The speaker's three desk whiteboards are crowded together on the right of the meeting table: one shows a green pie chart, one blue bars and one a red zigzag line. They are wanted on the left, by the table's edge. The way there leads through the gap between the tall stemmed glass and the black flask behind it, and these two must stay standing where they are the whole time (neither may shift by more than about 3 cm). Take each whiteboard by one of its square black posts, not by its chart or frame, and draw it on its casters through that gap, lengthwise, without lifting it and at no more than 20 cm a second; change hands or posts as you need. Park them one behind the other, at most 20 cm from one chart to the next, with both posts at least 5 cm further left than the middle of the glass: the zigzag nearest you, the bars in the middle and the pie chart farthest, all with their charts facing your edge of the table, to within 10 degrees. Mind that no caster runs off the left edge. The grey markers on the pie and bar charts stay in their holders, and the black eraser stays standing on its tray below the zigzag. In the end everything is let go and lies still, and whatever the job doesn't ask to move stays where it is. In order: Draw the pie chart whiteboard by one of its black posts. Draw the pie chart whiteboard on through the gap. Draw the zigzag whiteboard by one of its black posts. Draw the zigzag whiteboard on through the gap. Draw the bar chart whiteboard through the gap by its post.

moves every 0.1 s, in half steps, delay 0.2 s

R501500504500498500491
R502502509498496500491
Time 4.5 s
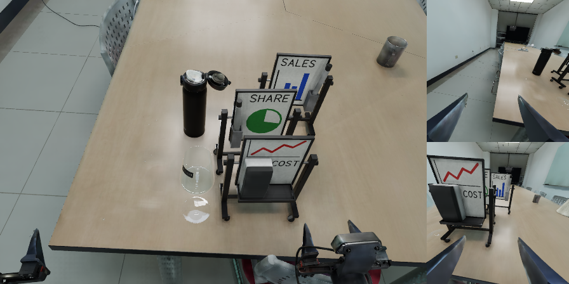C550 R565647320493508599600497507088 L415646311492506599599493509087

R504500519496488499482
R504498530496480499482
R502490539498472500482
R502484548500466498482
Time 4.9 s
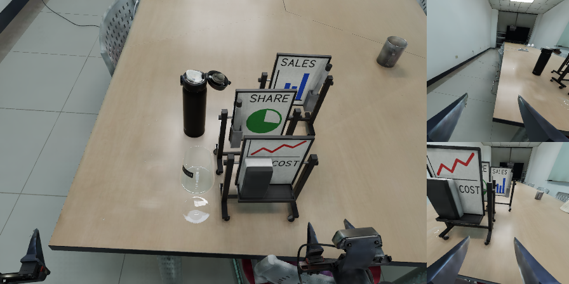C550 R566650322490514599599499510070 L414646311492506599599493509087

R504484556501462496482
R505486561501458494489
R505492562502456492500
R505500562500456492500
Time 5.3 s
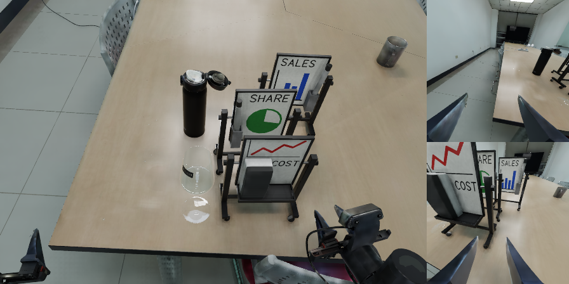C550 R568651332471520593596502529044 L414646311492506599599493509087

R502506564499456494500
R503510562497456493500
R499514561495456495500
R497518561493456494500
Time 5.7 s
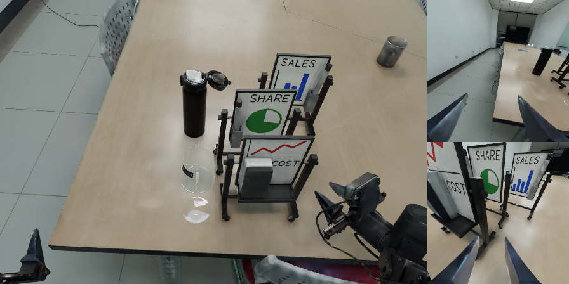C550 R570652345447523582584499554042 L414646311492506599599493509087

R489520561493456496500
R485520560493456496500
R482520555493458496500
R479518549492460498500
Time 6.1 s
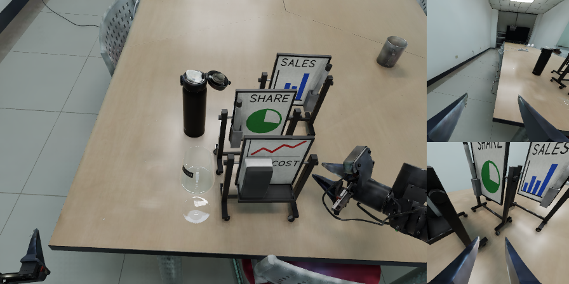C550 R570654359429528565567499574042 L414646311492506599599493509087

R483512523496474501500
R484508517496478501500
R488502528498478502500
R486504526496478501500
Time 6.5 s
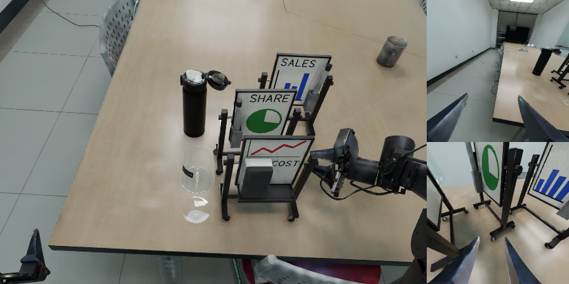C550 R568658369418533548550500587042 L414646311492506599599493509087

R486504515495480503500
R489500512495484503500
R492498508497488503500
R490498506497490503500
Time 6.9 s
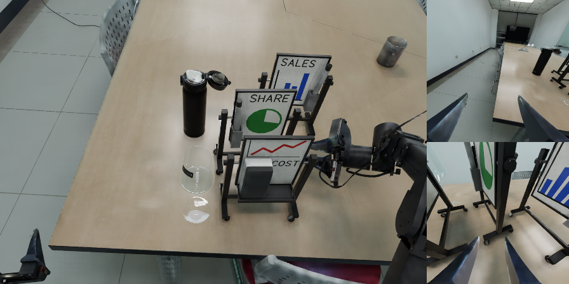C550 R567660375414535537539500592042 L414646311492506599599493509087

R490498506497492503500
R493498503495494503500
R495496505495494503500
R494498507495492503500
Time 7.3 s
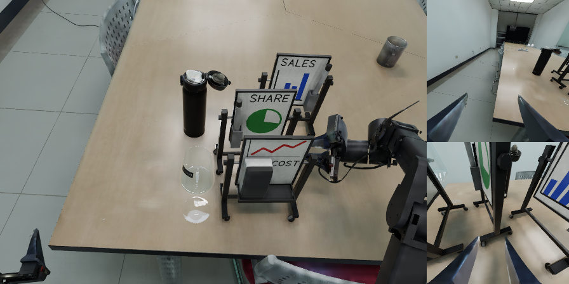C550 R566660378412535531533500594042 L414646311492506599599493509087

R493500503495494503500
R495498495
R497496493
R499496496
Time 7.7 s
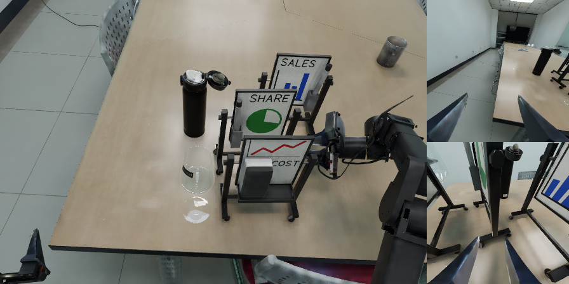C550 R565661380410535528530501595042 L414646311492506599599493509087

R499496496
R499496496
R500496498
hold
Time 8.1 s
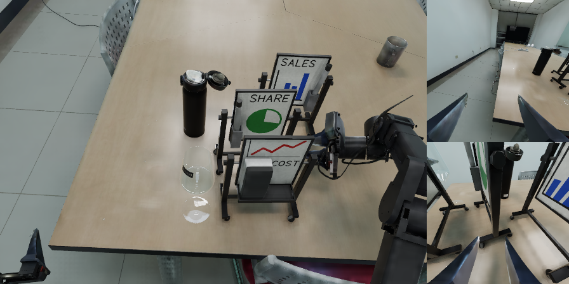C550 R565660380410535527529501596042 L414646311492506599599493509087

hold
hold
hold
R496500499500504500500
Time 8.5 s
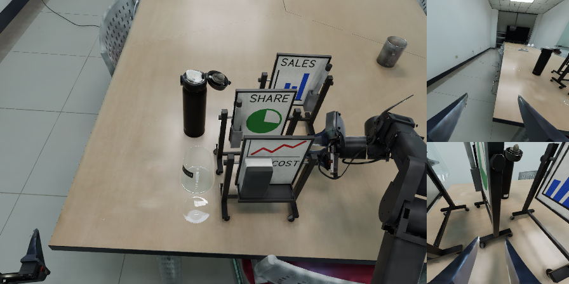C550 R565660379410535527529502596042 L414646311492506599599493509087

R492500498502508500500
R487498503502514500500
R484496509504518499500
R481498512504522499500
R480500514504524499500
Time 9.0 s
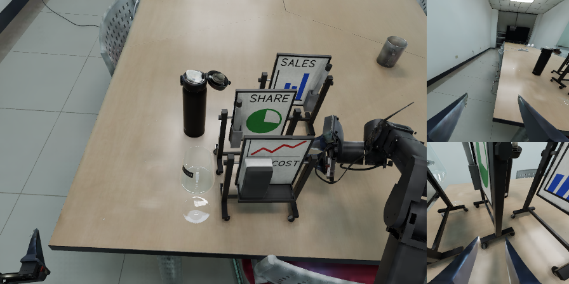C550 R563662378412535532535503594042 L414646311492506599599493509087

R481502520505528497500
R483500523503530497500
R491496521503524497500
R495492521504520499500
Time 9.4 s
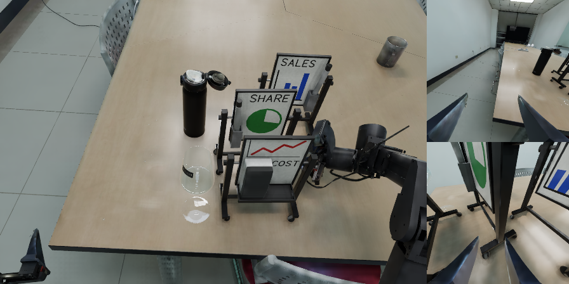C550 R558664378417535544548503588042 L414646311492506599599493509087

R496496520504520499500
R492496519505520497500
R492494519505520497500
R494494519505518497500
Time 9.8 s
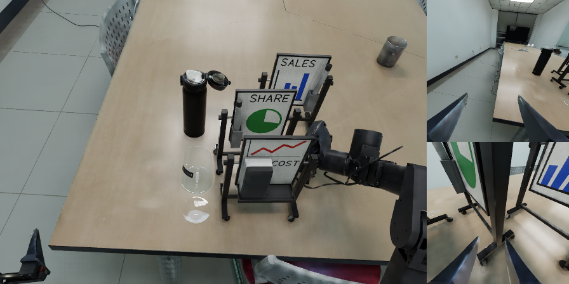C550 R557665380423535553558503581042 L414646311492506599599493509087

R496494518504516499500
R501492515504512499491
R502488511505508497491
R504488509505504497482
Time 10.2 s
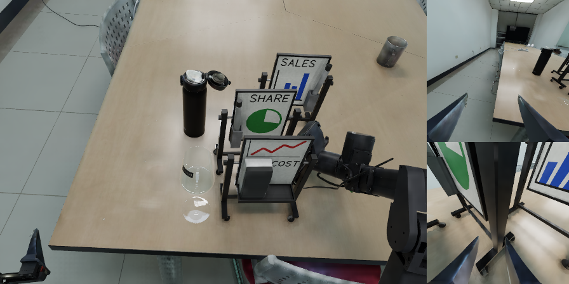C550 R554666382428536559564503576040 L414646311492506599599493509087

R503490507505504497482
R501490504504502499482
R501490504504502499486
R501490504504502499487
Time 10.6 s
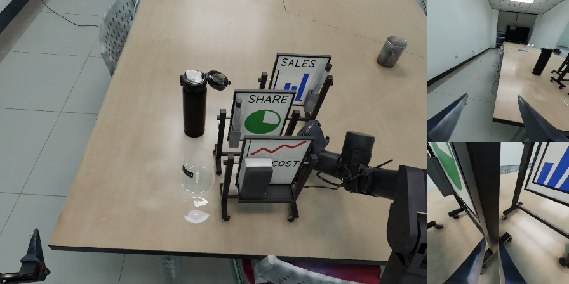C550 R555666382429536561566503575019 L414646311492506599599493509087

R501492504504502499491
R501492504504500499491
R501492504502500498491
R499492504
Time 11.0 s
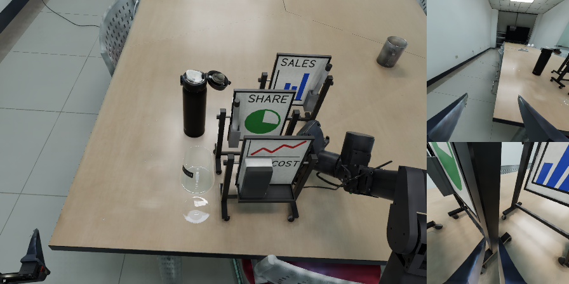C550 R555666383430536561567502575019 L414646311492506599599493509087

R500494502
R500494502
R500496500
R500496500
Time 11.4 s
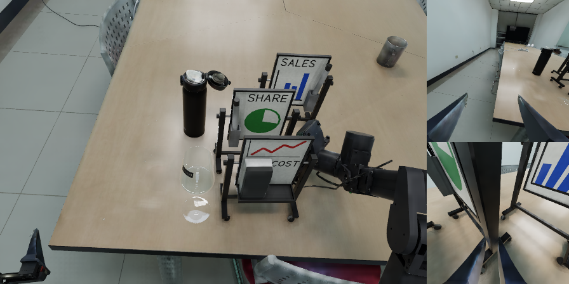C550 R555666383430536562567502574019 L414646311492506599599493509087

R498496500
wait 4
L507500506498502500491
L514502511498504502491
L529500525496512501482
L543498536495516503482
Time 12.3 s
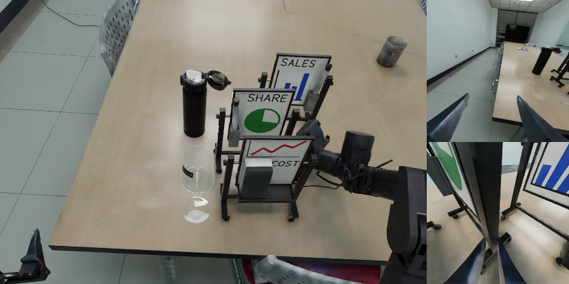C550 R555666383430536562567501574019 L415647312493507599599493508082

L553492547497520503482
L556484551502522502482
L551482546504520501483
L556484545504522501490
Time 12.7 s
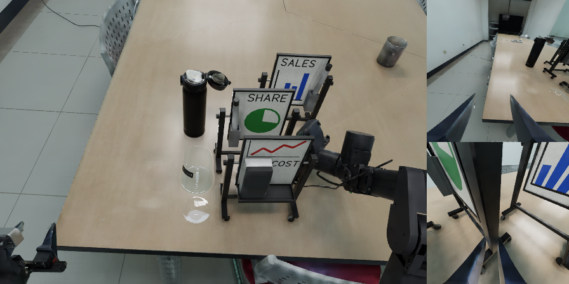C550 R555665383430536562567501574019 L424651319504516599600495497056

L559490548503522503500
L563492551503524503500
L563492551506524501500
L563494551508526502500
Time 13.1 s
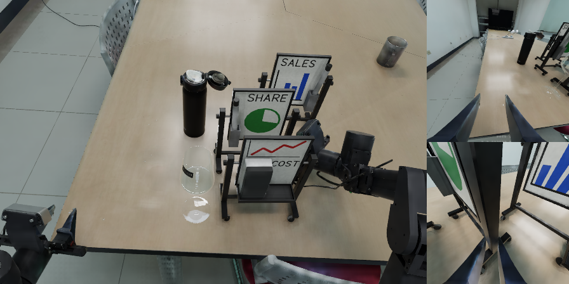C550 R555665383430536562567501574019 L434652328516519597599496485043

L563496551508526502500
L542490532506518501500
L543494530506516499500
L553502538506520501500
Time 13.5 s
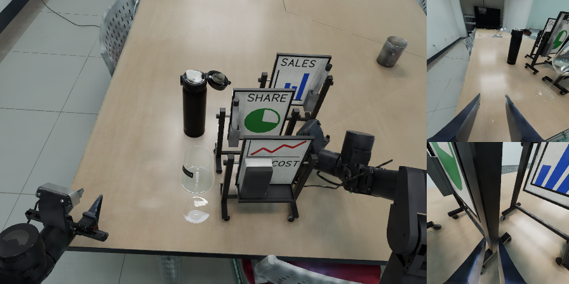C550 R555665383430536562567501574019 L444653337529519594596498470043

L563504547506524501500
L541494529506518499500
L541498528506518499500
L551502538506520501500
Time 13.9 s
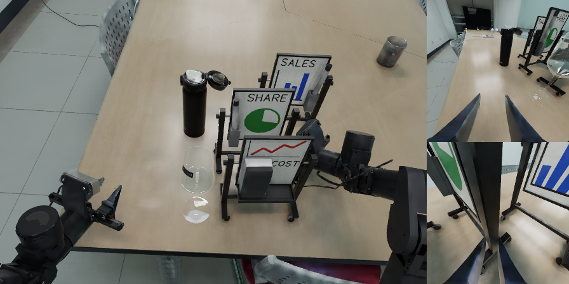C550 R555665383430536562567501574019 L453654344540518590592499460043

L561506546506524501500
L541500528504518501500
R500500502 L541502526504518499500
L551506536504520499500
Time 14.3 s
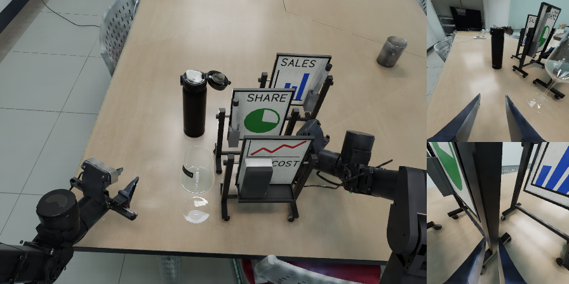C550 R555665383430536562567501575019 L461656352549516585587501450043

R499500504 L564510543504524501500
L541502526504516501500
R497504505 L540504523502516500500
R496506507 L551508536502520500500
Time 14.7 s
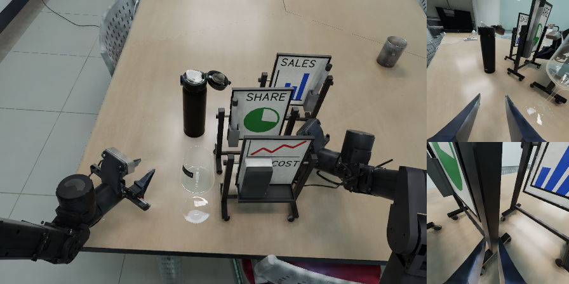C550 R555665383430536562566501575019 L470658359559514580580502441043

R496506509 L564512543502524500500
R498508508 L540508521502516500500
R498512510 L540508521500516500500
R495512513 L552506534500520498500
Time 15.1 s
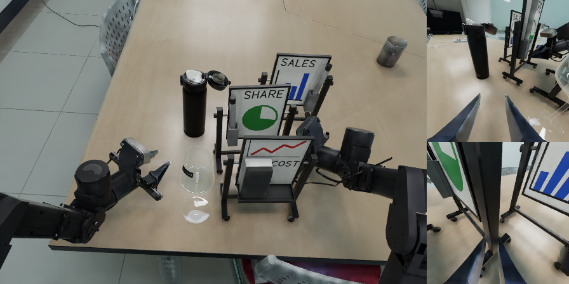C550 R554664385430535562566500575019 L478659366567513573574503433043

R495514515 L563510541500522500500
R497514512 L542508522498516500500
R500514510 L535504516498512500500
R501514513 L536502520498512500500
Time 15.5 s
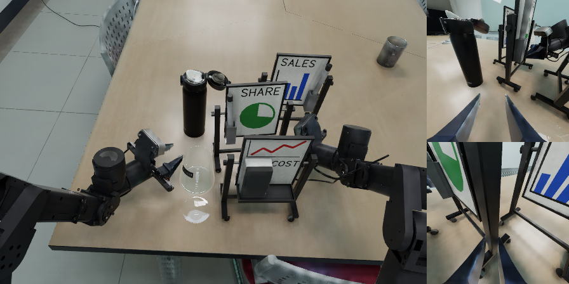C550 R553664386429534561566500576019 L487661373574513566567503425043

R501514513496506499490 L540504521496512499500
R502514511496506499490 L534504514496510499500
R504514511498506498490 L526504510496508499500
R506512511498506498490 L523500509498508500500
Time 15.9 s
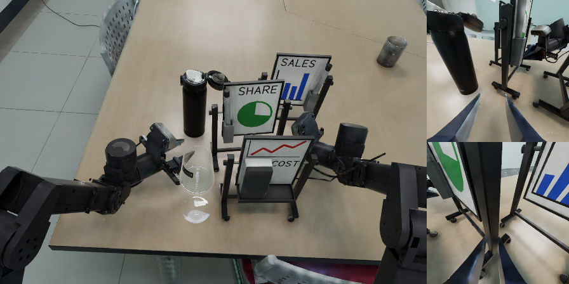C550 R551664388428534561565501576019 L493662377578513562562502422043

R506512511499506496490 L519500506498506500500
R506512511499506496490 L518500504498506500500
R506512511499506496490 L517500506496506499500
R506514510498506498490 L517498506496506499500
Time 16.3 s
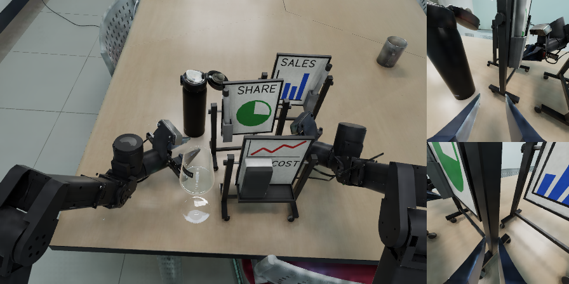C550 R551664388428534561565502576019 L496662380579514559560501420043

R506514510498506498490 L516498503498506500500
R508512510497506497490 L512500501
R508512508497506495490 L507500497
R509512506499506496490 L505496497
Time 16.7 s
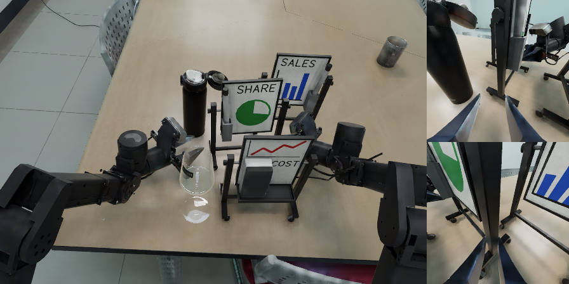C550 R550664389428534561565502576019 L499662381580515558558500419043

R507514506499504496490 L503496497
R507514506499504496490 L503496497
R507512506 L503496497
R507512504 L502496498
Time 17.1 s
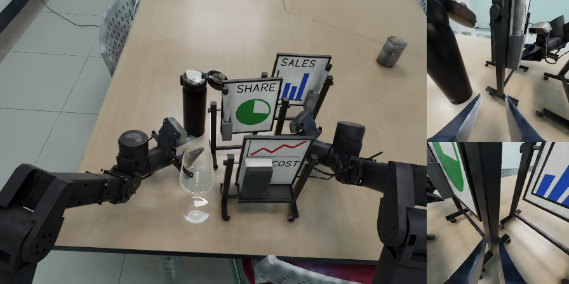C550 R551664389428534561565502576019 L499663381581515557558500418043

R505512503 L502496498
R505512503
R505510503
R504506501
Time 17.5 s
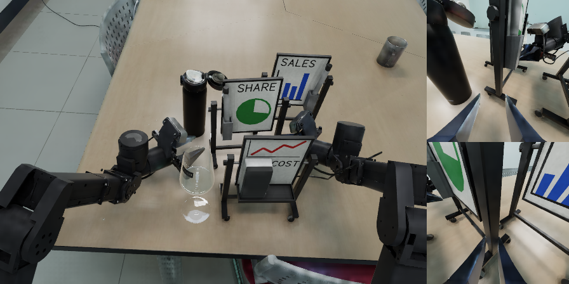C550 R551664390429534562566502575019 L499663381581515557557500418043

R504506501
R504506501
R504504501
R502504498
R502504498
R502504498
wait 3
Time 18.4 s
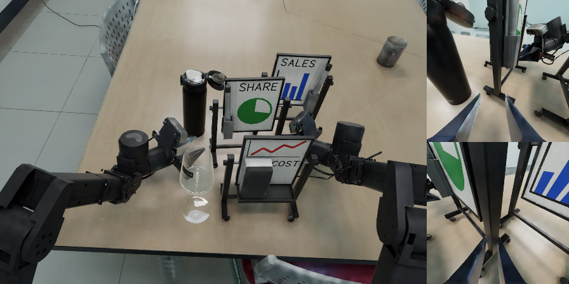C550 R551665390430535562567501575019 L499663381581515556557500418043

hold
hold
hold
hold
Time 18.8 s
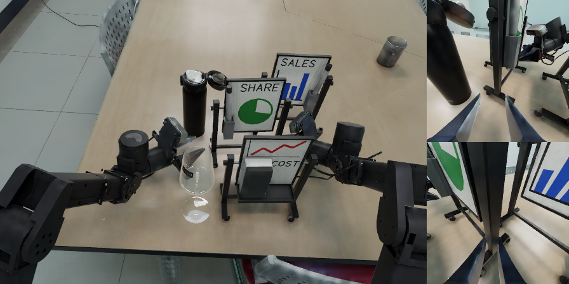C550 R552665390430535562567501574019 L499663381581515556557500418043

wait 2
R498498500500500500524
R498498500500500500524
R498498500500500502517
R496498499
R496498499
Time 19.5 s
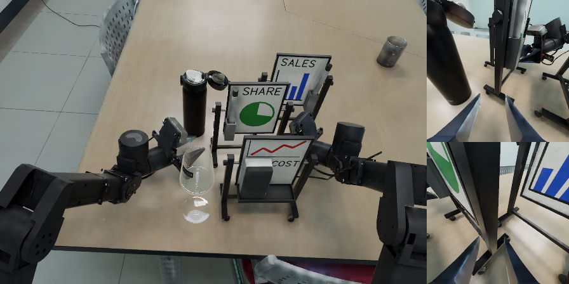C550 R552665390431536563567501574041 L499663381581515556557500418043

hold
hold
R501498496
R504496493
R514490485
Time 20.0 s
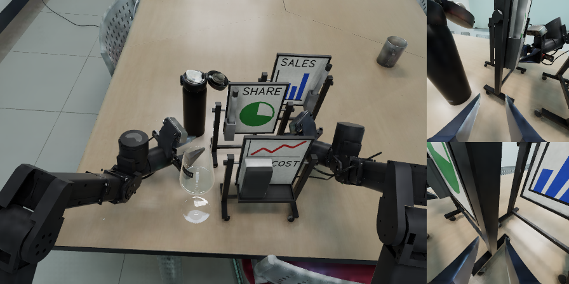C550 R552665390431536563567501574042 L499663381581515556557500418043

R523486479
R540482466500494500500
R553482456500486500500
R536488467500488500500
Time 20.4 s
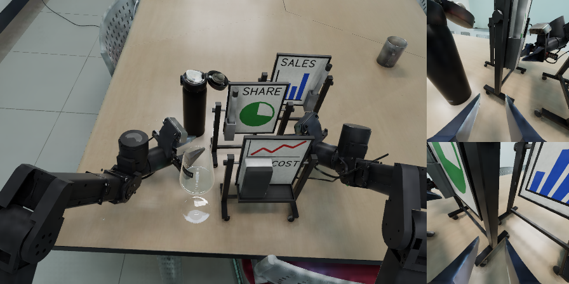C550 R555663387431535563568501574042 L499663381581515556557500418043

R526494457500490500500 L503500503500496500500
R523492442502488500500 L509500504500494498500
R528490437502488500500 L511502505500492500500
R521496433 L517502508500488498500
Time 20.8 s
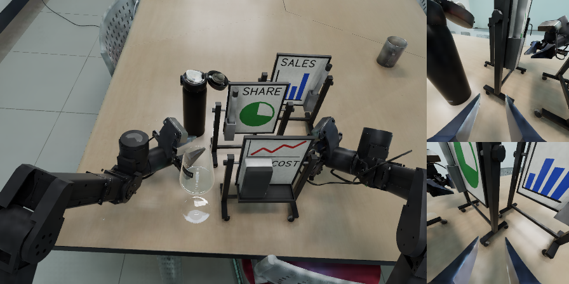C550 R562661380427535559563501577042 L500663381581515557557500418043

R509498424500498502500 L521506509498482500500
R504498427 L523506509498482500500
R503496429500504500500 L522512511498482500500
R498498426500506500500 L519514516498480500500
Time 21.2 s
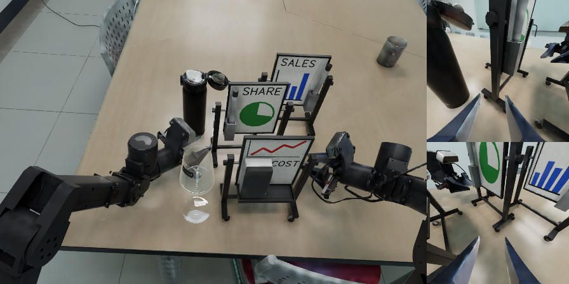C550 R567660367426535557562501579042 L504662381577514562563500422043

R499500430500506502500 L516516518498480500500
R498502442500506502500 L513512517500484500500
R494500452500506502500 L509512516500488500500
R494498462 L505514515498490500500
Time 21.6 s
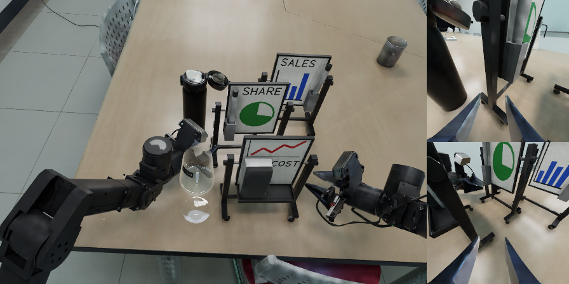C550 R567660353429535561565501576042 L509662383570514570570500429043

R496500470500504500500 L503514513498490502500
R497502475498504502500 L502514509498492502500
R498504479 L502514509498494502500
R500504490 L501514506
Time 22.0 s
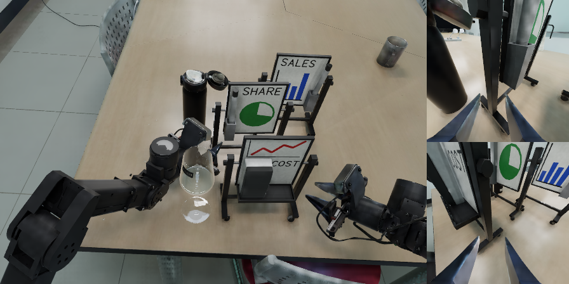C550 R566659346430535563567500574042 L510662385567514573574500433043

R498504489498502502500 L499514506
R499504485498504502500 L501512506498496500500
R499502485 L501514506
R499504485 L503514507498494500500
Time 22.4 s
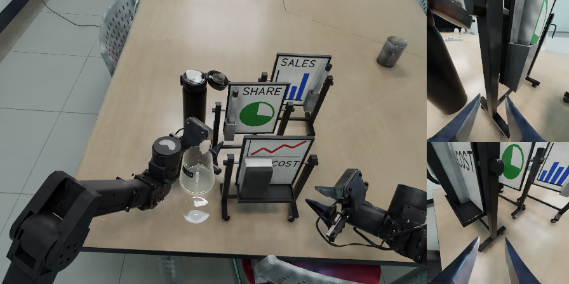C550 R565659343431535563568500574042 L511662386566514574575500434043

R500504490 L501512506
R501504494 L499512504498496502491
R500504498 L497512503498498502491
R500506498 L497512503498498502482
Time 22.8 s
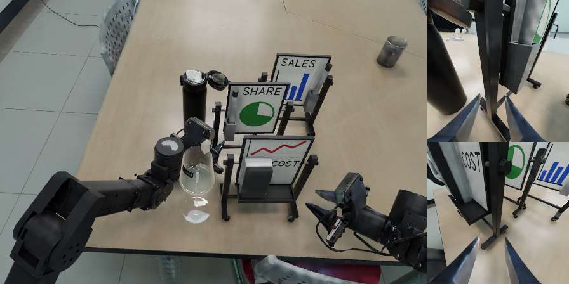C550 R565659341432535564569500573042 L512663386565514575576499435041

R500506498 L497510503500498500482
R500506498 L497510503500498500482
R500504498 L497508503500498500486
R500504498 L498506502500498502487
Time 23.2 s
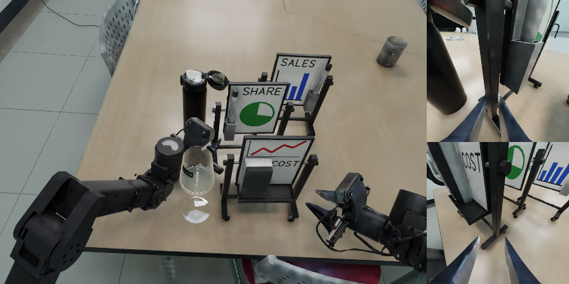C550 R565659341432535564569500573042 L512663387564514575576499435019

L498506500500500502492
L500506500498500500492
L498506500498500500492
L498506500
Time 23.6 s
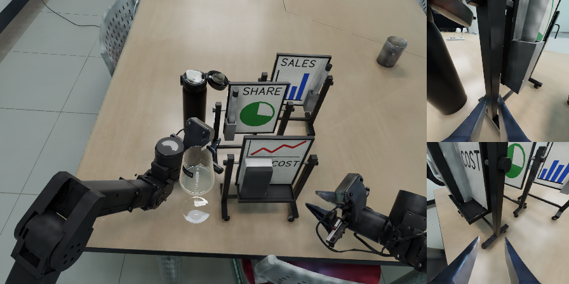C550 R565660341432535564569501573042 L512663387564514575576499435018

L498504500
L500504500
L500504500
L500504500
L500504500
hold
hold
hold
L500504500
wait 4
L494504499
L490504498
L481504494500504502490
L471504494498506502490
L454504494498508502490
L444506492498508502490
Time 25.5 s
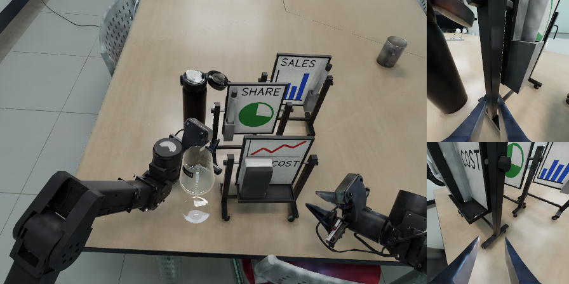C550 R565660341432535564569502573042 L510663386565513575575499434018

L434506494498508502490
L429504495498508502490
L429504497498508502490
L431504497498506502490
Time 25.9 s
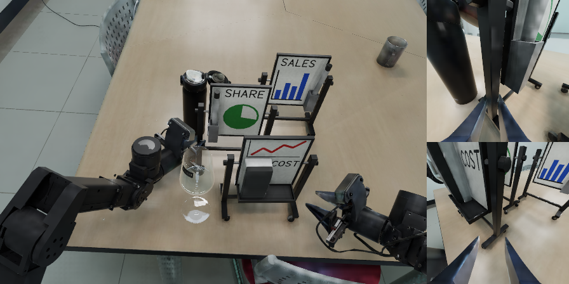C550 R565660341432535564569502573042 L500663385569513571572499430018

L431504499498506502490
L430504501498506502490
L431504505498508502490
L431502505498508502490
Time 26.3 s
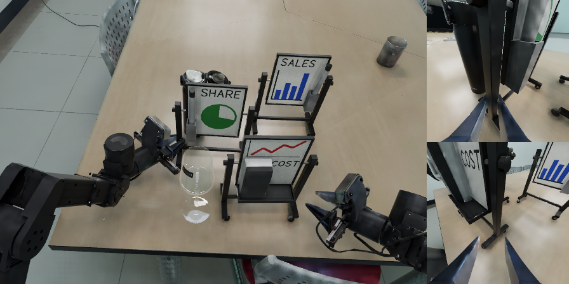C550 R565660341432535564569502573042 L486663386572513568569499428018

L433504508498508502490
L432504510498510502490
L433502514498512502490
L435502516498514502490
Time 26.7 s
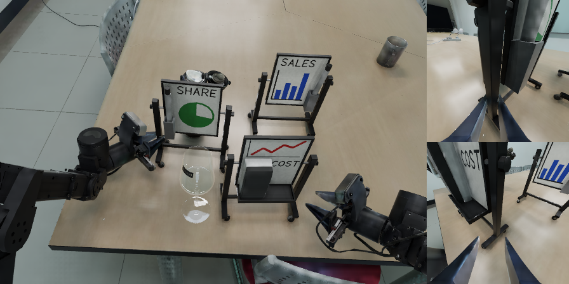C550 R565660341432535564569502573042 L472663388575513565565499424018

L436502519498516500490
L438502521498518500490
L439502523498518500490
L441502526498518502490
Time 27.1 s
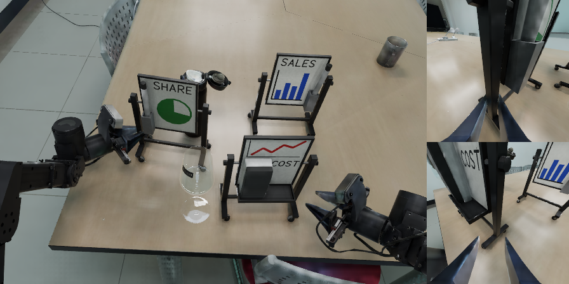C550 R565660341432535564569502573042 L459663392580513558559499419018

L443502528498516502490
L444502531498512500490
L447502537
L448500542498500500490
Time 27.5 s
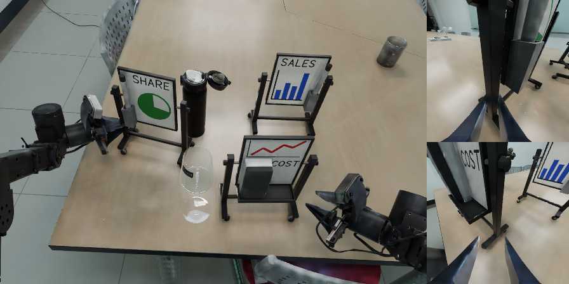C550 R565660341432535564569502573042 L447663398586513549550499413018

L456500541498492502490
L464500543498486502490
R495502505 L473502547498478500490
R489506512 L479500551498474500490
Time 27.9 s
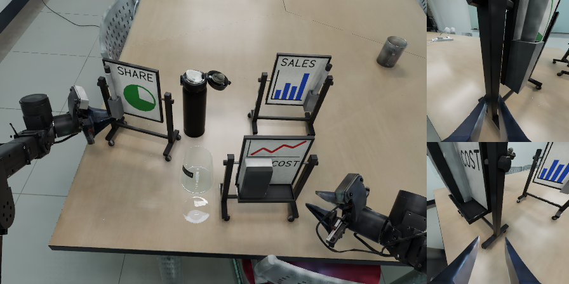C550 R565660341432535564569502573042 L438664406586513550550499413018

R483508523 L483500549498472500490
R480508526 L490500543498476500490
R485506523 L497500532498482500490
R487504520 L499500524500486500490
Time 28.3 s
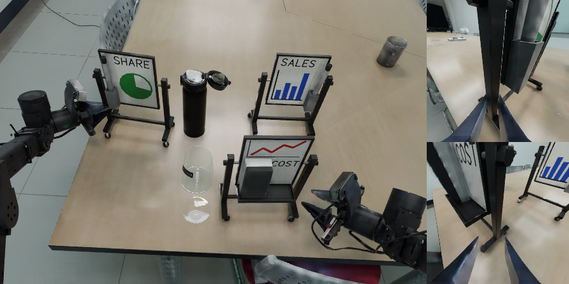C550 R562661343431535564568502573042 L434664414578513561562499421018

R488504516 L500502518500488500490
R489504514 L498500516500488500490
R489502514 L498500516500490500490
R491502512 L499500514500492500490
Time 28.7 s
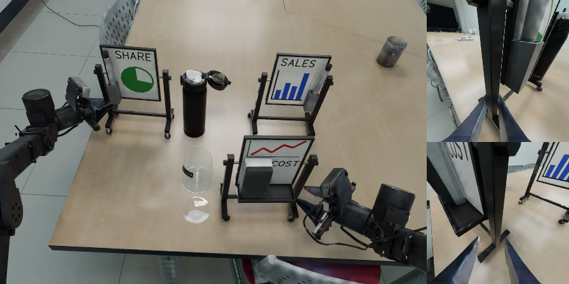C550 R560663346431536564568502573042 L434664418573513567568499427018

R491502512 L501500513500492500490
R491502512 L501500513500492500490
R494500509502500498491 L502500509
R499496506502500498491 L501500504
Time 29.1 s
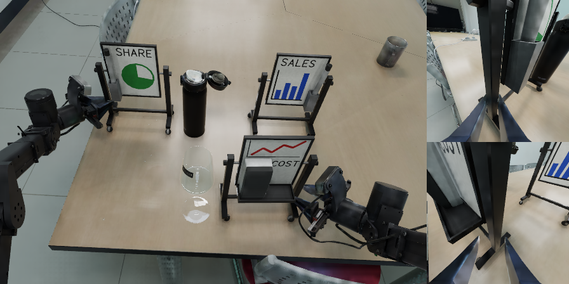C550 R558664348432536564569502573042 L434664420570513570571499430018

R501496504502500498482
R501496504502500498482
R500496502502500498482
R498496502502500500487
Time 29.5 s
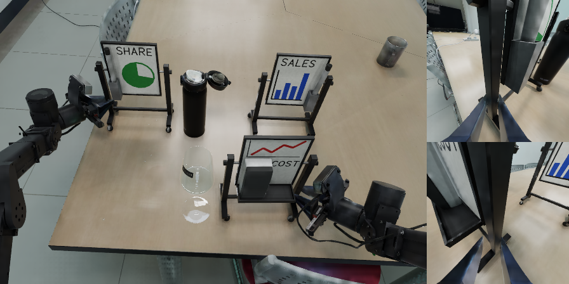C550 R557664349432536564569502573024 L434664421569513571572499431018

R500496502502500500487
R500496502502500500491
R500496502502500500491
R500496502502500500491
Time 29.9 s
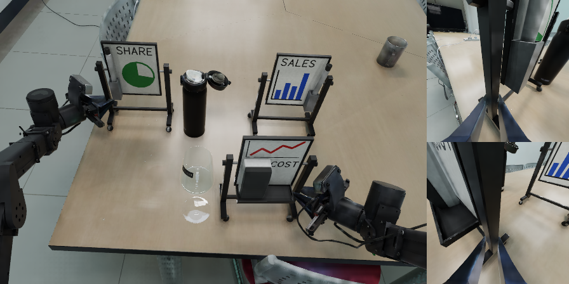C550 R558664349432536564569501572019 L434664421568513572573499431018

hold
hold
hold
hold
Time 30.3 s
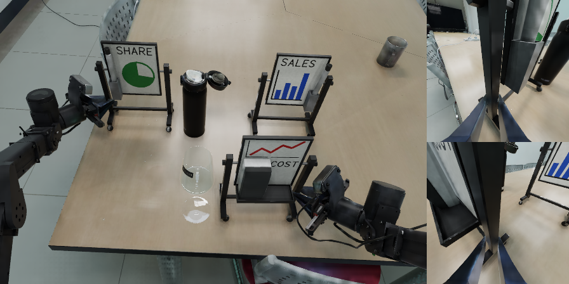C550 R557664349432536564569501572019 L434664421568513572573499431018

hold
L500500500498500500524
R500498502 L500502500498500500524
R499498506 L500494500502502500517
R498498508 L497478503508502502500
R499498512500502500490 L499478504508502502500
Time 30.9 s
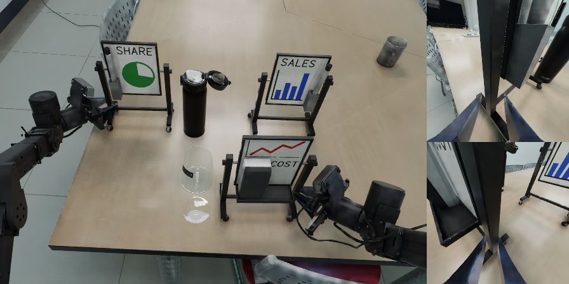C550 R557664349432536564569501572019 L434667421568516572573496432040

R501498515 L500484502
R502498521500506500490 L497490495
R501500523500506500490 L493492492
R501500525500506500490 L482490482
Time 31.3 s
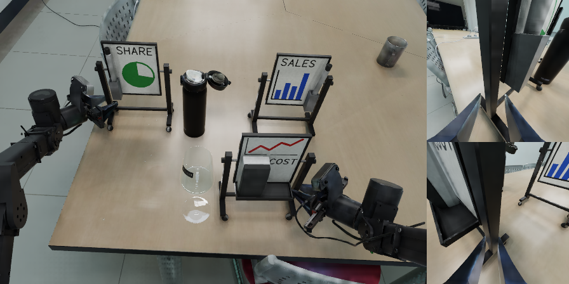C550 R557664351433536565569501572019 L434665421568515572573497431041

R502500527500508500490 L469480473
R499500531500510500490 L488474454504502501500
R499500533498512500490 L511476439504504501500
R501500523498508500490 L523480454506506501500
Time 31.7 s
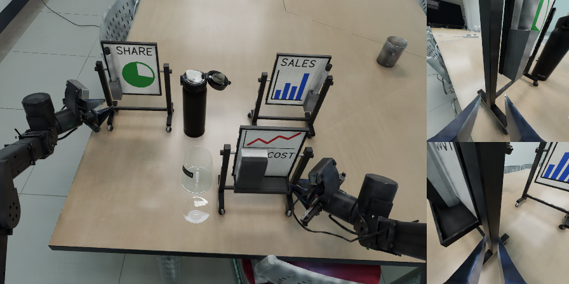C550 R556664355434535567572501570019 L431666417568516571573496431041

R502500521498508500490 L541482464506508501500
R497500522500510500490 L553488463502508500500
R496500526500512500490 L565488457502508500500
R496500526500512500490 L568488460504508501500
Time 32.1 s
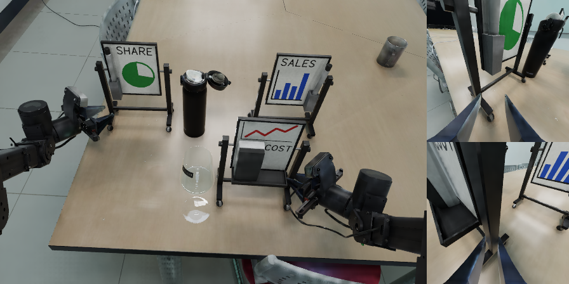C550 R556664359437535569574501567019 L436664407571515569570497429041

R494500525498510500490 L565490465504506501500
R492500525498510500490 L563490467504506501500
R497500516498508500490 L537490482
R497500516500510498490 L539490482502502500500
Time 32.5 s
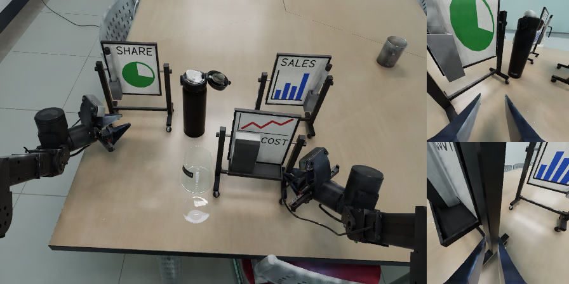C550 R554664363441535573578501563019 L449663399575515564565497424041

R491500521500510498490 L548494476500502500500
R492500525500512498490 L564494469502506500500
R500500518500510500490 L547492480
R500500516500510500490 L541492482502502500500
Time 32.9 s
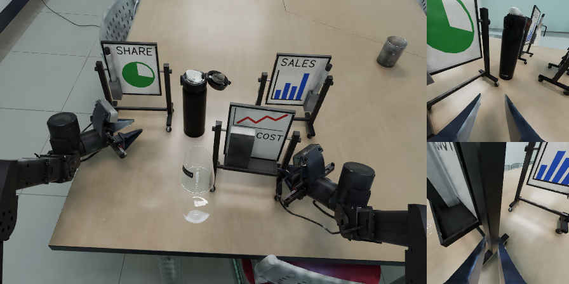C550 R551664366444536575580501560019 L459663394577515561562498422041

R496500520500510498490 L546492477500502500500
R495500523498512498490 L564494471500506500500
R500500518500510498490 L547494480
R501502515500510500490 L541494482500502500500
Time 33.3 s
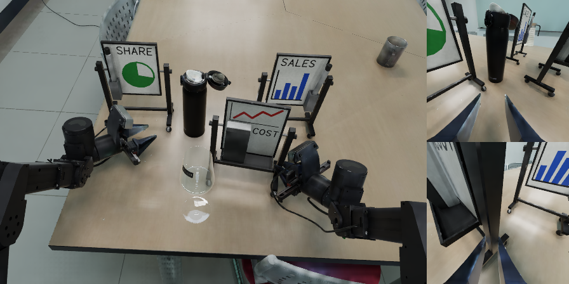C550 R550664368447536577582501557019 L469663389580515558559499419041

R499502514500508500490 L548494478500502500500
R498500518500510498490 L564494471502504500500
R501500513498508498490 L547494480
R504500511498508498490 L534494487500502500500
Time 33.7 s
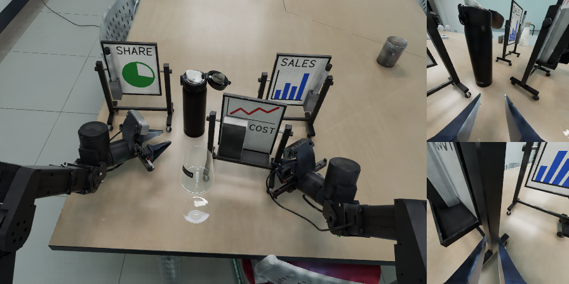C550 R548664371449535578584501554019 L479663384582515555555499417041

R502502509498506500490 L529494488
R502502509500508498490 L534494485500502500500
R502502509500506498490 L536494483
R506500510500506498490 L525494491
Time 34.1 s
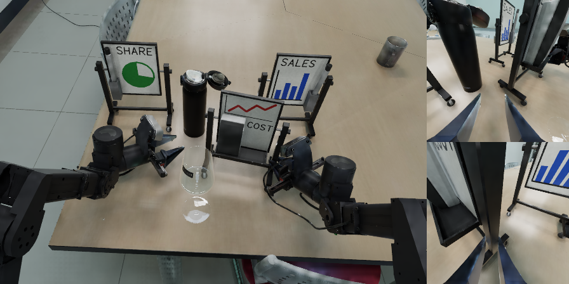C550 R547664372450536579585501553019 L487663381584515552553499415041

R505502507500506498490 L515494495500500498500
R505502507500506498490 L511494496
R507500508500506498490 L511496496
R507500508498506498490 L513498495
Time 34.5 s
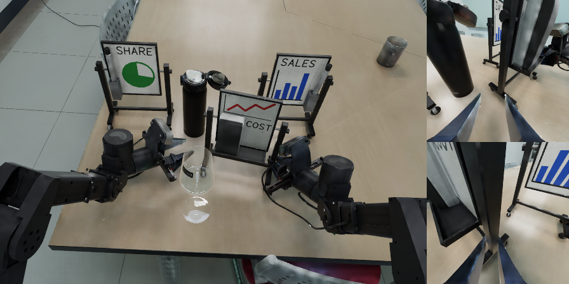C550 R546664372451536580585501552019 L492663378585515550551499414041

R507500508 L516498493500500500500
R507502508498506498490 L513498495
R507502506 L506498499
R507502506
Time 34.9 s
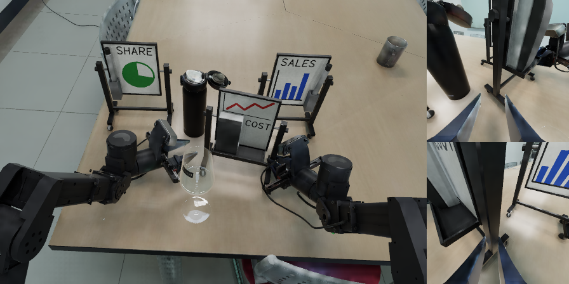C550 R546664373451536580586501552019 L495663377586515549550499413041

R507502504 L497498503
R507502504 L497498503
R507502504 L497498503
R505502503
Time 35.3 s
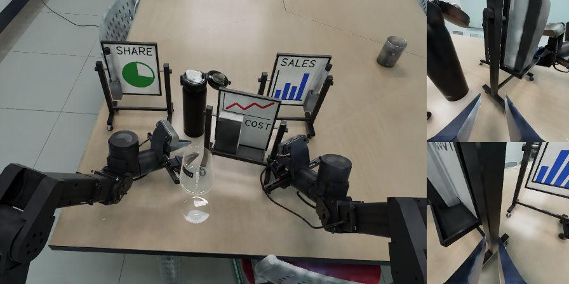C550 R546664373452536580586501552019 L496663377586515549550499413041

R504502501
hold
hold
hold
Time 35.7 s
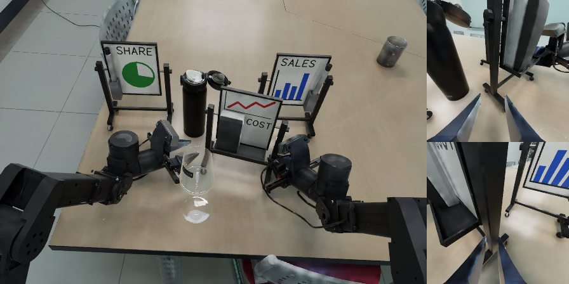C550 R547664373453536581587501550019 L496663377585515550551498414041

R500502500500500500524
R500500500500500500524
R500500500500500500517
hold
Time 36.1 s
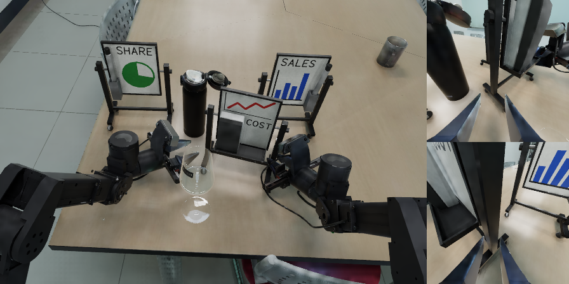C550 R547664373454536581587500550032 L496662377585515550551499414041

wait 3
R501500494
R504500491
R511494480
R513490470
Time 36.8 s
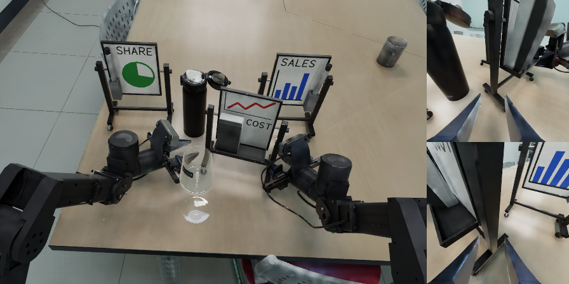C550 R547664373454536581587500549042 L496662377585515550551499414041

R532486476502496502500
R551486485503492503500
R559494511503490503500
R552498532505486503500
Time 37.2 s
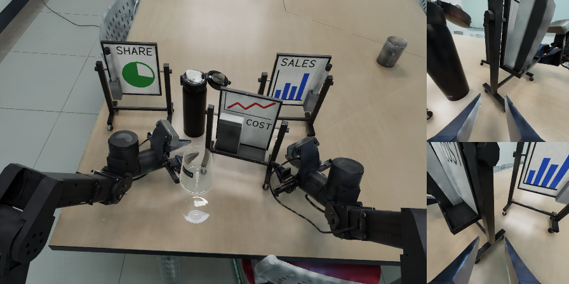C550 R552661370453535581587501549042 L496662377585515550551499414041

R543504536505486503500
R543508538503486505500
R541506546505486505500
R541508544505488505500
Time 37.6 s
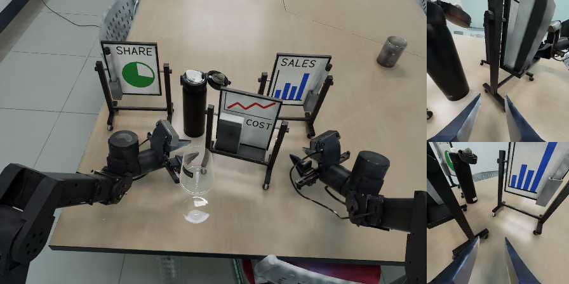C550 R563660376448530580584501554042 L496662377585515550551499414041

R539508546503488505500 L505500503
R541508548503486505500 L511500507
R539510546503488505500 L515502507
R539512546503488507500 L523510509
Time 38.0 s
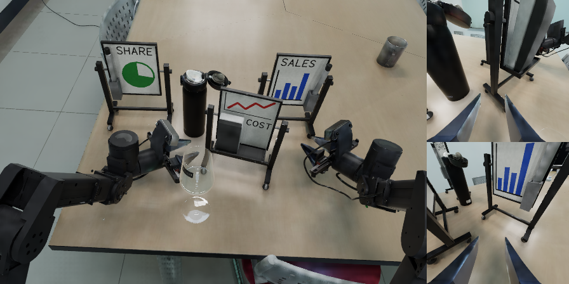C550 R573660387443525578581501559042 L496662377585514550551499414041

R540510550503488507500 L526516514498500502500
R539508546503488507500 L526514514
R533510538503488507500 L524516513
R524510530501490504500 L520516511
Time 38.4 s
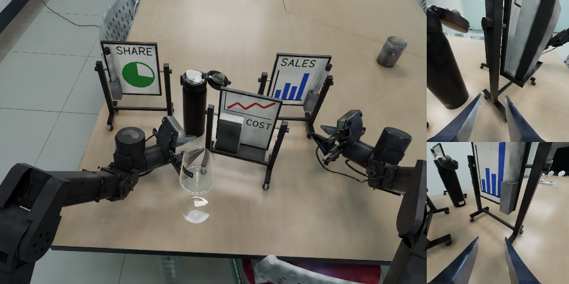C550 R581661397437520575577501564042 L500661380585513550551500414041

R520508523499492504500 L517518508
R515506518499494504500 L513516507
R512508513499494504500 L511514507
R508508510499494504500 L509514504
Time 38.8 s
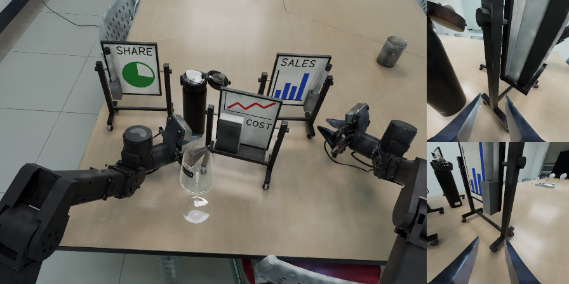C550 R587662404434517573574501567042 L503661381585513551551500414041

R505506505 L508514502
R505506505 L508514502
R505506505 L507514504
R507506508500496502500 L507514504
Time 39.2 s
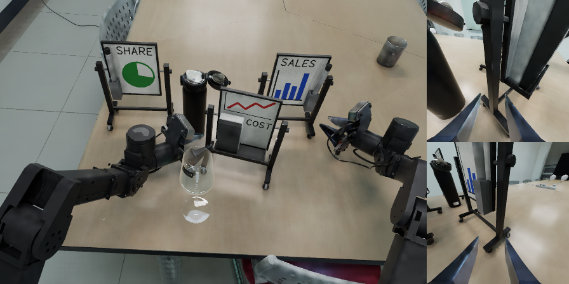C550 R589662406432516572573500569042 L505662382585513551551500414041

R508506508 L507514504
R505506503 L506514501
R500506500 L504514501498500502491
R498504498 L504512501498500502491
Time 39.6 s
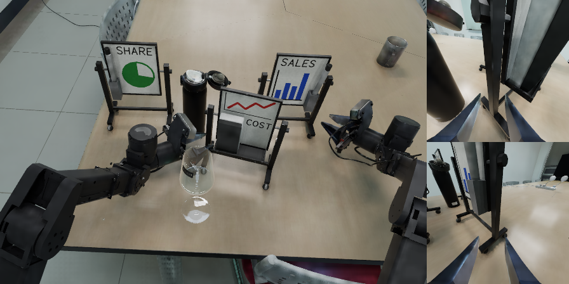C550 R591662408432515571572500569042 L505662383585513551551500414041

R497506497 L502512500498500502482
R497506497 L502512498498500502482
R497504497 L502510498498500502483
R498504498 L502506500500500502487
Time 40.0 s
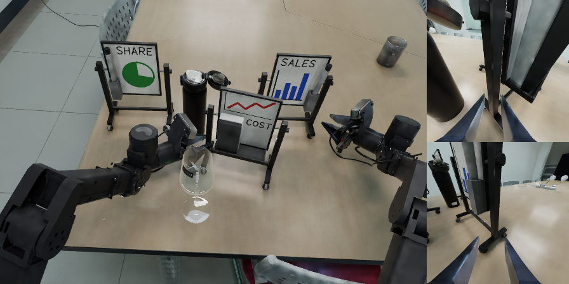C550 R591662409432515571572501569042 L506662383585513551551500414023

L500506500500500502487
L500506500498500502492
L500506498498500502492
L500506498498500502492
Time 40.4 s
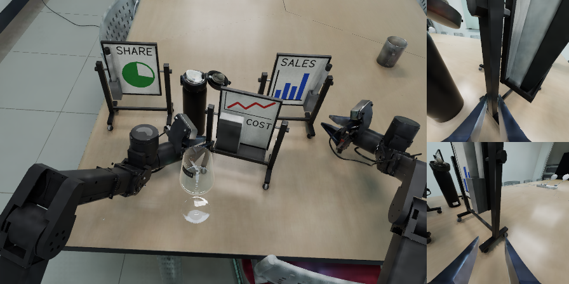C550 R591663408431515571572502570042 L506662383585514551551500414018

L500506500
L500506500
L500506500
L500504498
L498504498
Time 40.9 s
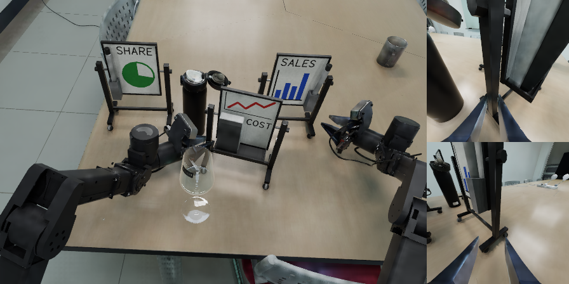C550 R591663408431515571572502570042 L506662383585514551551500414018

L500504498
L500504498
L500504498
L500504498
L500504498
L500504498
L500504498
L498504500
L498504500
hold
L496504499
L492504498500498500490
L485504495500496500490
L477504495500492500490
L466504495500490500490
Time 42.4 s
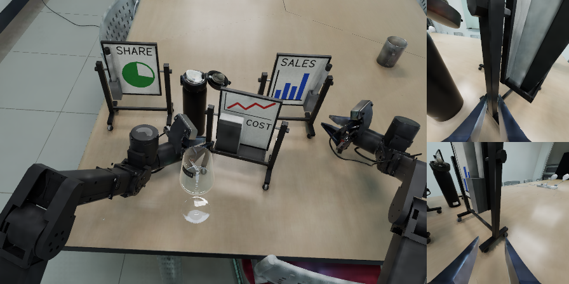C550 R591663408431515571572502570042 L506662382585514551551500414018

L459504493500488500490
L446506492500484500490
L439504490500482500490
L433504487500480500490
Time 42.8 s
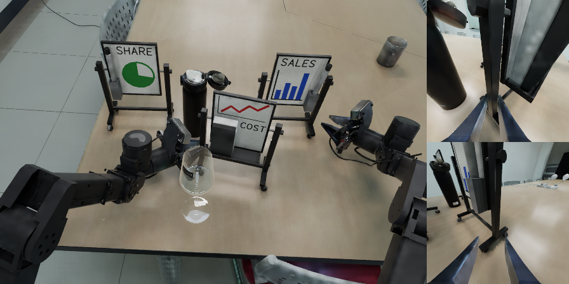C550 R591663408431515571572502570042 L501662379583514555555500417018

L428504484500480500490
L426506484500480500490
L424506481500478500490
L424504481500478500490
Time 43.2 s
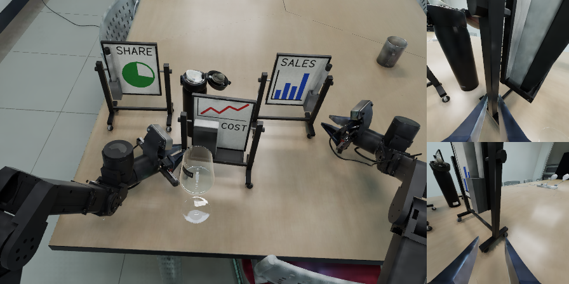C550 R591663408431515571572502570042 L489662376576514563564500423018

L424504483500478500490
L424504483500478500490
L424504483500478500490
L424504481500478500490
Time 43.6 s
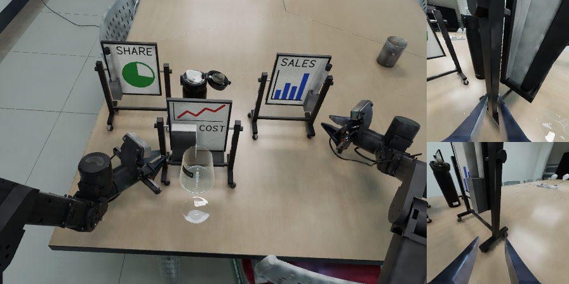C550 R591663408431515571572502570042 L476662371568514572572500431018

L424504481500480500490
L425504479500482500490
L427504478500484500490
L430504474500488500490
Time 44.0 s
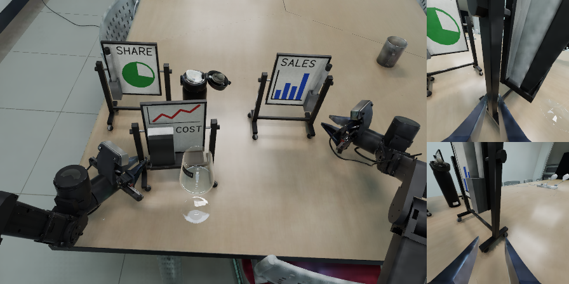C550 R591663408431515571572502570042 L463663366560514579580500440018

L432504473500492500490
L437504470500500502490
L442504467500506502490
R494500507 L453504463500514502490
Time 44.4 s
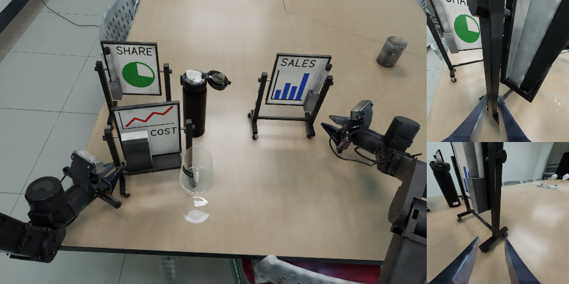C550 R591663408431515571572502570042 L449663361553513584584500446018

R487502512 L464504461500520500490
R488502510 L483504474500516500490
R484502519500500502500 L493504478500516500490
R478502524 L493504478500516502490
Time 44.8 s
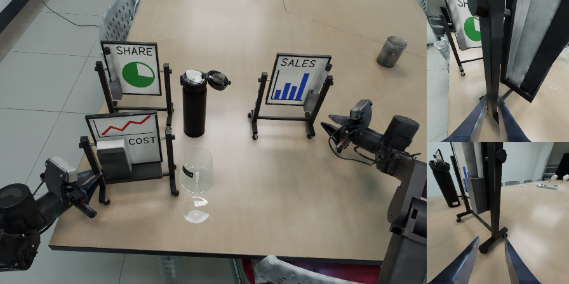C550 R590663409431515570571501570042 L439663355558513580581500442018

R481502522 L493504478500516502490
R485502519 L495504485500512502490
R490500518 L494506490500506500490
R490502516 L495504493500504500490
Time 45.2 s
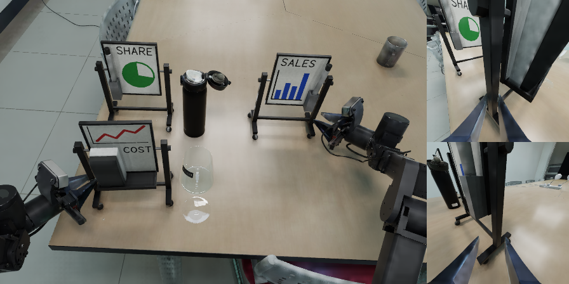C550 R586664412429515569570502571042 L438663352565513575576500435018

R488500516 L496504491500506502490
R491500514 L498504491500506502490
R491500514 L497504493
R491502512 L495504495500504500490
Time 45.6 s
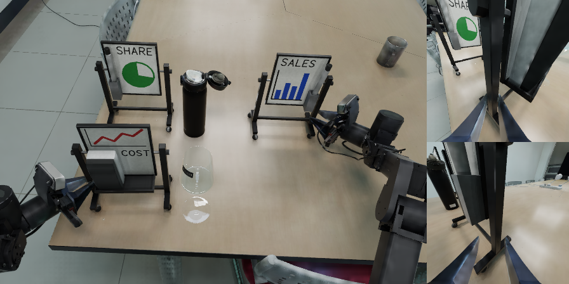C550 R583664415429515569570502571042 L437663350567514573574500432018

R494502509500502500491 L497504497
R499502506500502500491 L499504496
R501500504500502500482 L498504498
R503498505500502500482 L500504498
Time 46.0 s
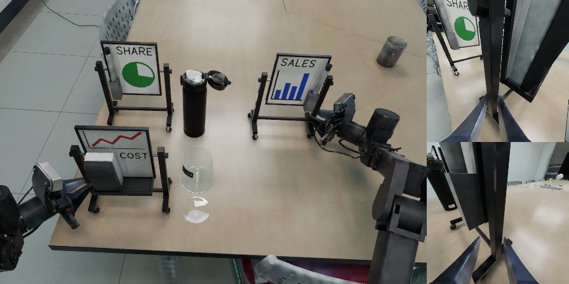C550 R582665416429515569570502571036 L437663349568514572572500431018

R502498502500502500482 L500504498
R500498502500500500487 L500504500
R500498502500500500491 L498504500
R500498502500500500491 L498506500
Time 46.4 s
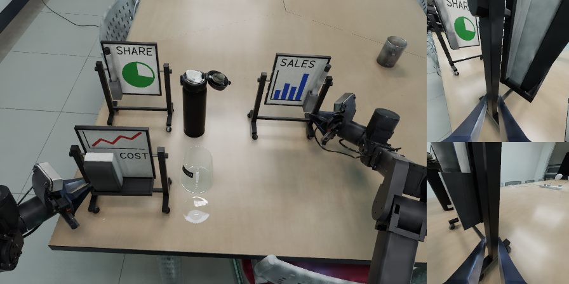C550 R582665417430515570571502571019 L437663349569514572572500431018

R500498500500500500491 L500504498
L500504498
L498504500
L498504500
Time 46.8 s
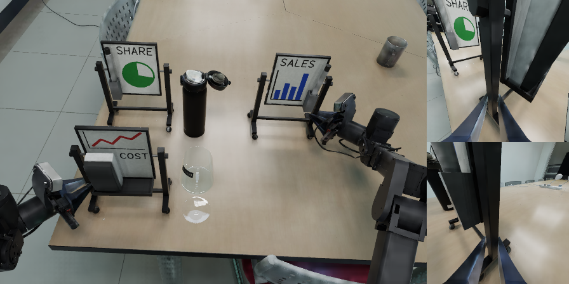C550 R582665417430515570571502571019 L437663349569513571572500431018

L498504500
L498504500
L500504500
L500504500
L498504500
L498504500
L498504500
L500504500
L500504500
R496500499 L498504500500498502524
R493500496 L498504500500498502524
R485500493500496500490 L497494505504500501517
R478502489500492500490 L498478510512500501500
R461502481500488500490 L501482506510502500500
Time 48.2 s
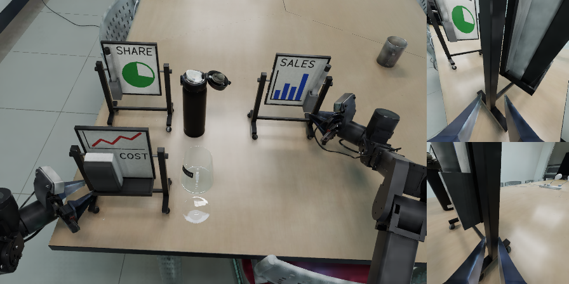C550 R582665416430515570571502571019 L436666348568517571573496431040

R450502475500484500490 L502488502506502501500
R439502470500480500490 L500494500
R438502468500480500490 L498496498
R436502465500480502490 L497496495
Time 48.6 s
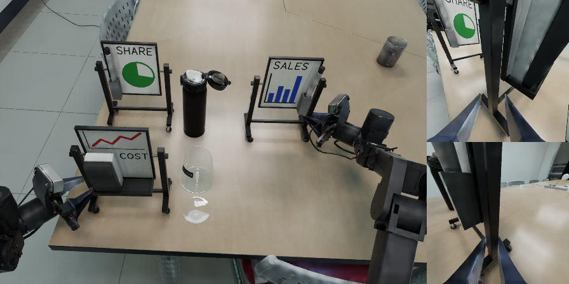C550 R576665414426515566567502574019 L436664349568515571572499431041

R438502466500482502490 L493496492
R438502466500482502490 L488496487
R436502465500482502490 L485496484
R434502465500484502490 L480496479
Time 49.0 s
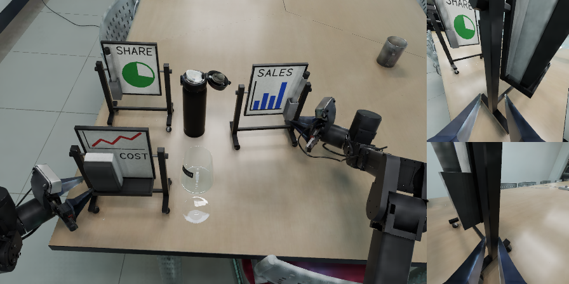C550 R565665408420515558559502581019 L436663348569514571572500431041

R434500465500484502490 L479496475
R434500467500488502490 L474494470
R436500467500490502490 L471492465
R437500470500494502490 L467490462
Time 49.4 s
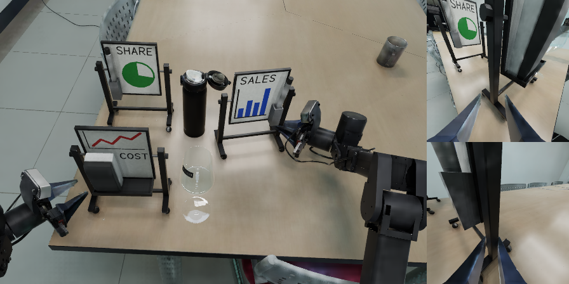C550 R553665403416515551552502585019 L432662344568514572572500431041

R437500472 L469488462
R438500474500502500490 L474490468
R438500476500506500490 L480492471
R439500478500510500490 L486496479
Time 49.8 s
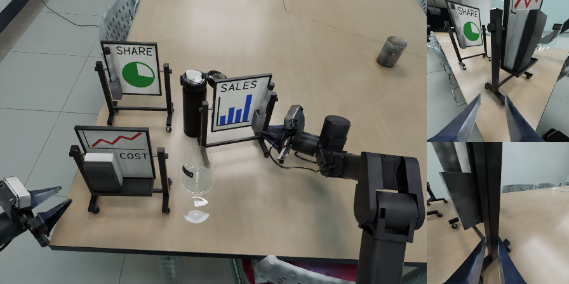C550 R540665397414515548549502587019 L425660338568514572573500431041

R441500481500514500490 L493498486
R440500483500516500490 L498500491
R442500483500518500490 L499500494
R442500483502518500490 L501502496
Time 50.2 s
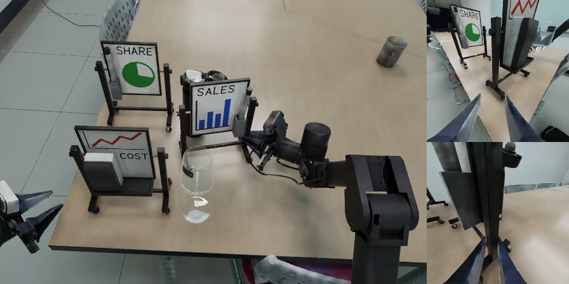C550 R527665392416515552553502585019 L422659335568514572572500431041

R442500485502516502490
R441500487500516502490
R441500487500516500490
R439500489500516500490
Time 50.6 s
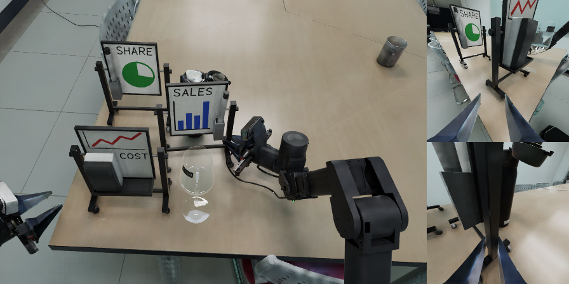C550 R515665388421515559560501580019 L422659335569514571572500431041

R439500490500514500490
R440500495500512502490
R441500499500510502490
R439500507502506500490
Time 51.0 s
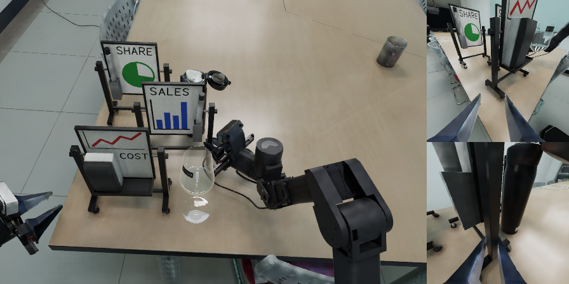C550 R502665386426516566567501575019 L422659334569514571572500430041

R438500513
R445500518
R456500523502500500490
R467500521502498500490
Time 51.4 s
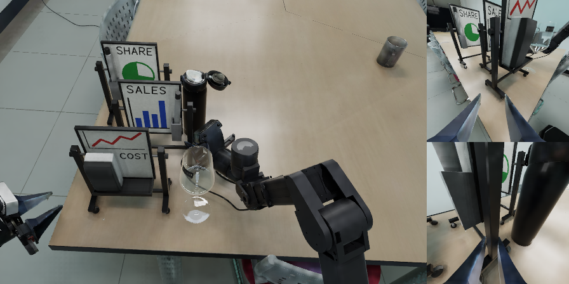C550 R489665387427516567568501573019 L422659334569514571572500430041

R484500515
R487500513
R483500513
R485500513502500500490
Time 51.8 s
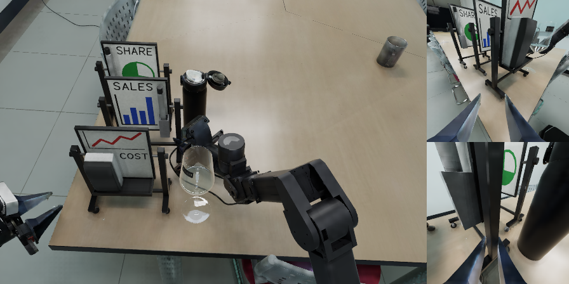C550 R483665389426516566567501575019 L422659334569514571572500430041

R487500512
R488500510
R490500506
R489500506
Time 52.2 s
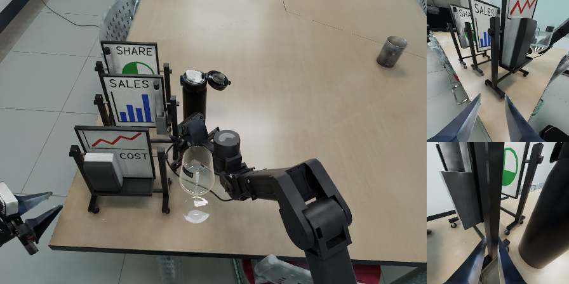C550 R480665392426516566567501575019 L422659334569514571572500430041

R486500507502498502490
R490500506
R495500503
hold
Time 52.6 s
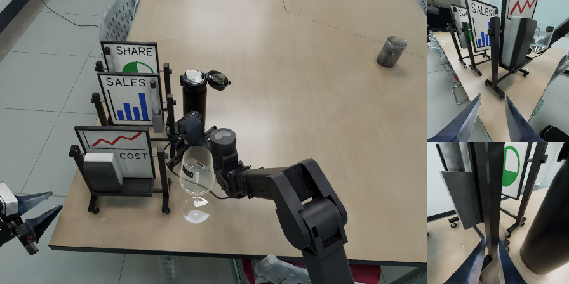C550 R479665393426516566567500575019 L422659334569514571572500430041

hold
hold
hold
hold
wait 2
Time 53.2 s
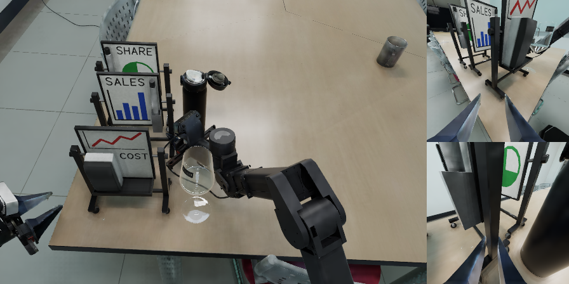C550 R478665393426516566566500575019 L422659334569514571572500430041

hold
hold
hold
hold
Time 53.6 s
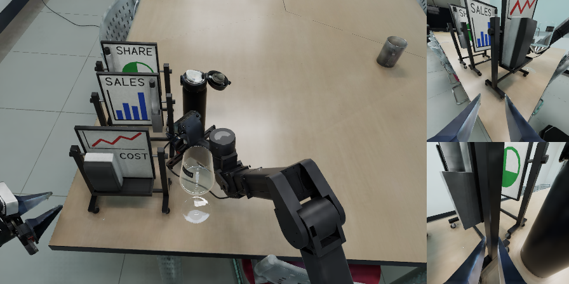C550 R478665393426515565566500575019 L422659334569514571572500430041

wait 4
R500500500498500500524
R500500500498500500524
R502502502503502497517
R503502503
R503502503
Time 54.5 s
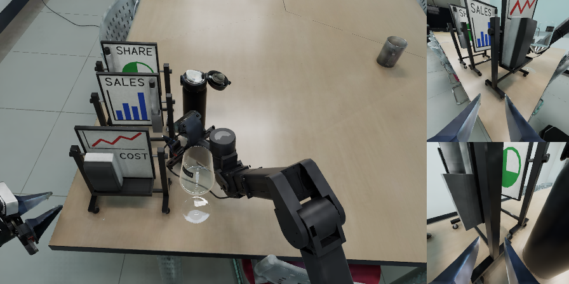C550 R478665393425515564565503576041 L422659334569514571572500430041

R503502503
hold
R504502499
R507500495
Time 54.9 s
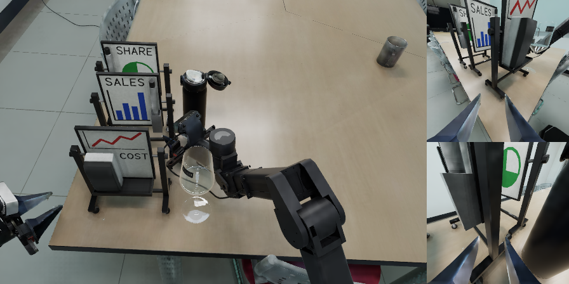C550 R478665393426515565566502575042 L422659334569514571572500430041

R515496487
R521488480
R537480473
R552480470
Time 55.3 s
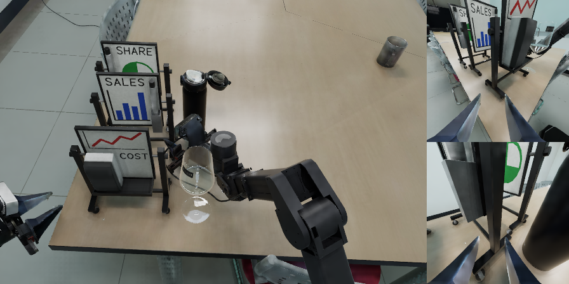C550 R479667391426518565566502575042 L422659334569514571572500430041

R565480475503496503500
R566482480503494503500
R557486484503494503500
R546488486504496501500
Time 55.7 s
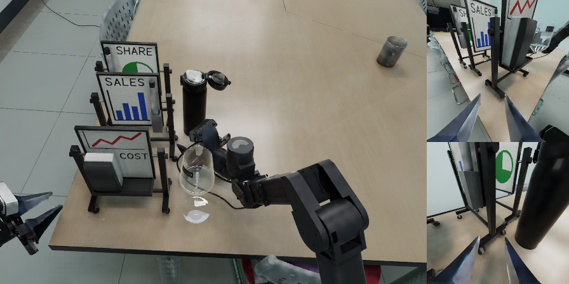C550 R490665386426517565566502575042 L422659334569514571572500430041

R538490488504496501500
R531490490504496501500
R526492493
R522490495
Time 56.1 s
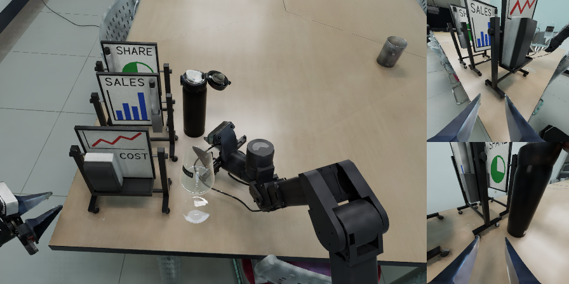C550 R499664384425517564565502576042 L422659334569514571572500430041

R516490493502496502500
R509492496
R509494496
R510494494
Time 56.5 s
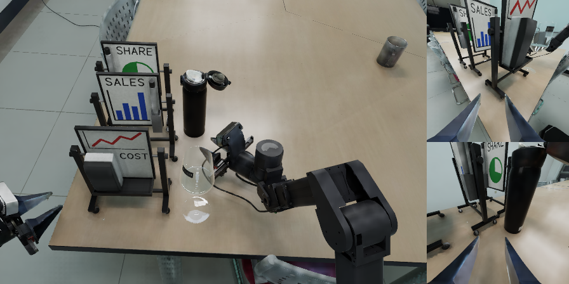C550 R503664383425516564565502576042 L422659334569514571572500430041

R515492495
R513492497
R507492497
R501494496
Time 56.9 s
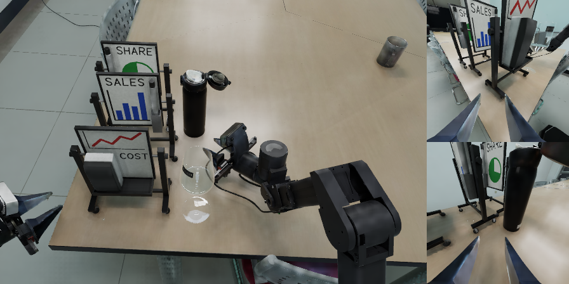C550 R506664383425516564565502576042 L422659334569514571572500430041

R499494496
R498492498
R498492498
R498492498
R500496498
hold
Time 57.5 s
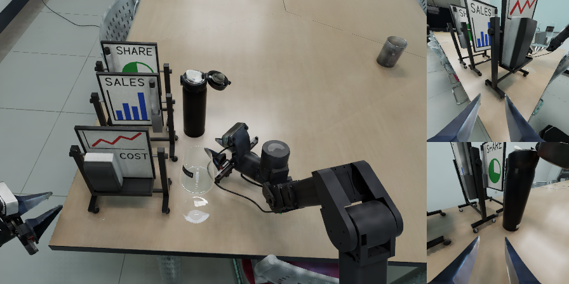C550 R506664383424516563564502576042 L422659334569514571572500430041

hold
hold
hold
hold
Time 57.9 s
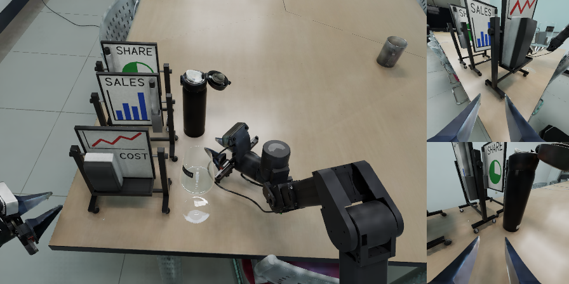C550 R506663382424515563564502577042 L422659334569514571572500430041

hold
hold
hold
hold
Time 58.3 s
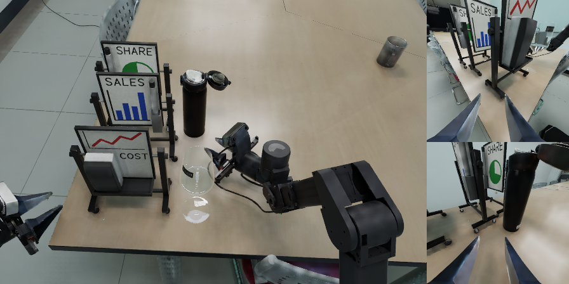C550 R506663382424515563564502577042 L422659334569514571572500430041

hold
hold
hold
hold
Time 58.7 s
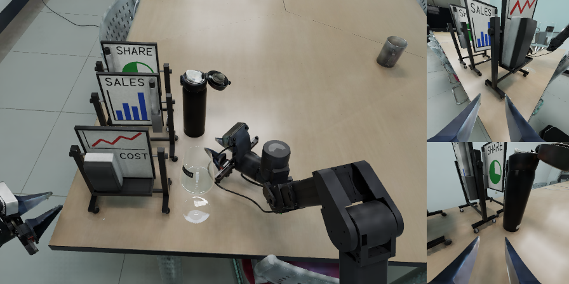C550 R506663382424515563564502577042 L422659334569514571572500430041

hold
hold
hold
hold
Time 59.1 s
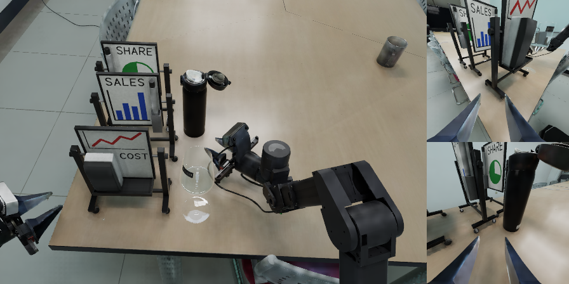C550 R506663382424515563564502577042 L422659334569514571572500430041

done
